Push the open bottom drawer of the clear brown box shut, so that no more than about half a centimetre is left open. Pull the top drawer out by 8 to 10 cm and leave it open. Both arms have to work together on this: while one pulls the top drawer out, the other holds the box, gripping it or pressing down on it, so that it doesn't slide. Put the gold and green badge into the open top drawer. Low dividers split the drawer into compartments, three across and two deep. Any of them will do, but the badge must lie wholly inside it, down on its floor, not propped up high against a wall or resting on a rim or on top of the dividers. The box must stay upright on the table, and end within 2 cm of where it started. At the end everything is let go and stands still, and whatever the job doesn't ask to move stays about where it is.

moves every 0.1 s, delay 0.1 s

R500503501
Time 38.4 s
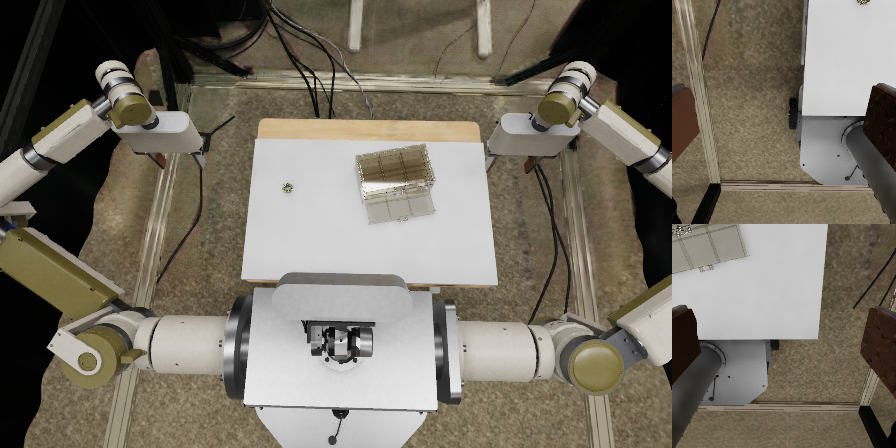C571 R595716361499600497600501496084 L405712363501600499600499499084

R501511504501501499500 L498499499
R502521508502501497500 L498499499
R502531511502502495500
R501540512502502494500
R498547513503500494500
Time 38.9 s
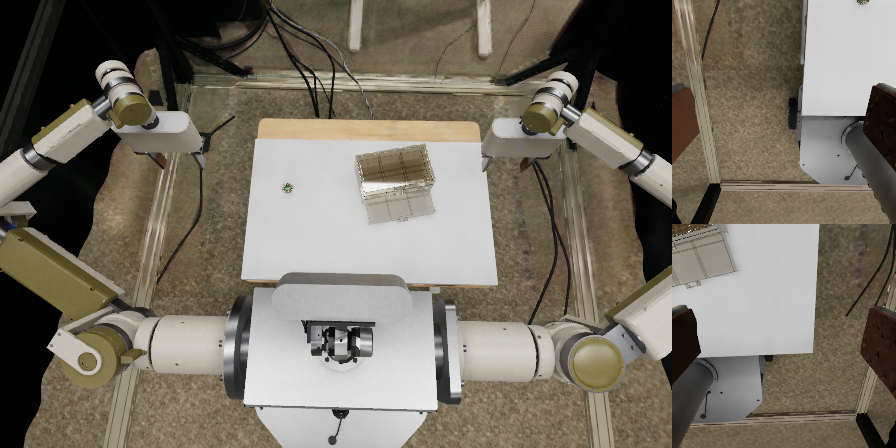C571 R596728366507600501600493494084 L405712362500600499600500499084

R496552512505499494500
R493557510506498494500
R488560507506497495500
R483560503506496497500
R478560498506495498500
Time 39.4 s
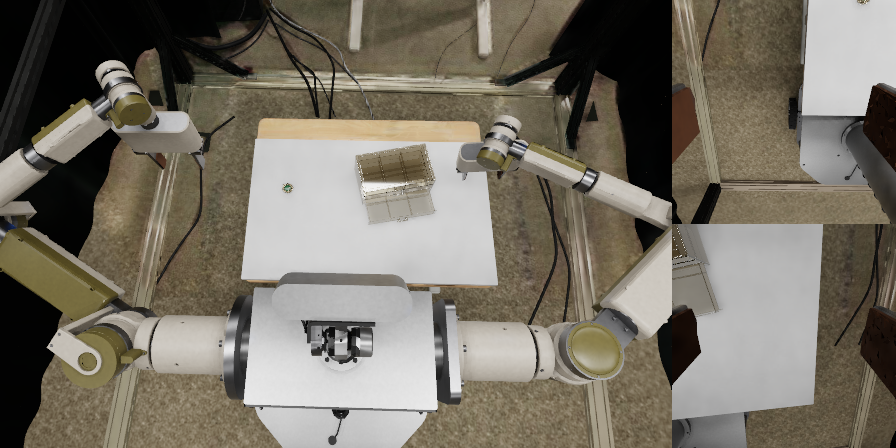C571 R591757374516597516599484498084 L404712362500600499600500499084

R472558493506494500500
R467555488506493502500
R464550484506493503500
R461545479506494505500
R460539476505494506500
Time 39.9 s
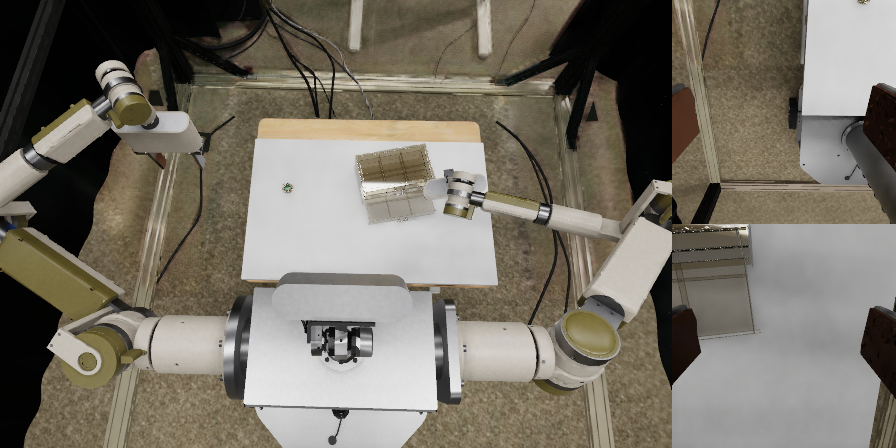C571 R572783370510594532599487508084 L404712362500600499600500499084

R461532474504494506500
R463525474504495507500
R468520476503496507500
R474515479502497505500
R482510484501498504500
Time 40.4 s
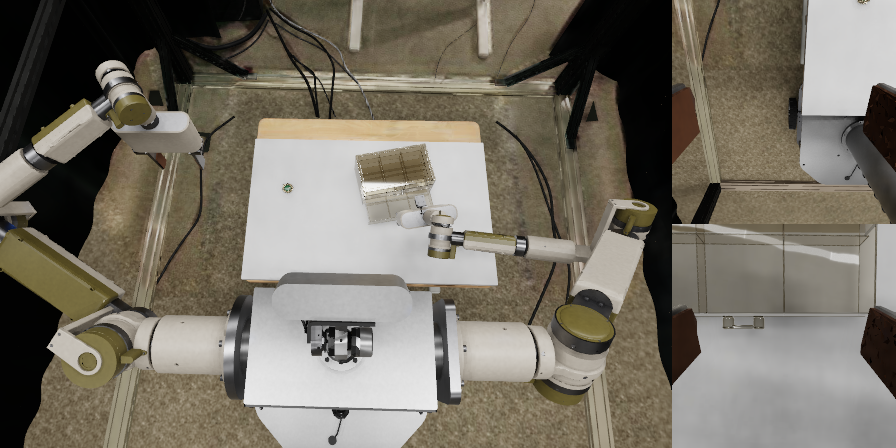C571 R552795360496591540598497517084 L404712362500600499600500499084

R490506489
R498503495
R501502498
R502502499
R502501499
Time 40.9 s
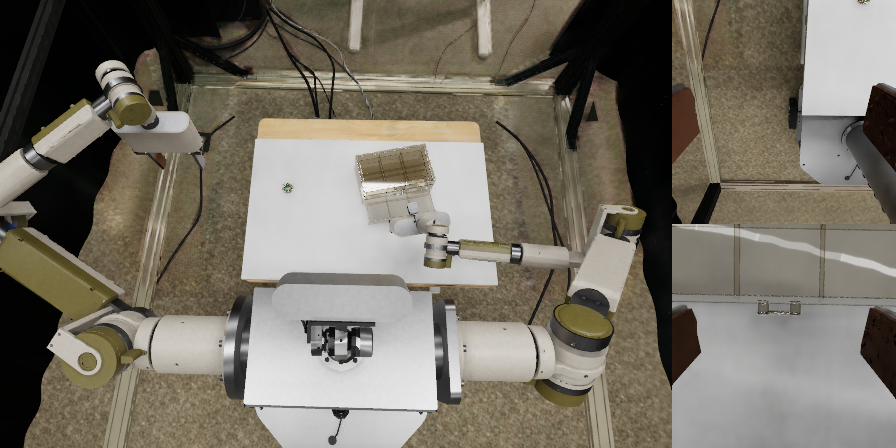C571 R548796357492591540598500519084 L404712362500600499600500499084

R502501499
R502502500
R501501500
hold
L504502504
L513508516502498498500
L526516530504496496500
L539524542505495495500
L552533552506495493500
L564541556507495491500
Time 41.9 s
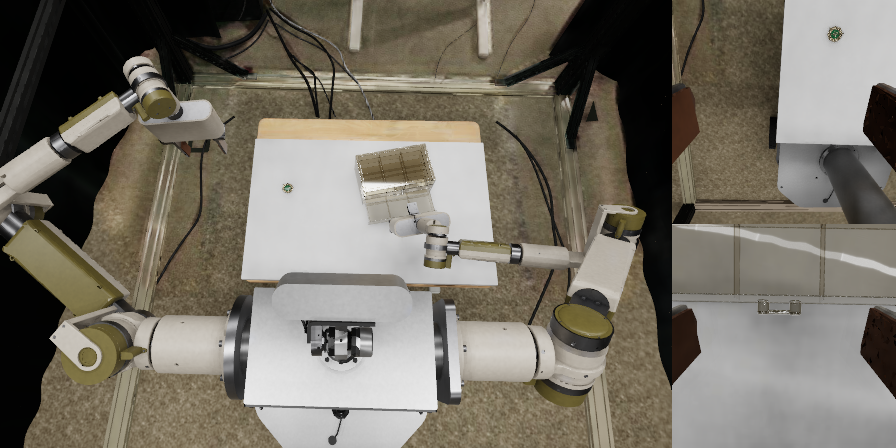C571 R548796357492591540598500519084 L422722381509599509599490507084

L575548556507494489500
L585554553507495487500
L593558545507496486500
L600559534506497485500
L604557522505498484500
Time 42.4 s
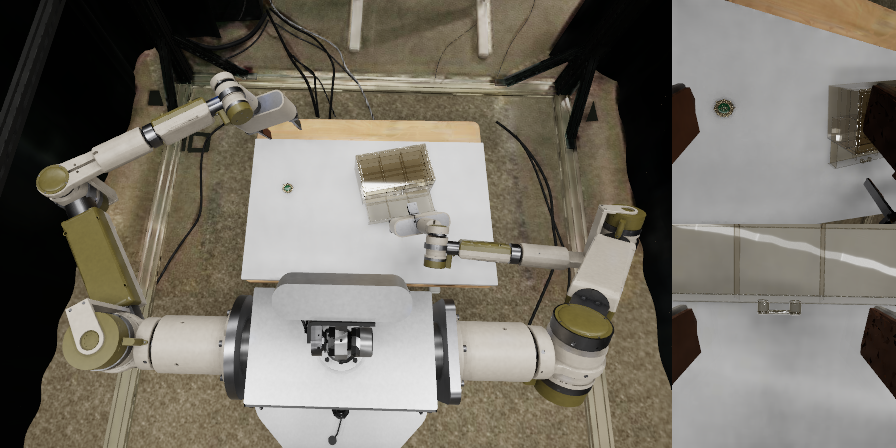C571 R548796357492591540598500519084 L470750409533591525592463514084

L604552510503499483500
L600546498502500484500
L592538489502500485500
L582529482501501485500
L567522480500501488500
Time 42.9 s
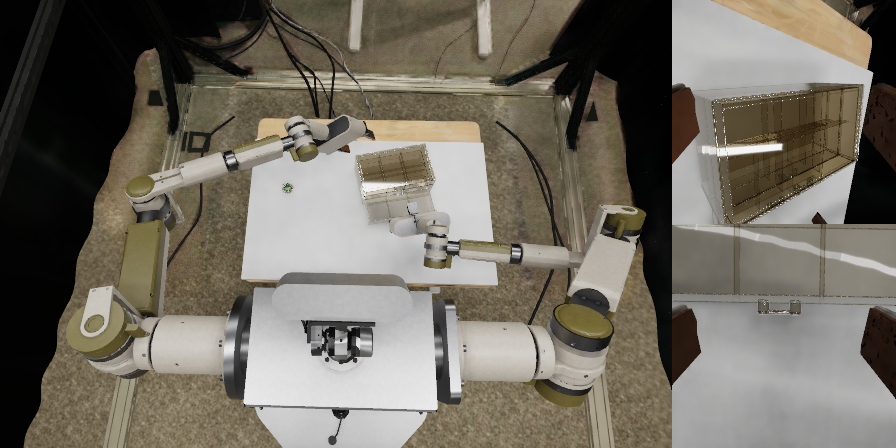C571 R548796357492591540598500519084 L521772408559575530575435513084

L548515483500500491500
L528508489500501495500
L510503495
L502500499
hold
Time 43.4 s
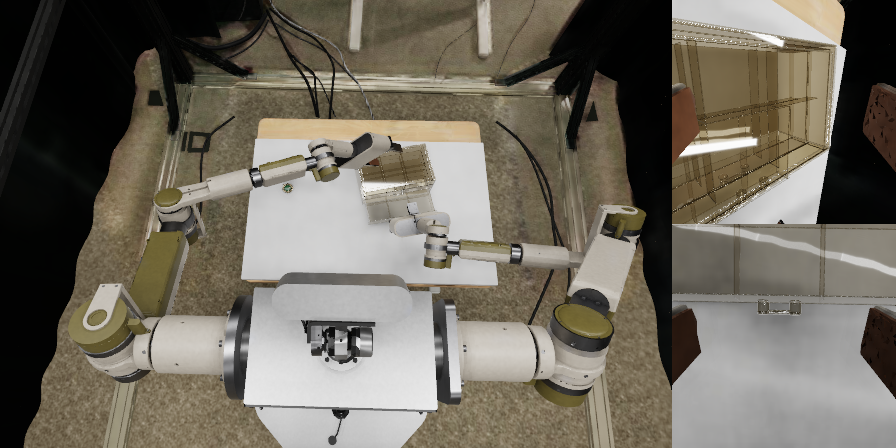C571 R548796357492591540598500519084 L534776403565570529570429513084

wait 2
R500505500500500500472 L498502501
R499509501500500500472 L496503501
R499511501500500500492 L495504502
R499511501 L495505502
R499511500 L496504500
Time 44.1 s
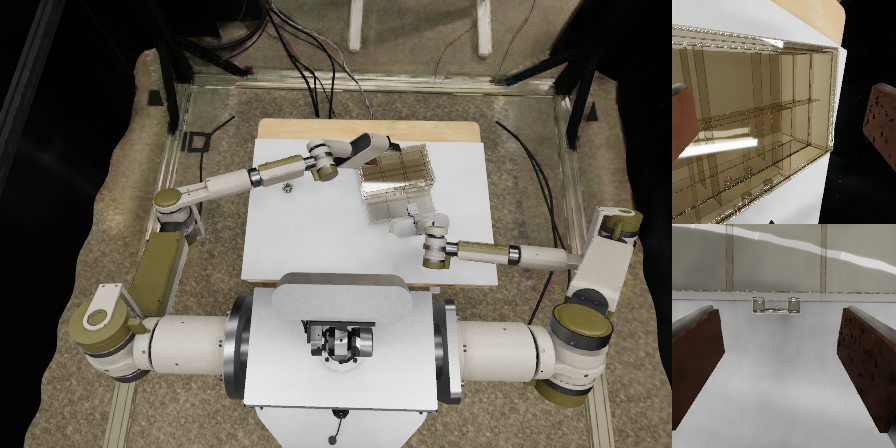C571 R549800357493591540598500518059 L533777403566570529570429512084

R499511501 L497504499
R499511501 L497504500
R499511501 L497504500
R499510503 L497504499
R499510506 L497504499
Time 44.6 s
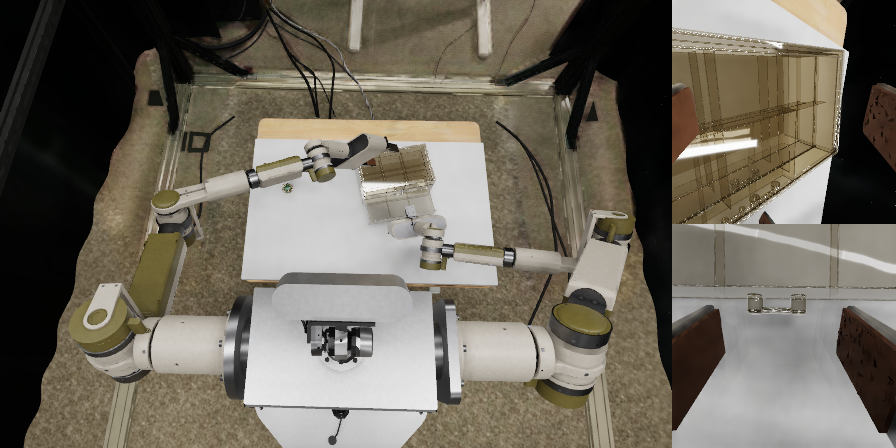C571 R548806359493591540598500518058 L532778403566569530569429511084

R498506510 L498503499
R497501512 L498503499
R497499513 L499502499
R497500513 L499502500
R497500513 L498503499
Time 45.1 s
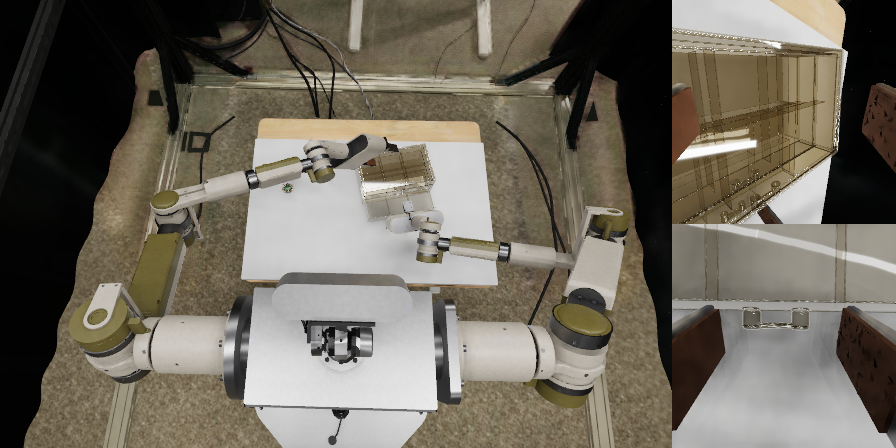C571 R547808364493591540598500518058 L532778403566569530569428511083

R497499513 L499502499
R497499513 L499502500
R497500513 L498502499
R497500513 L499502499
R497499513 L499503500
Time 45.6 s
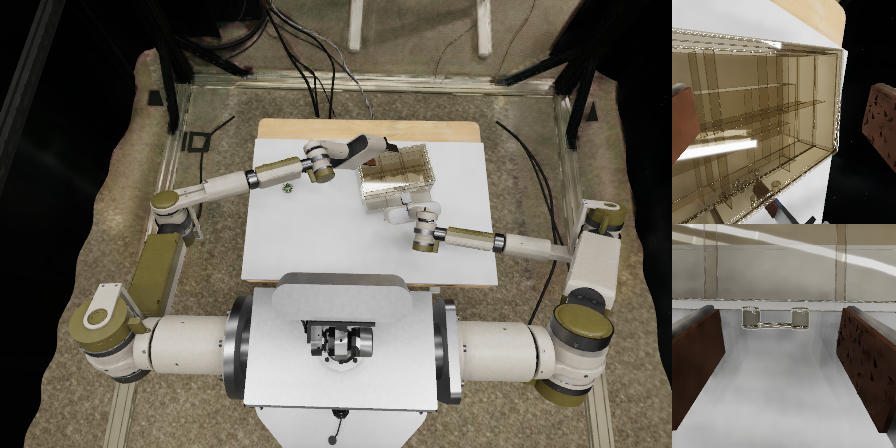C571 R546808371493591540598500518058 L532778403566569530569428511083

R497499513 L499502499
R497500513 L499502499
R498500511 L499503500
R498499509 L499503500
R498499507 L499502499
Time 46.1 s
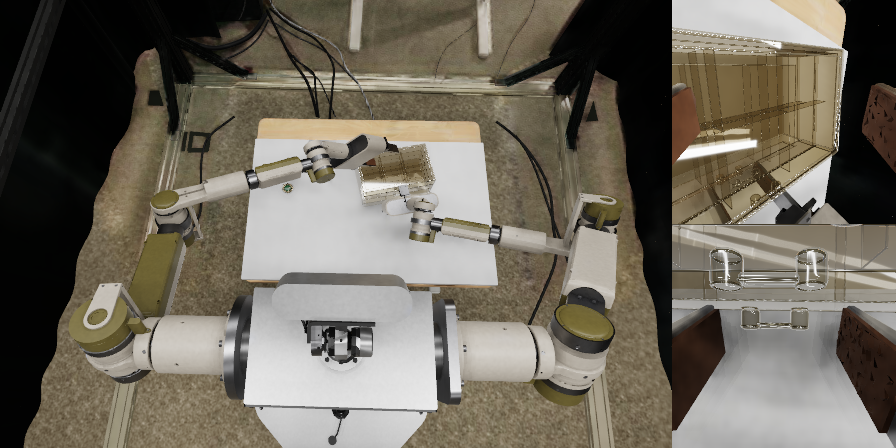C571 R545808377493591540598500518058 L532778403566569530569428511083

R498500506 L499502499
R499500504 L499502500
R500500502 L498502500
R500496498 L499503499
R501493495 L499503499
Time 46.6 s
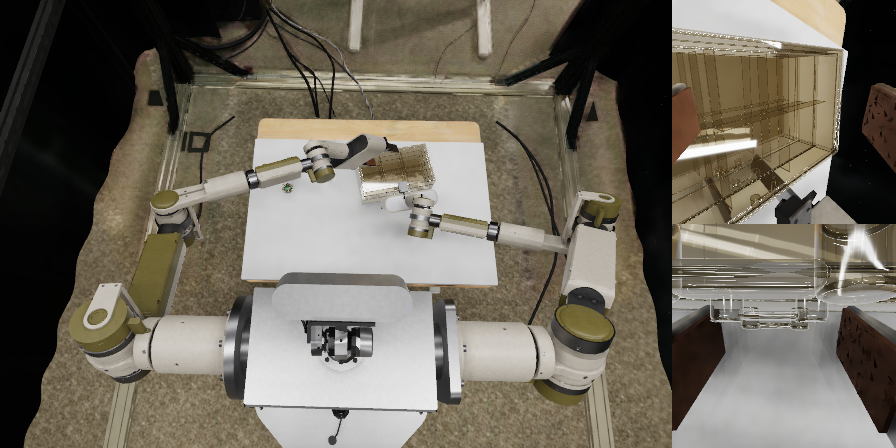C571 R544807379493591540598500518058 L532778403566569530569428511083

R501491497 L498502500
R500489499499500500500 L499502500
R500493500 L499502499
R500494501499500500500 L499502499
R500492500 L499502500
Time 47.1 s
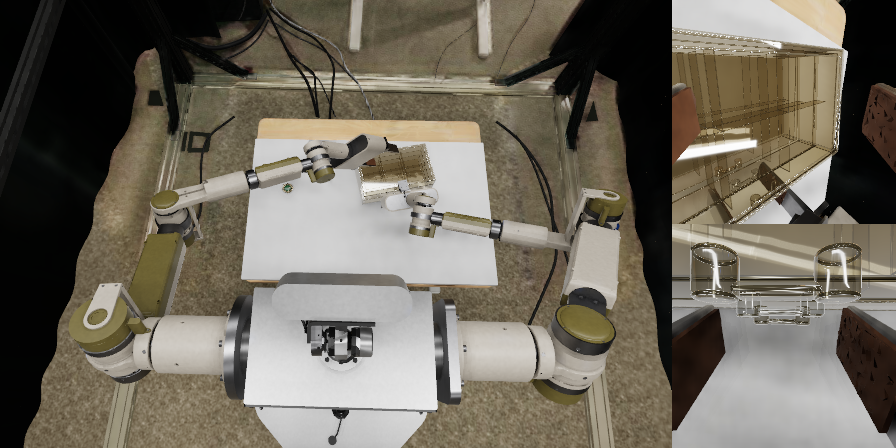C571 R544803378492592538598501518058 L532778403566569530569428511083

R500492501499500499500 L499502500
R500493501 L499502499
R499493501 L498503499
R499494500499500500500 L499503499
R500495500 L499502500
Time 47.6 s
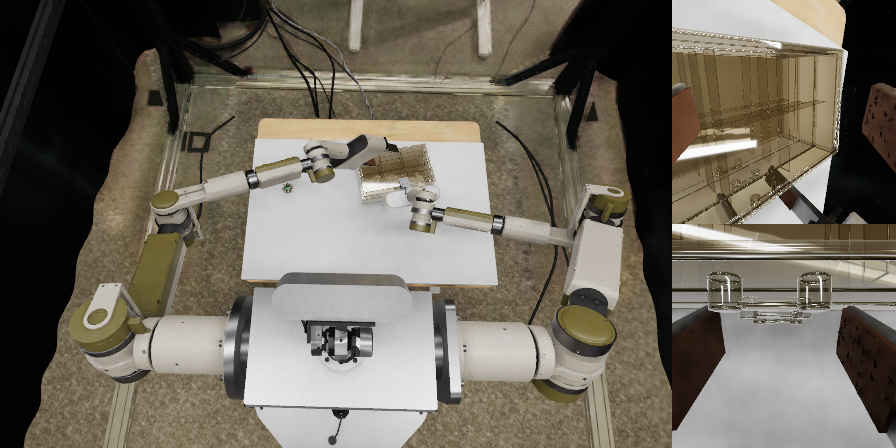C571 R545800378494593537598500518058 L532778403566569530569428511083

R500495501 L498502500
R500495500499500500500 L499502499
R500495500 L499502499
R500496501 L498503500
R500497500 L499502500
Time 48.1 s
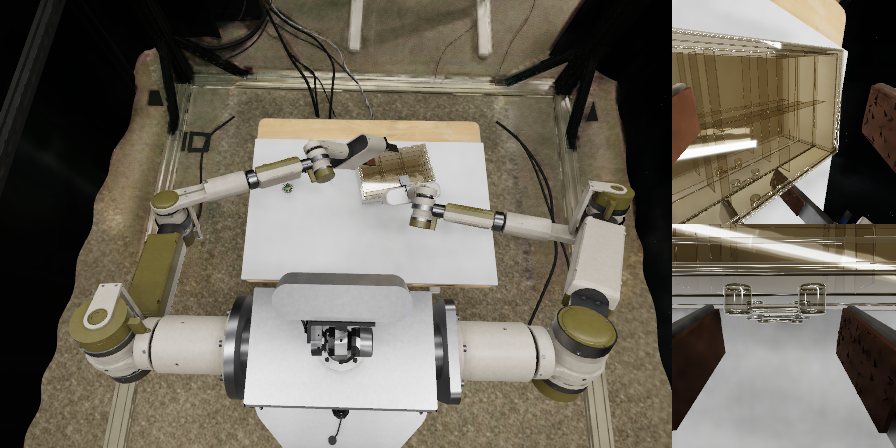C571 R544797378493593536598500518058 L532778403566569530569428511083

R500497500 L499502499
R500498500499499500500 L499503499
R500498500 L499502500
R500497501 L499502499
R500497501 L499502499
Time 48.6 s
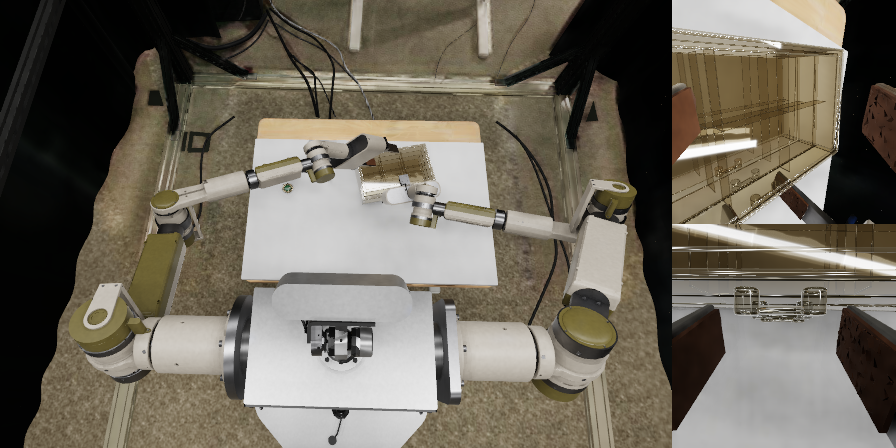C571 R544796378493593535598500519058 L532778403566569530569428511083

R500498500 L499502500
R500498500 L498503500
R500498500499500500500 L499502499
R500497500 L499502499
R500497500 L499503499
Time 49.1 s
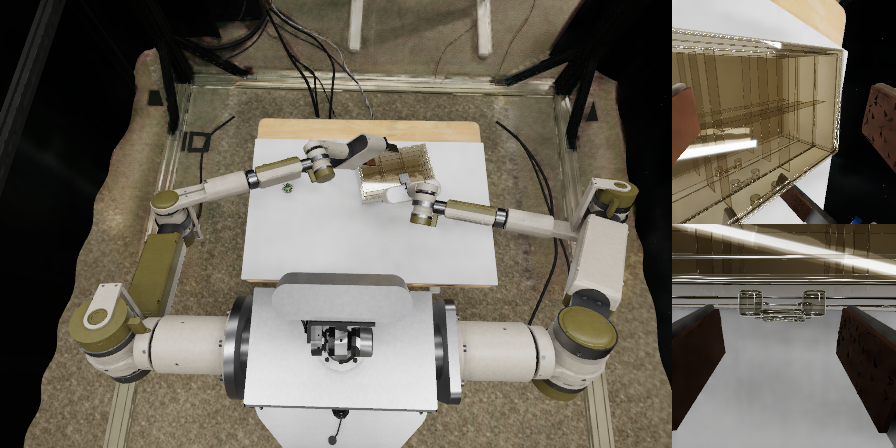C571 R544795378493594534598501519058 L532778403566569530569428511083

R500498500 L499502500
R500498500 L499502500
L498502499
L499503499
L499503500
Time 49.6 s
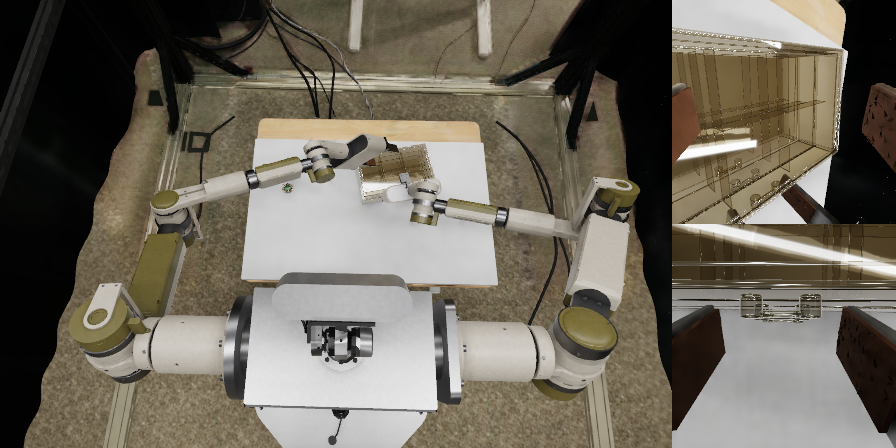C571 R544794378493594534598501519058 L532778403566569530569428511083

L499502499
L499503499
L499503500
L499502500
L499502499
L498503499
L498503500
L499502500
L499502499
L499502499
L499502499
R500500502 L499502500
R500500503 L499503500
R499500502500500499493 L499502499
R500500501500500499493 L499502499
R499500500500500500486 L498503500
R500500500500500500486 L498502500
R500500500500500500486 L499502499
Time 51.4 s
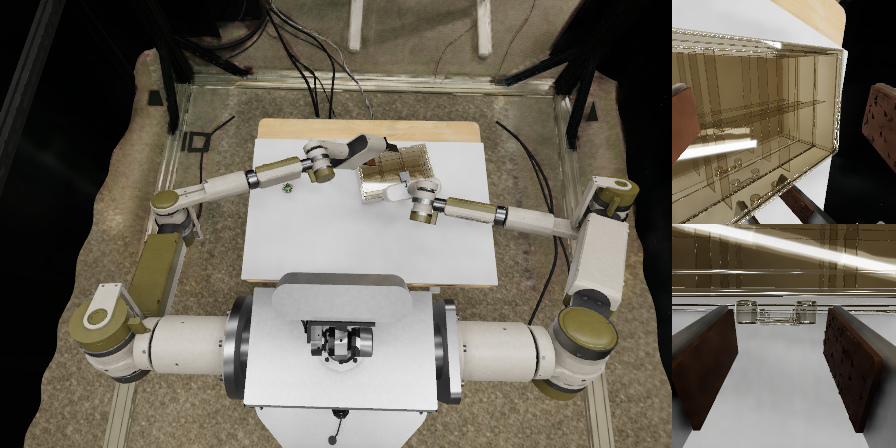C571 R544794379494594534598500519041 L532778403566569530569428511083

R500500500500500500486 L499503499
R500500500500500500486 L499502500
R500500500500500500493 L499502500
R500500500500500500493 L499502499
R501500497500500500493 L499502499
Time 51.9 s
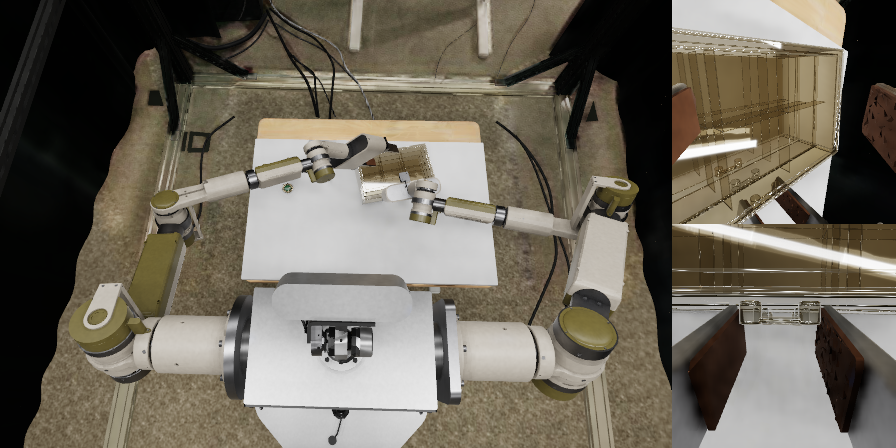C571 R544794378493594534598500519036 L532778403566569530569428511083

R501500494 L498502500
R502500490 L499503500
R503500487 L499503499
R502500492 L499502499
R501500492 L499502500
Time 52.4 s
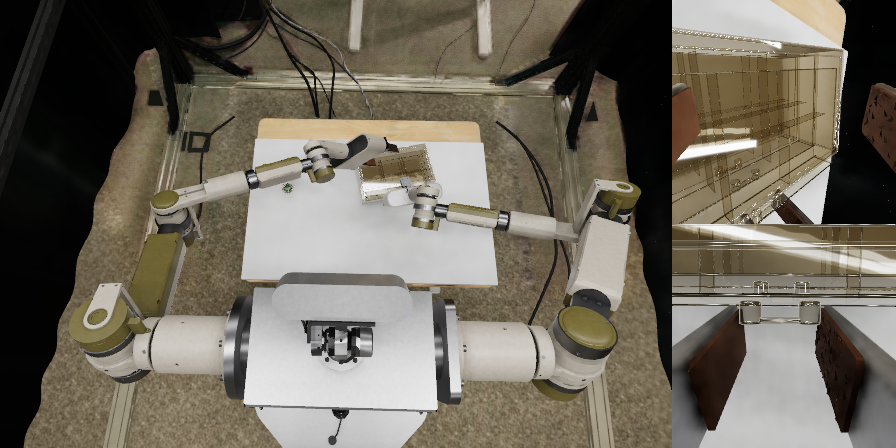C571 R545794374494594534598500519036 L532778403566569530569428511083

R502500488 L499503499
R502501492 L499502499
R502501492 L499502500
R502500488 L499503500
R501500492 L499503499
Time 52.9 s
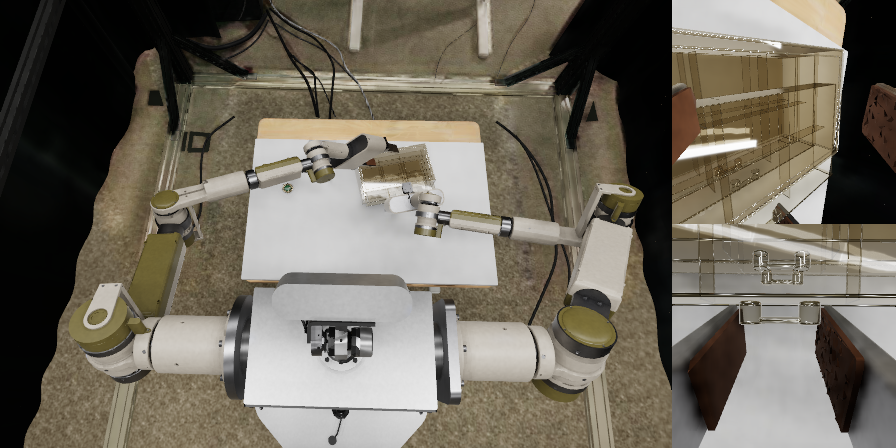C571 R546794369494594534598500519036 L532778403566569530569428511083

R502500492 L498503499
R503500488 L499502499
R502500492 L499502500
R501500492 L498503500
R502500488 L499502499
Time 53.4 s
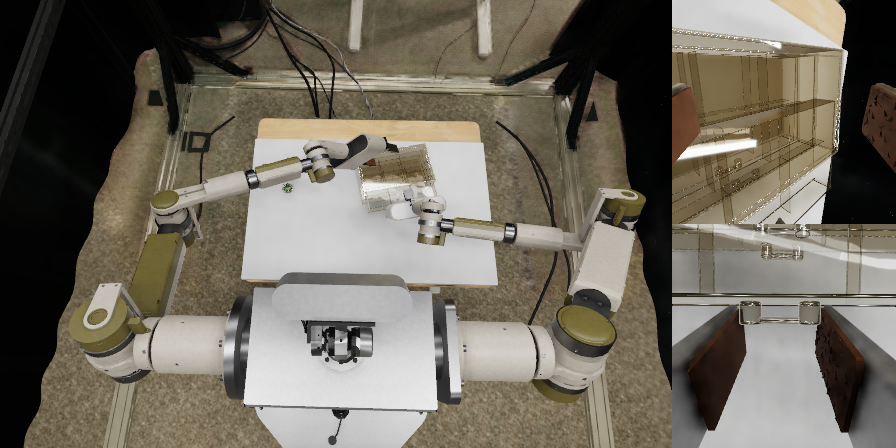C571 R546794364494594534598500519036 L532778403566569530569428511083

R502500492 L499502499
R502500492 L499502499
R502500488 L499502500
R501501492 L499502500
R501501494 L499502499
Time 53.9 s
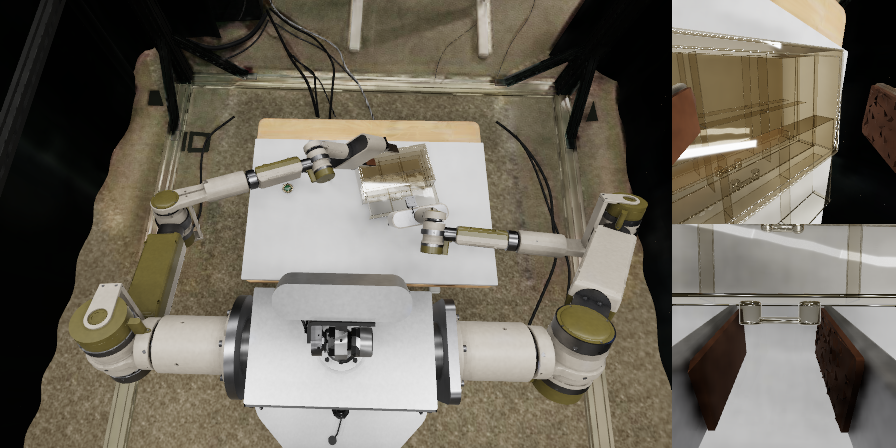C571 R547794359494594534598500519036 L532778403566569530569428511083

R502500492 L498503499
R501500493 L498502500
R501500496 L499502500
R500500498500500500519 L499503499
R500500500500500500519 L499502499
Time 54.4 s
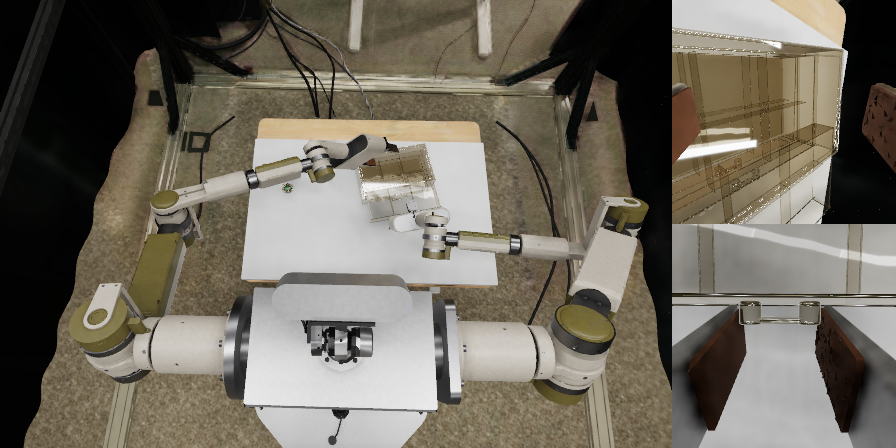C571 R548794356494594534598500519049 L532778403566569530569428511083

R500500500500500500506 L499502500
L499502500
L499503499
L499502499
R500494498498500500500 L500501500
R501489496496500500500 L501499500
R501491499
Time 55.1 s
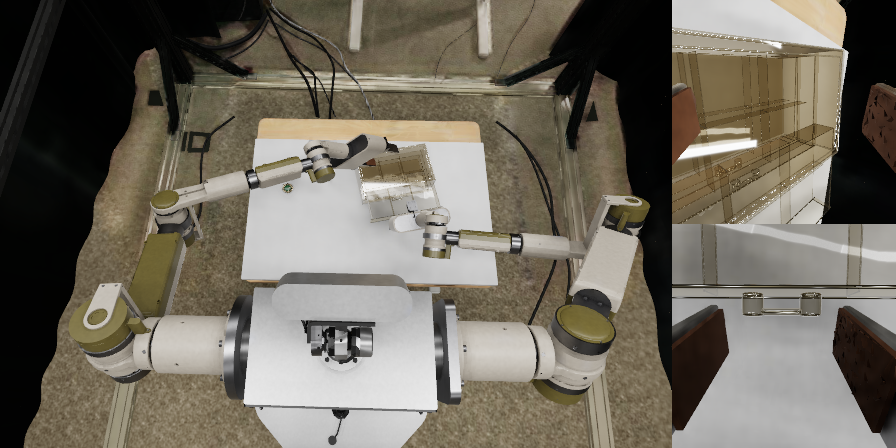C571 R548792355494595531598501518054 L532778403566569530569429511083

R500491501498500499500 L501499500
R500488500496500499500 L502498500
R500491501 L502499500
R500491502498500499500 L502498501
R500489500497500499500 L502497500
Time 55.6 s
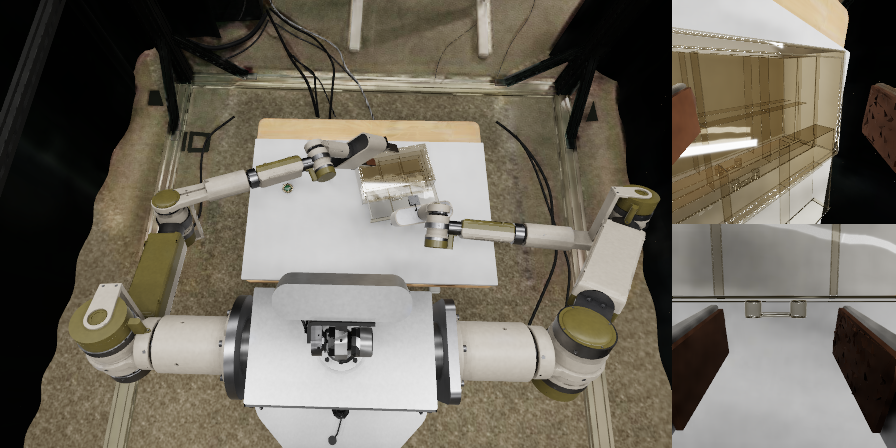C571 R549787354495597525598500518054 L532778404566570529570429512083

R499491501 L502498500
R500490501497500500500 L499494500
R500487500495500499500 L495491500
R500491502 L496494501
R499497501 L497496501
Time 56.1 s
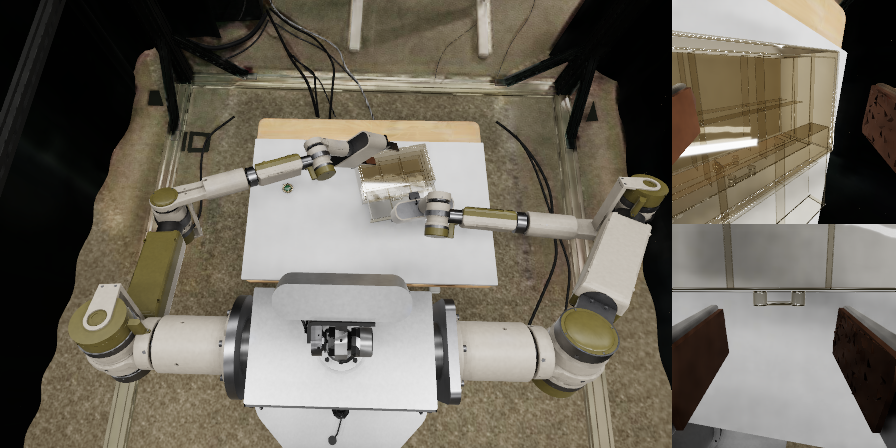C571 R549781355496598521598500518054 L531775404566570529570429512083

L497495500
L496494500
L497495500
L497496500
L497496500
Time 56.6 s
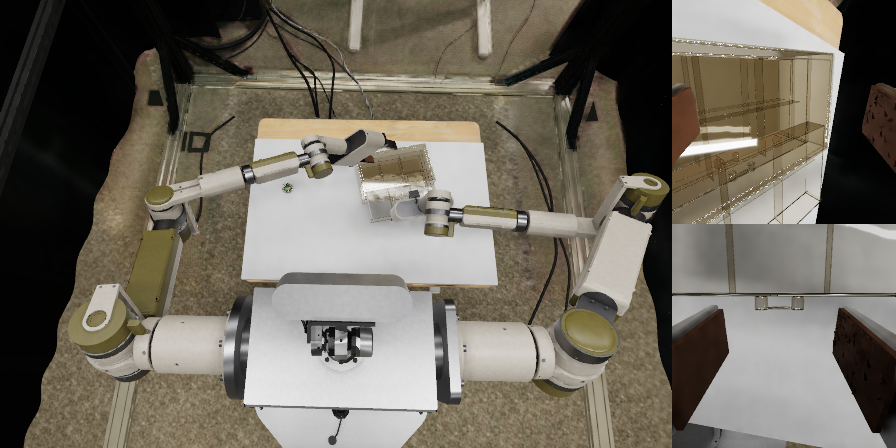C571 R549781355496598521598500518054 L530773403566570529570429512083

L498496501
L498497500
L498497500
L498497500
L499498500
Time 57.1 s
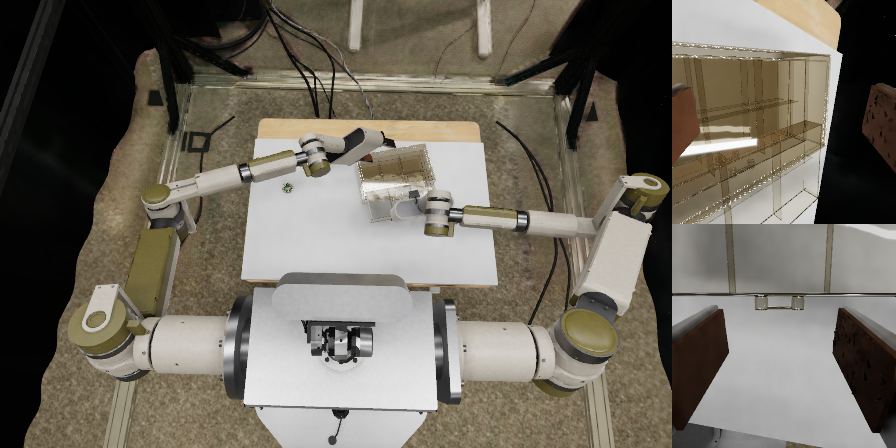C571 R549781355496598521598500518054 L529771404566570529570429513083

L499498500
L499498500
L498498500
L498498500
L499498501
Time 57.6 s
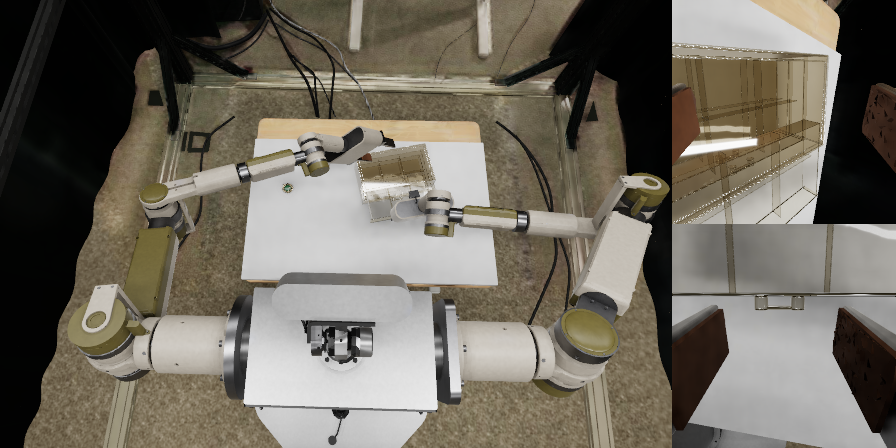C571 R549781355496598521598500518054 L528770404566570529570429512083

L499498500
L498498500
L499498500
L499498500
L499498500
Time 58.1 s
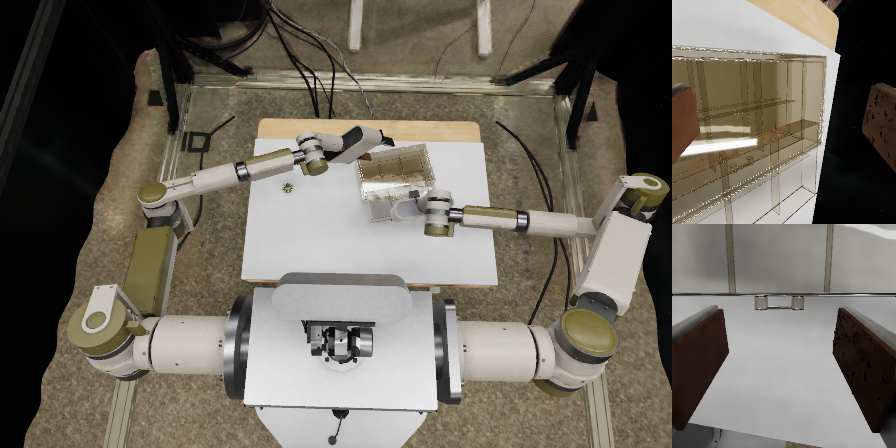C571 R549781355496598521598500518054 L527769404566570529570429512083

L499499501
L499499500
hold
hold
hold
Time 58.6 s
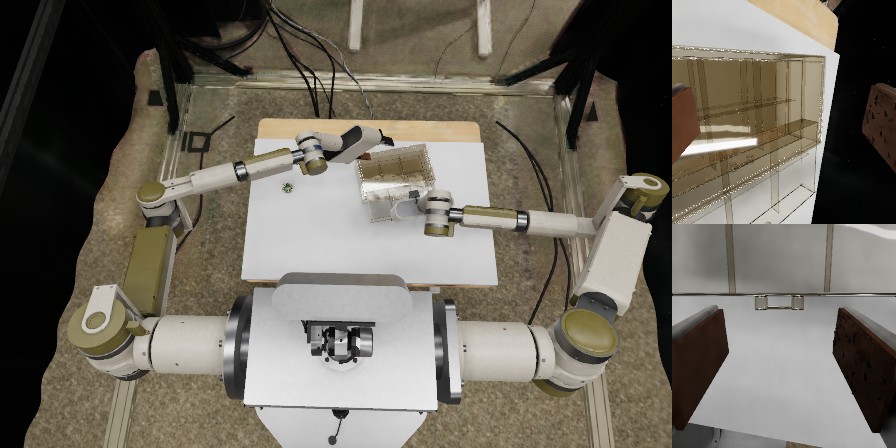C571 R549781355496598521598500518054 L527769404566570529570429513083

R504498503
R515493508499501497500
R530484516498504495500
R540473522497506494500
R548463524497507493500
R550453522496507494500
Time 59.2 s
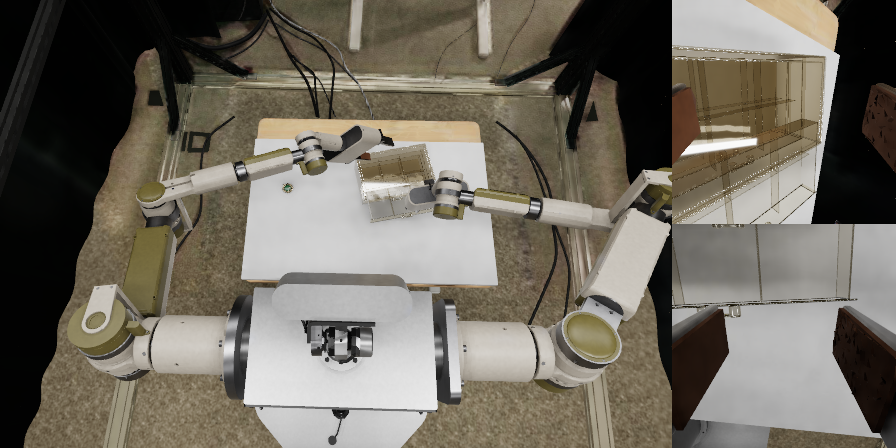C571 R565771362507599515599492512054 L527769404566570529570429513083

R550444519495508496500
R546438514495509499500
R540434507495508501500
R533433500495506503500
R525435495496505506500
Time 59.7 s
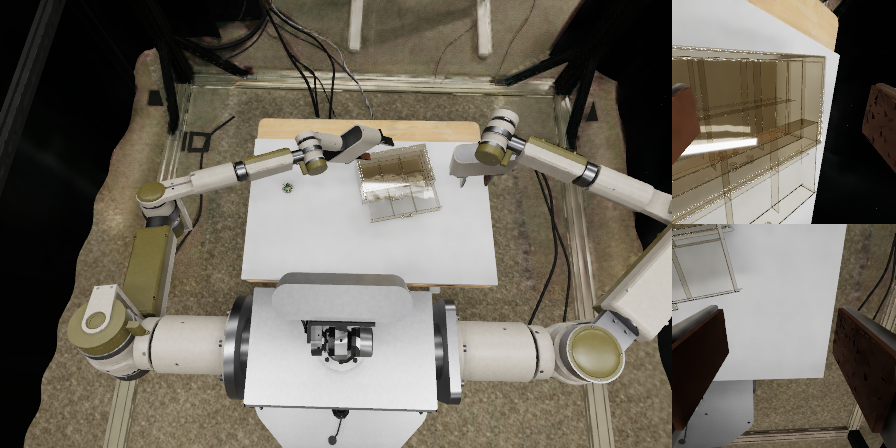C571 R589739365509600501600491500054 L527769404566570529570429513083

R519441493497504507500
R513450492498502506500
R508463492499501505500
R504478495500501503500
R502492499
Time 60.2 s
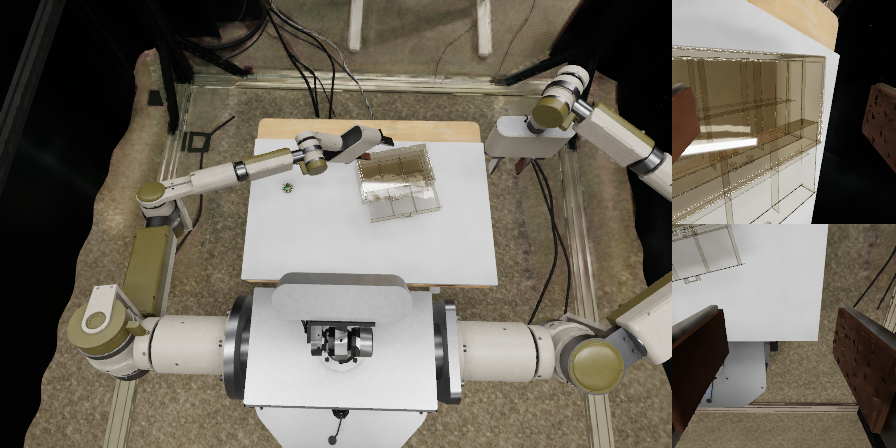C571 R595716360500600497600500496054 L527769404566570529570429513083

hold
hold
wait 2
L495505501500500502500
L480516501498499507500
L460528501497499512500
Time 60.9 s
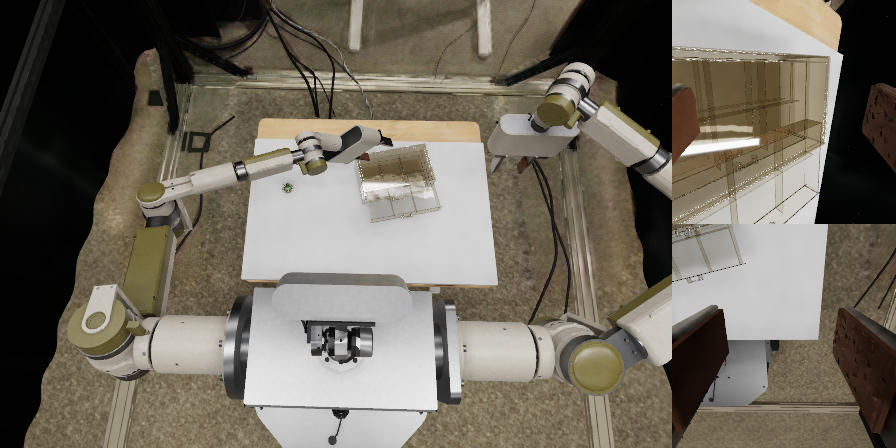C571 R595716361499600497600500496054 L523771403562573529573433514083

L442537500495500517500
L428543496493500521500
L420542491492501523500
L416537485490501523500
L417530481489501521500
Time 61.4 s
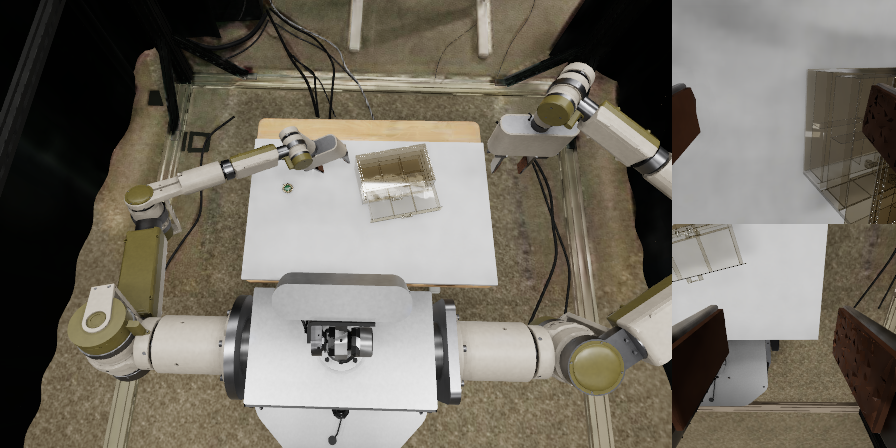C571 R595716361499600497600500496054 L483793400527595517594470518083

L423523479489502519500
L433516480490502516500
L451509483492501512500
L472504490495500507500
L491501497
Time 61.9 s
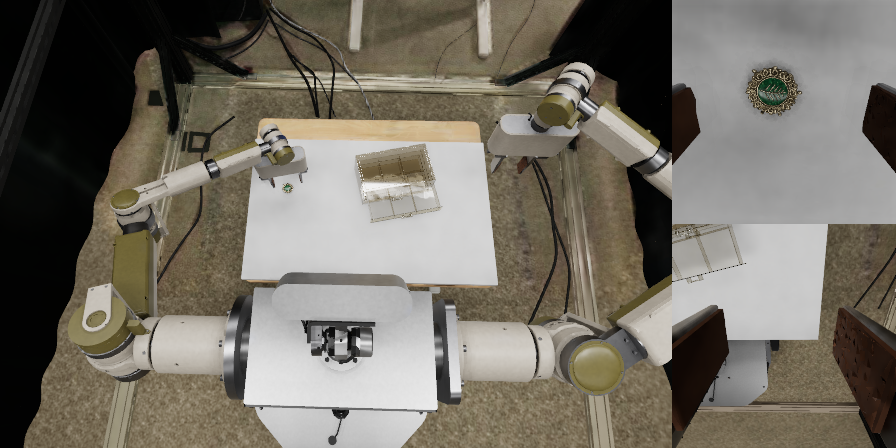C571 R595716361499600497600500496054 L452801391500600500598500518083

hold
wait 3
L500506500500500500495
L501511500500500500495
L502513499500500500490
L502513499500500500490
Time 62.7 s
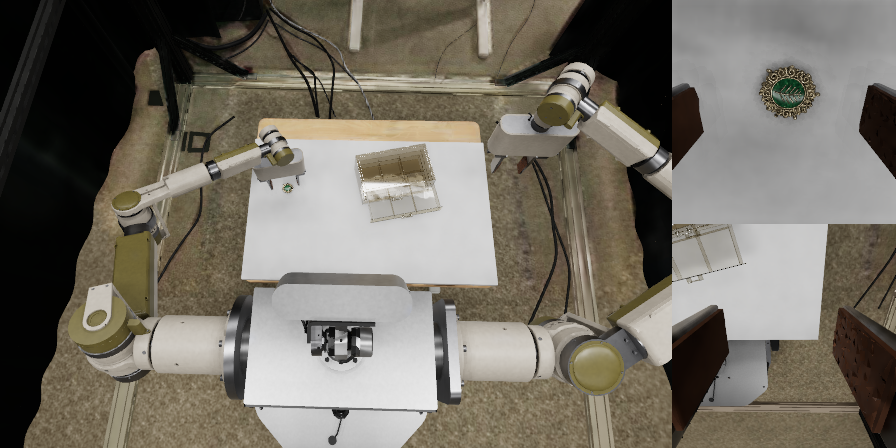C571 R595716361499600497600500496054 L451805391500600500598500518074

L501512500499500500490
L501512500499500500490
L501511500500500500490
L501510499500500500493
L500507499
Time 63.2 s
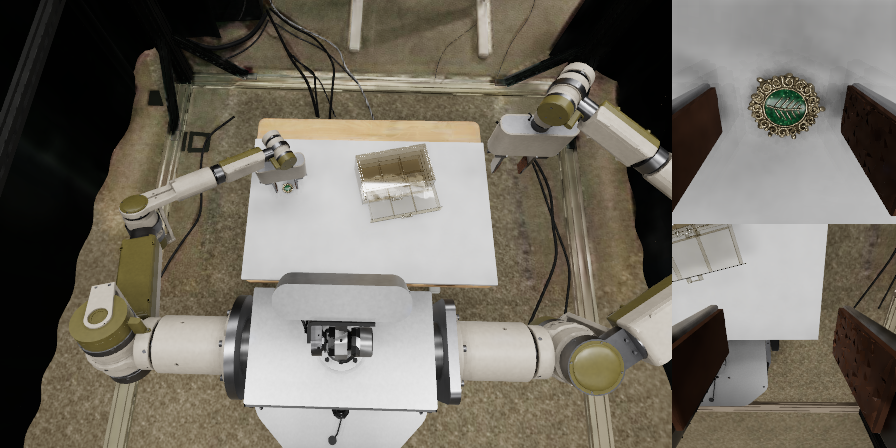C571 R595716361499600497600500496054 L452811391500600499598500518059

L500504500
L500502500500500500495
L501501500500501500495
L500500500500500500490
L500500500500500500495
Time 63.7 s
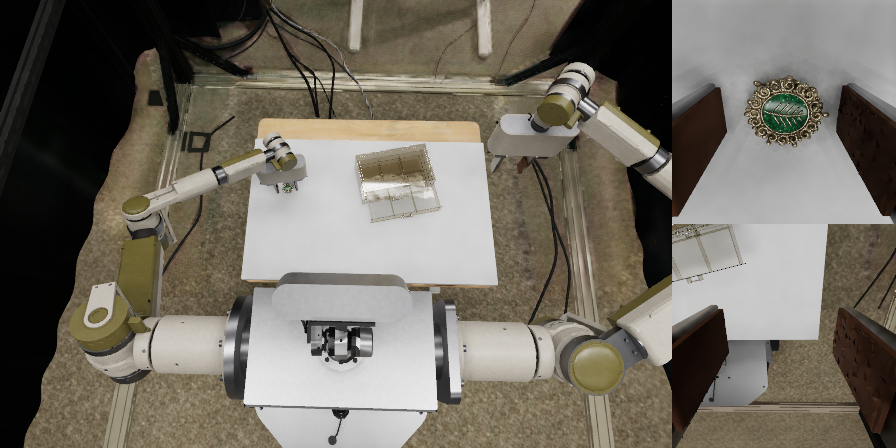C571 R595716361499600497600500496055 L452812391500600499598500518050

L500500500500500500490
L500500500500500500495
L500500500500500500490
L500500500500500500495
L500500500500500500490
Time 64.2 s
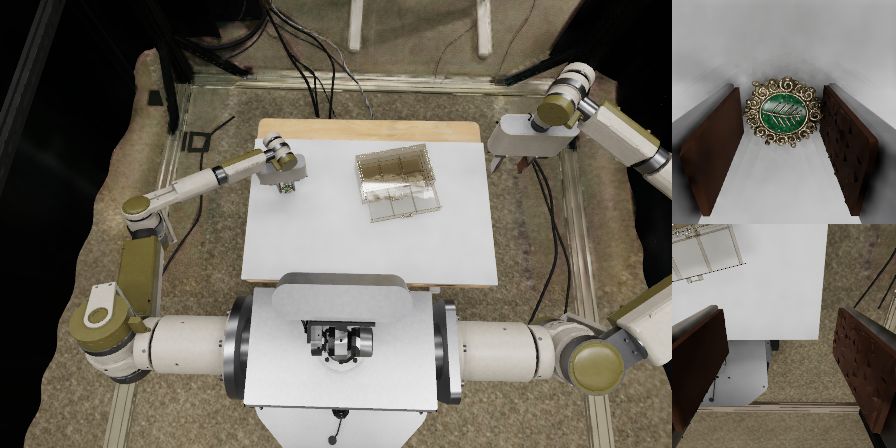C571 R595716361499600497600500496055 L452812391500600499598500518038

L500500500500500500495
L500500500500500500490
L500500500500500500495
L500500500500500500490
L500500500500500500495
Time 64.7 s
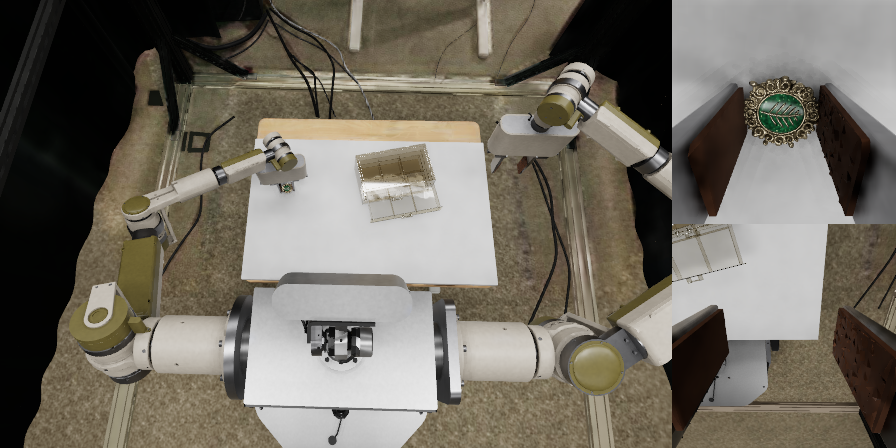C571 R595716361499600497600500496055 L452812391500600499598500518035

L500500500500500500495
L501494500500500500495
L500488500500500500505
L500486500
L499487500
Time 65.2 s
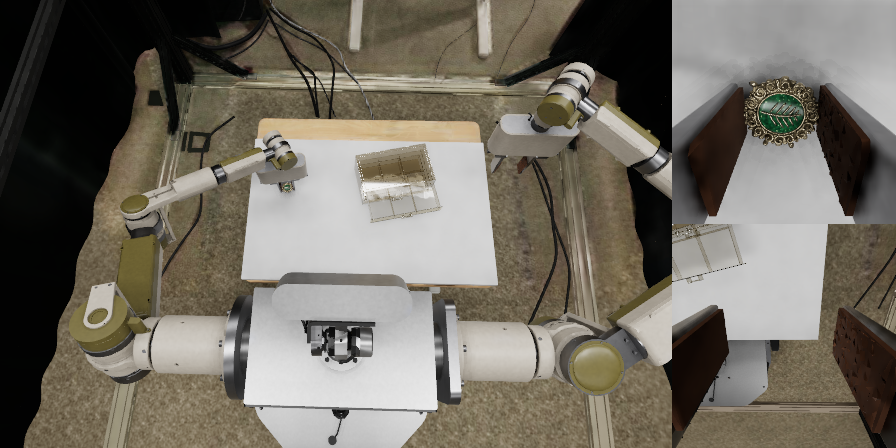C571 R595716361499600497600500496055 L452809391500600499598500518035

L499487501
L500486501
L500486501
L500486500
L500486500
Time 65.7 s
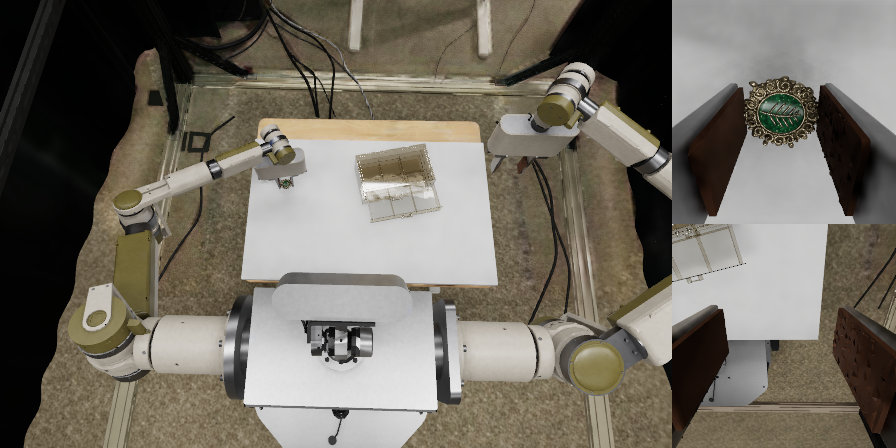C571 R595716361499600497600500496055 L452801391500600499598500518035

L500486501
L500487501
L500487500
L500492500
L500498501
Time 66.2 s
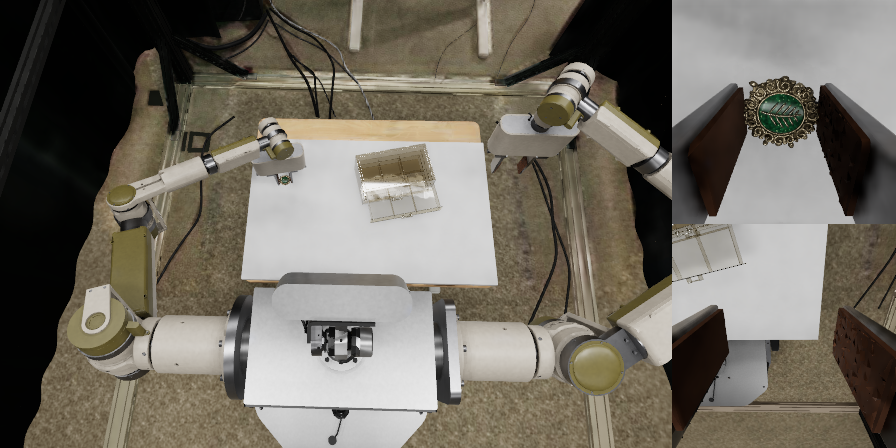C571 R595716361499600497600500496055 L452795391500600499598500518035

hold
hold
L518497499501500498500
L565489494504500495500
L617479482506500491500
L648470465505501487500
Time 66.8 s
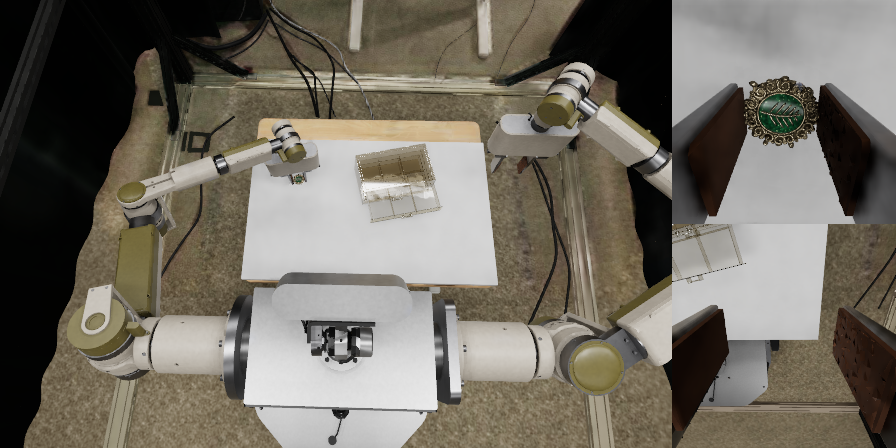C571 R595716361499600497600500496055 L479790388508600505598492520035

L649464449504502486500
L624466445502502488500
L578477459501502493500
L530491482
L506498496
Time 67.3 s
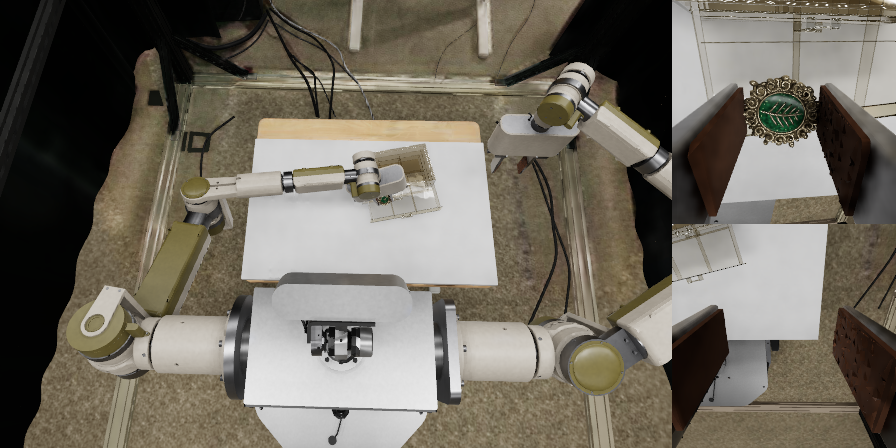C571 R595716361499600497600500496055 L531776365525596507595474517035

L500500500
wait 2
L500506500
L500512500
L499514498
L499514498
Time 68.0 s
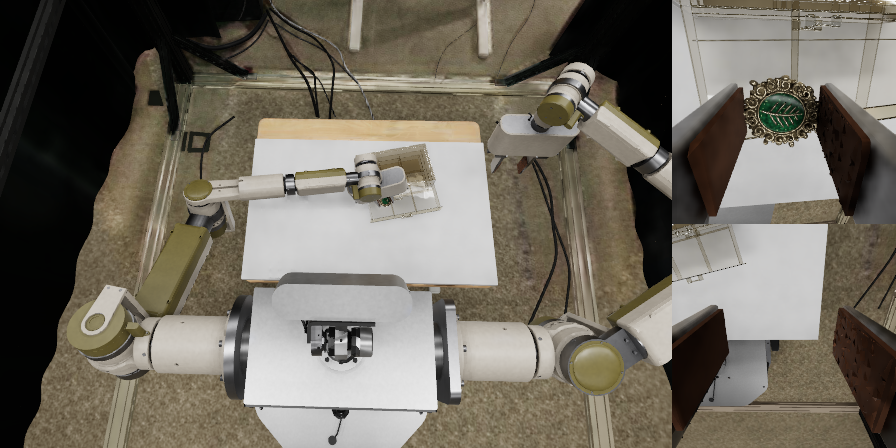C571 R595716361499600497600500496055 L531780366525597508595474517035

L500514499500499500500
L500514499
L499512499
L500511499
L500512500
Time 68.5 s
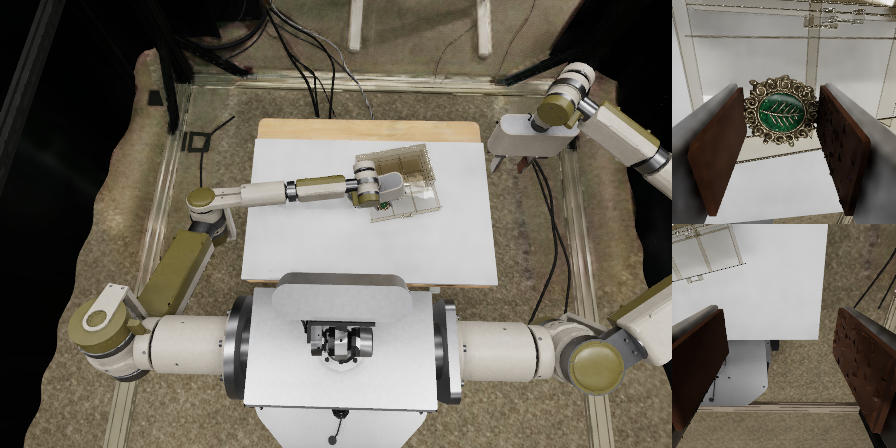C571 R595716361499600497600500496055 L530787366525597508595474518035

L500512499
L500510499
L500509499
L500507500
L500505500
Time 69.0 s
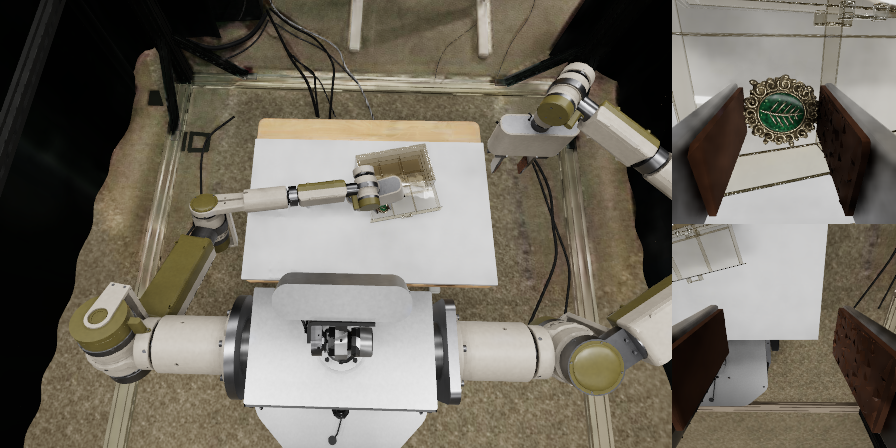C571 R595716361499600497600500496055 L530792365525597508595474518035

L500502500500500500514
L500501500500500500510
hold
hold
hold
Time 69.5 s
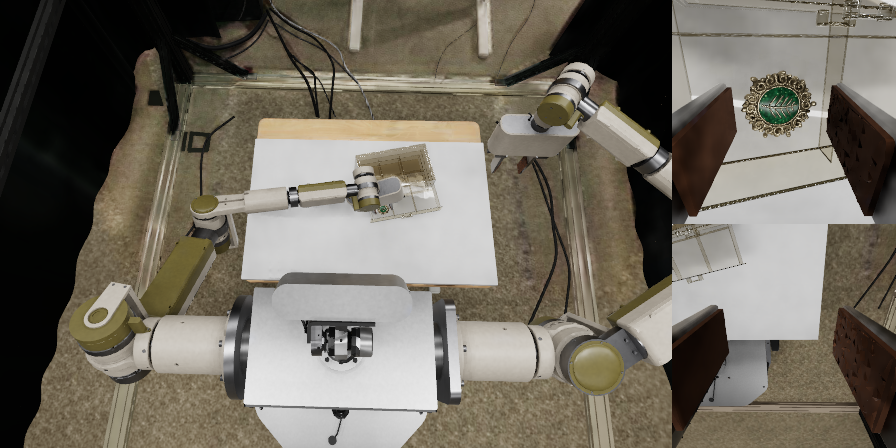C571 R595716361499600497600500496055 L530793365525597508595474518046

hold
L499494501
L498488502
L497486502
L497487502
L498492502
L498492501
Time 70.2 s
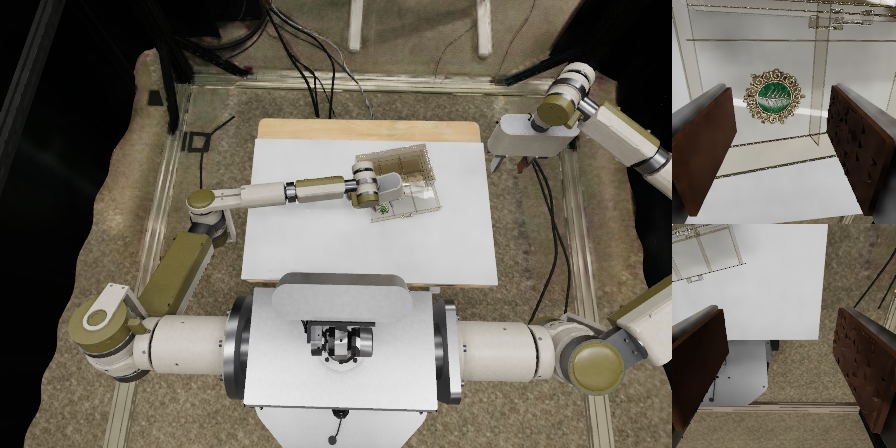C571 R595716361499600497600500496055 L529787366525597508595474518046

L497488500
L498492501
L498492501
L498489500
L499492501
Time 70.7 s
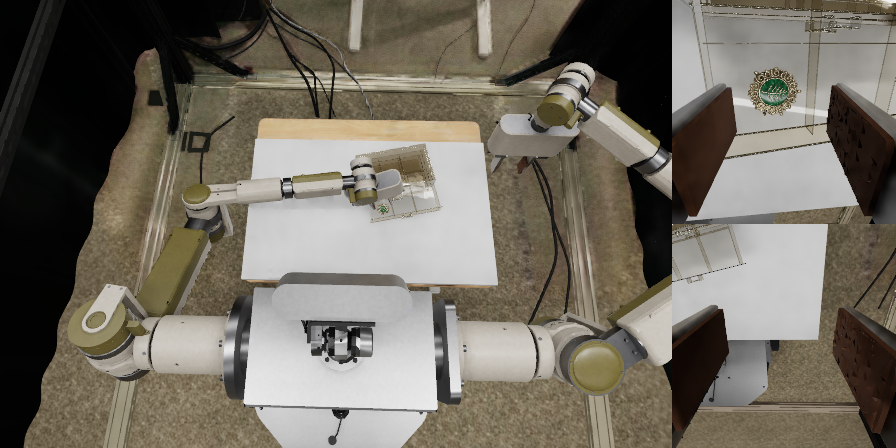C571 R595716361499600497600500496055 L528782366525597508595474518046

L499498501
hold
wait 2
L494498503
L479494511500500502500
L458488522500501505500
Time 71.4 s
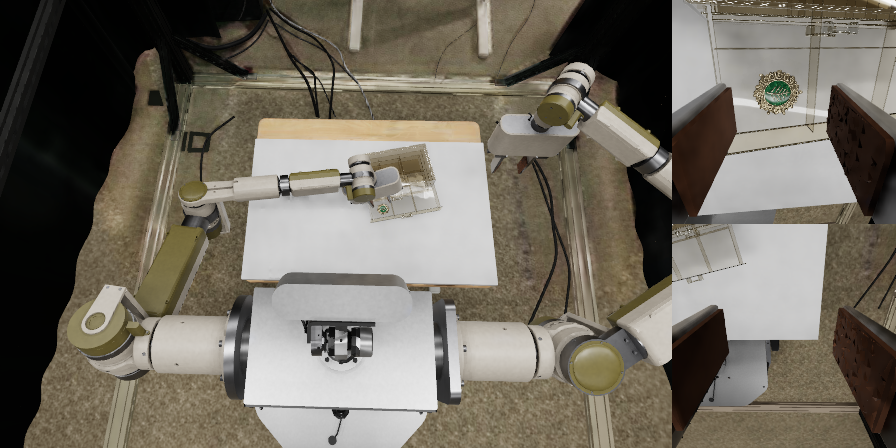C571 R595716361499600497600500496055 L524780368524597508595475518046

L439480530501501507500
L422471533501501508500
L410462532501502509500
L402453528500501509500
L398446519499501508500
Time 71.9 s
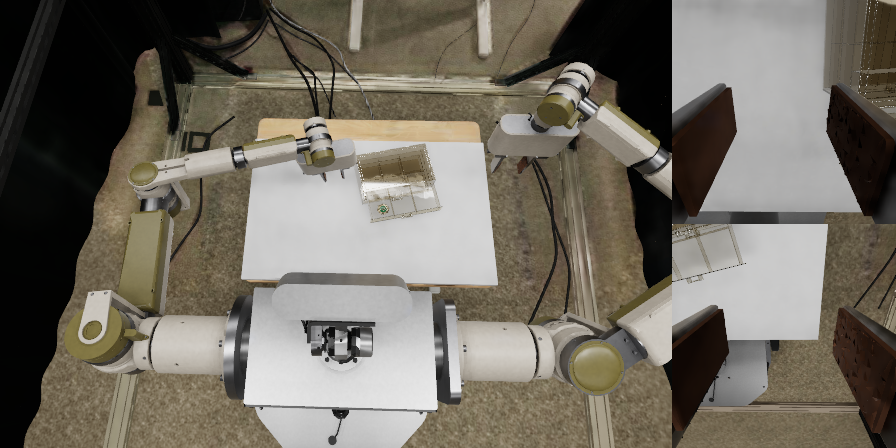C571 R595716361499600497600500496055 L482763384508599507599491514046

L397440509499502506500
L400437497499502505500
L407438486498502504500
L417443476497503502500
L427449469498504501500
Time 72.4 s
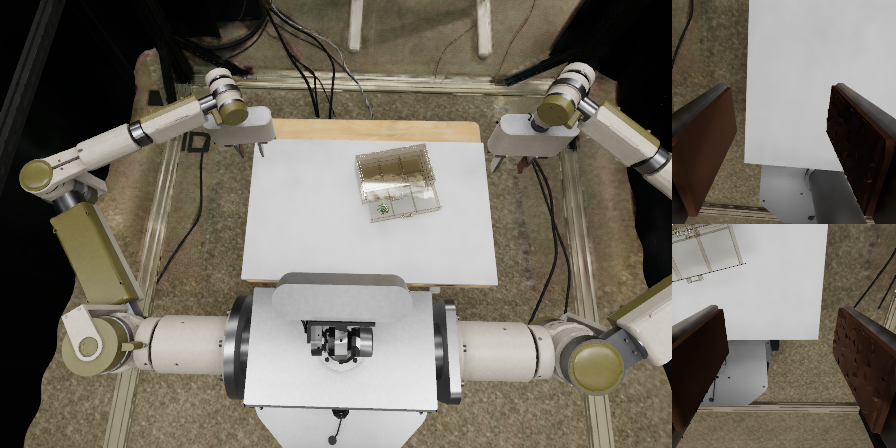C571 R595716361499600497600500496055 L430731380499600503600501507046

L438456465498503500500
L450464466498503499500
L463473470499503499500
L475482477500502499500
L486490487500502499500
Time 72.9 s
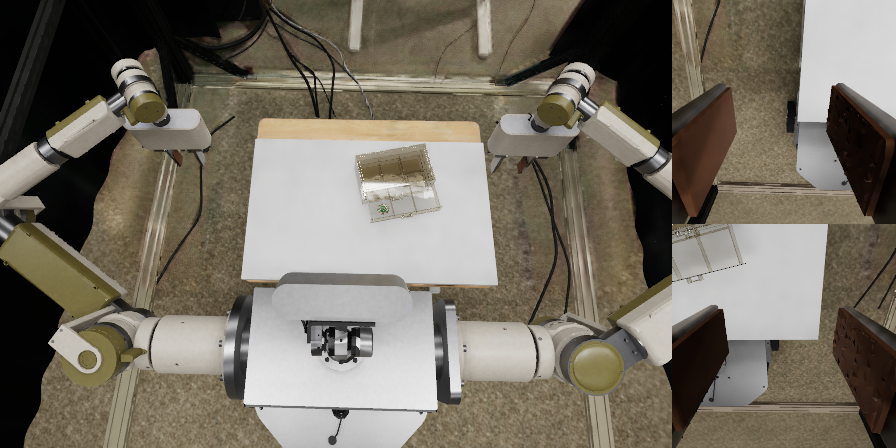C571 R595716361499600497600500496055 L406713364500600500600500500046

L494496495
hold
hold
hold
hold
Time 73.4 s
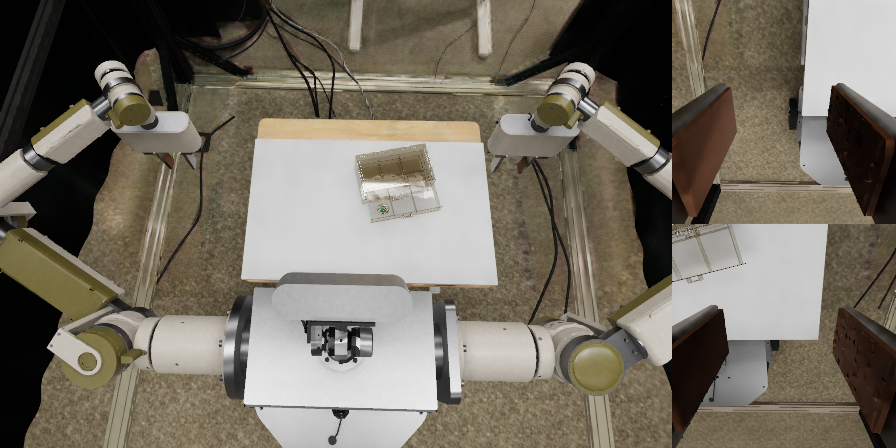C571 R595716361499600497600500496055 L404712363500600500600500499046

hold
hold
hold
hold
hold
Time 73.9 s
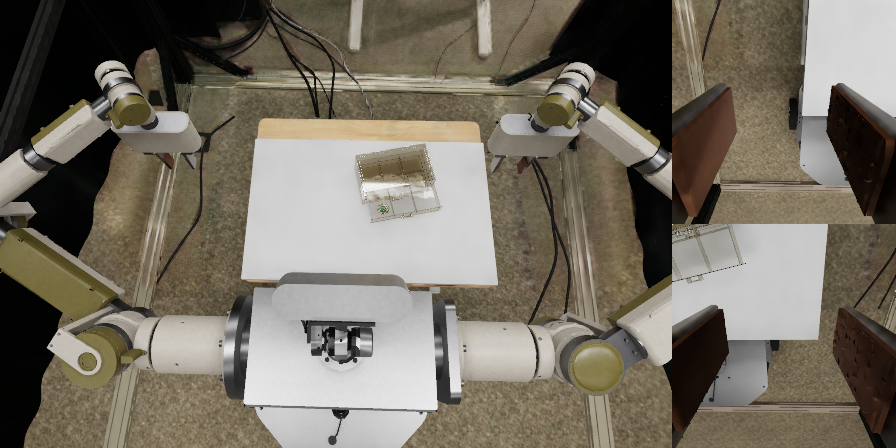C571 R595716361499600497600500496055 L404712363500600500600500499046

hold
hold
hold
hold
hold
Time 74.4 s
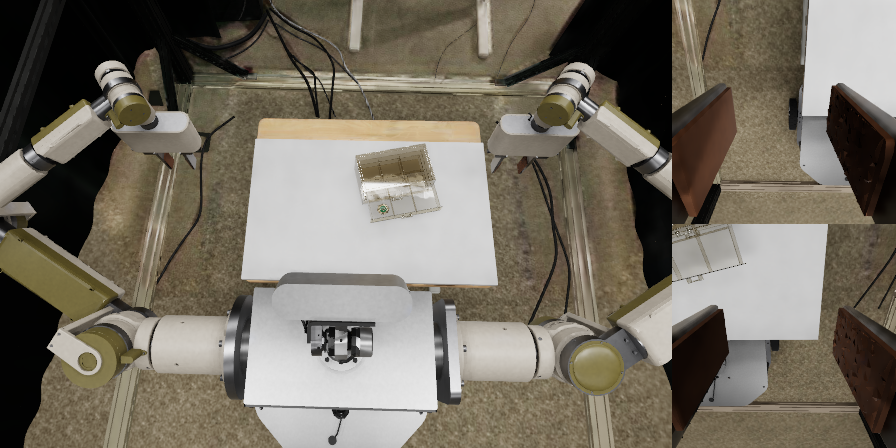C571 R595716361499600497600500496055 L404712363500600500600500499045

done
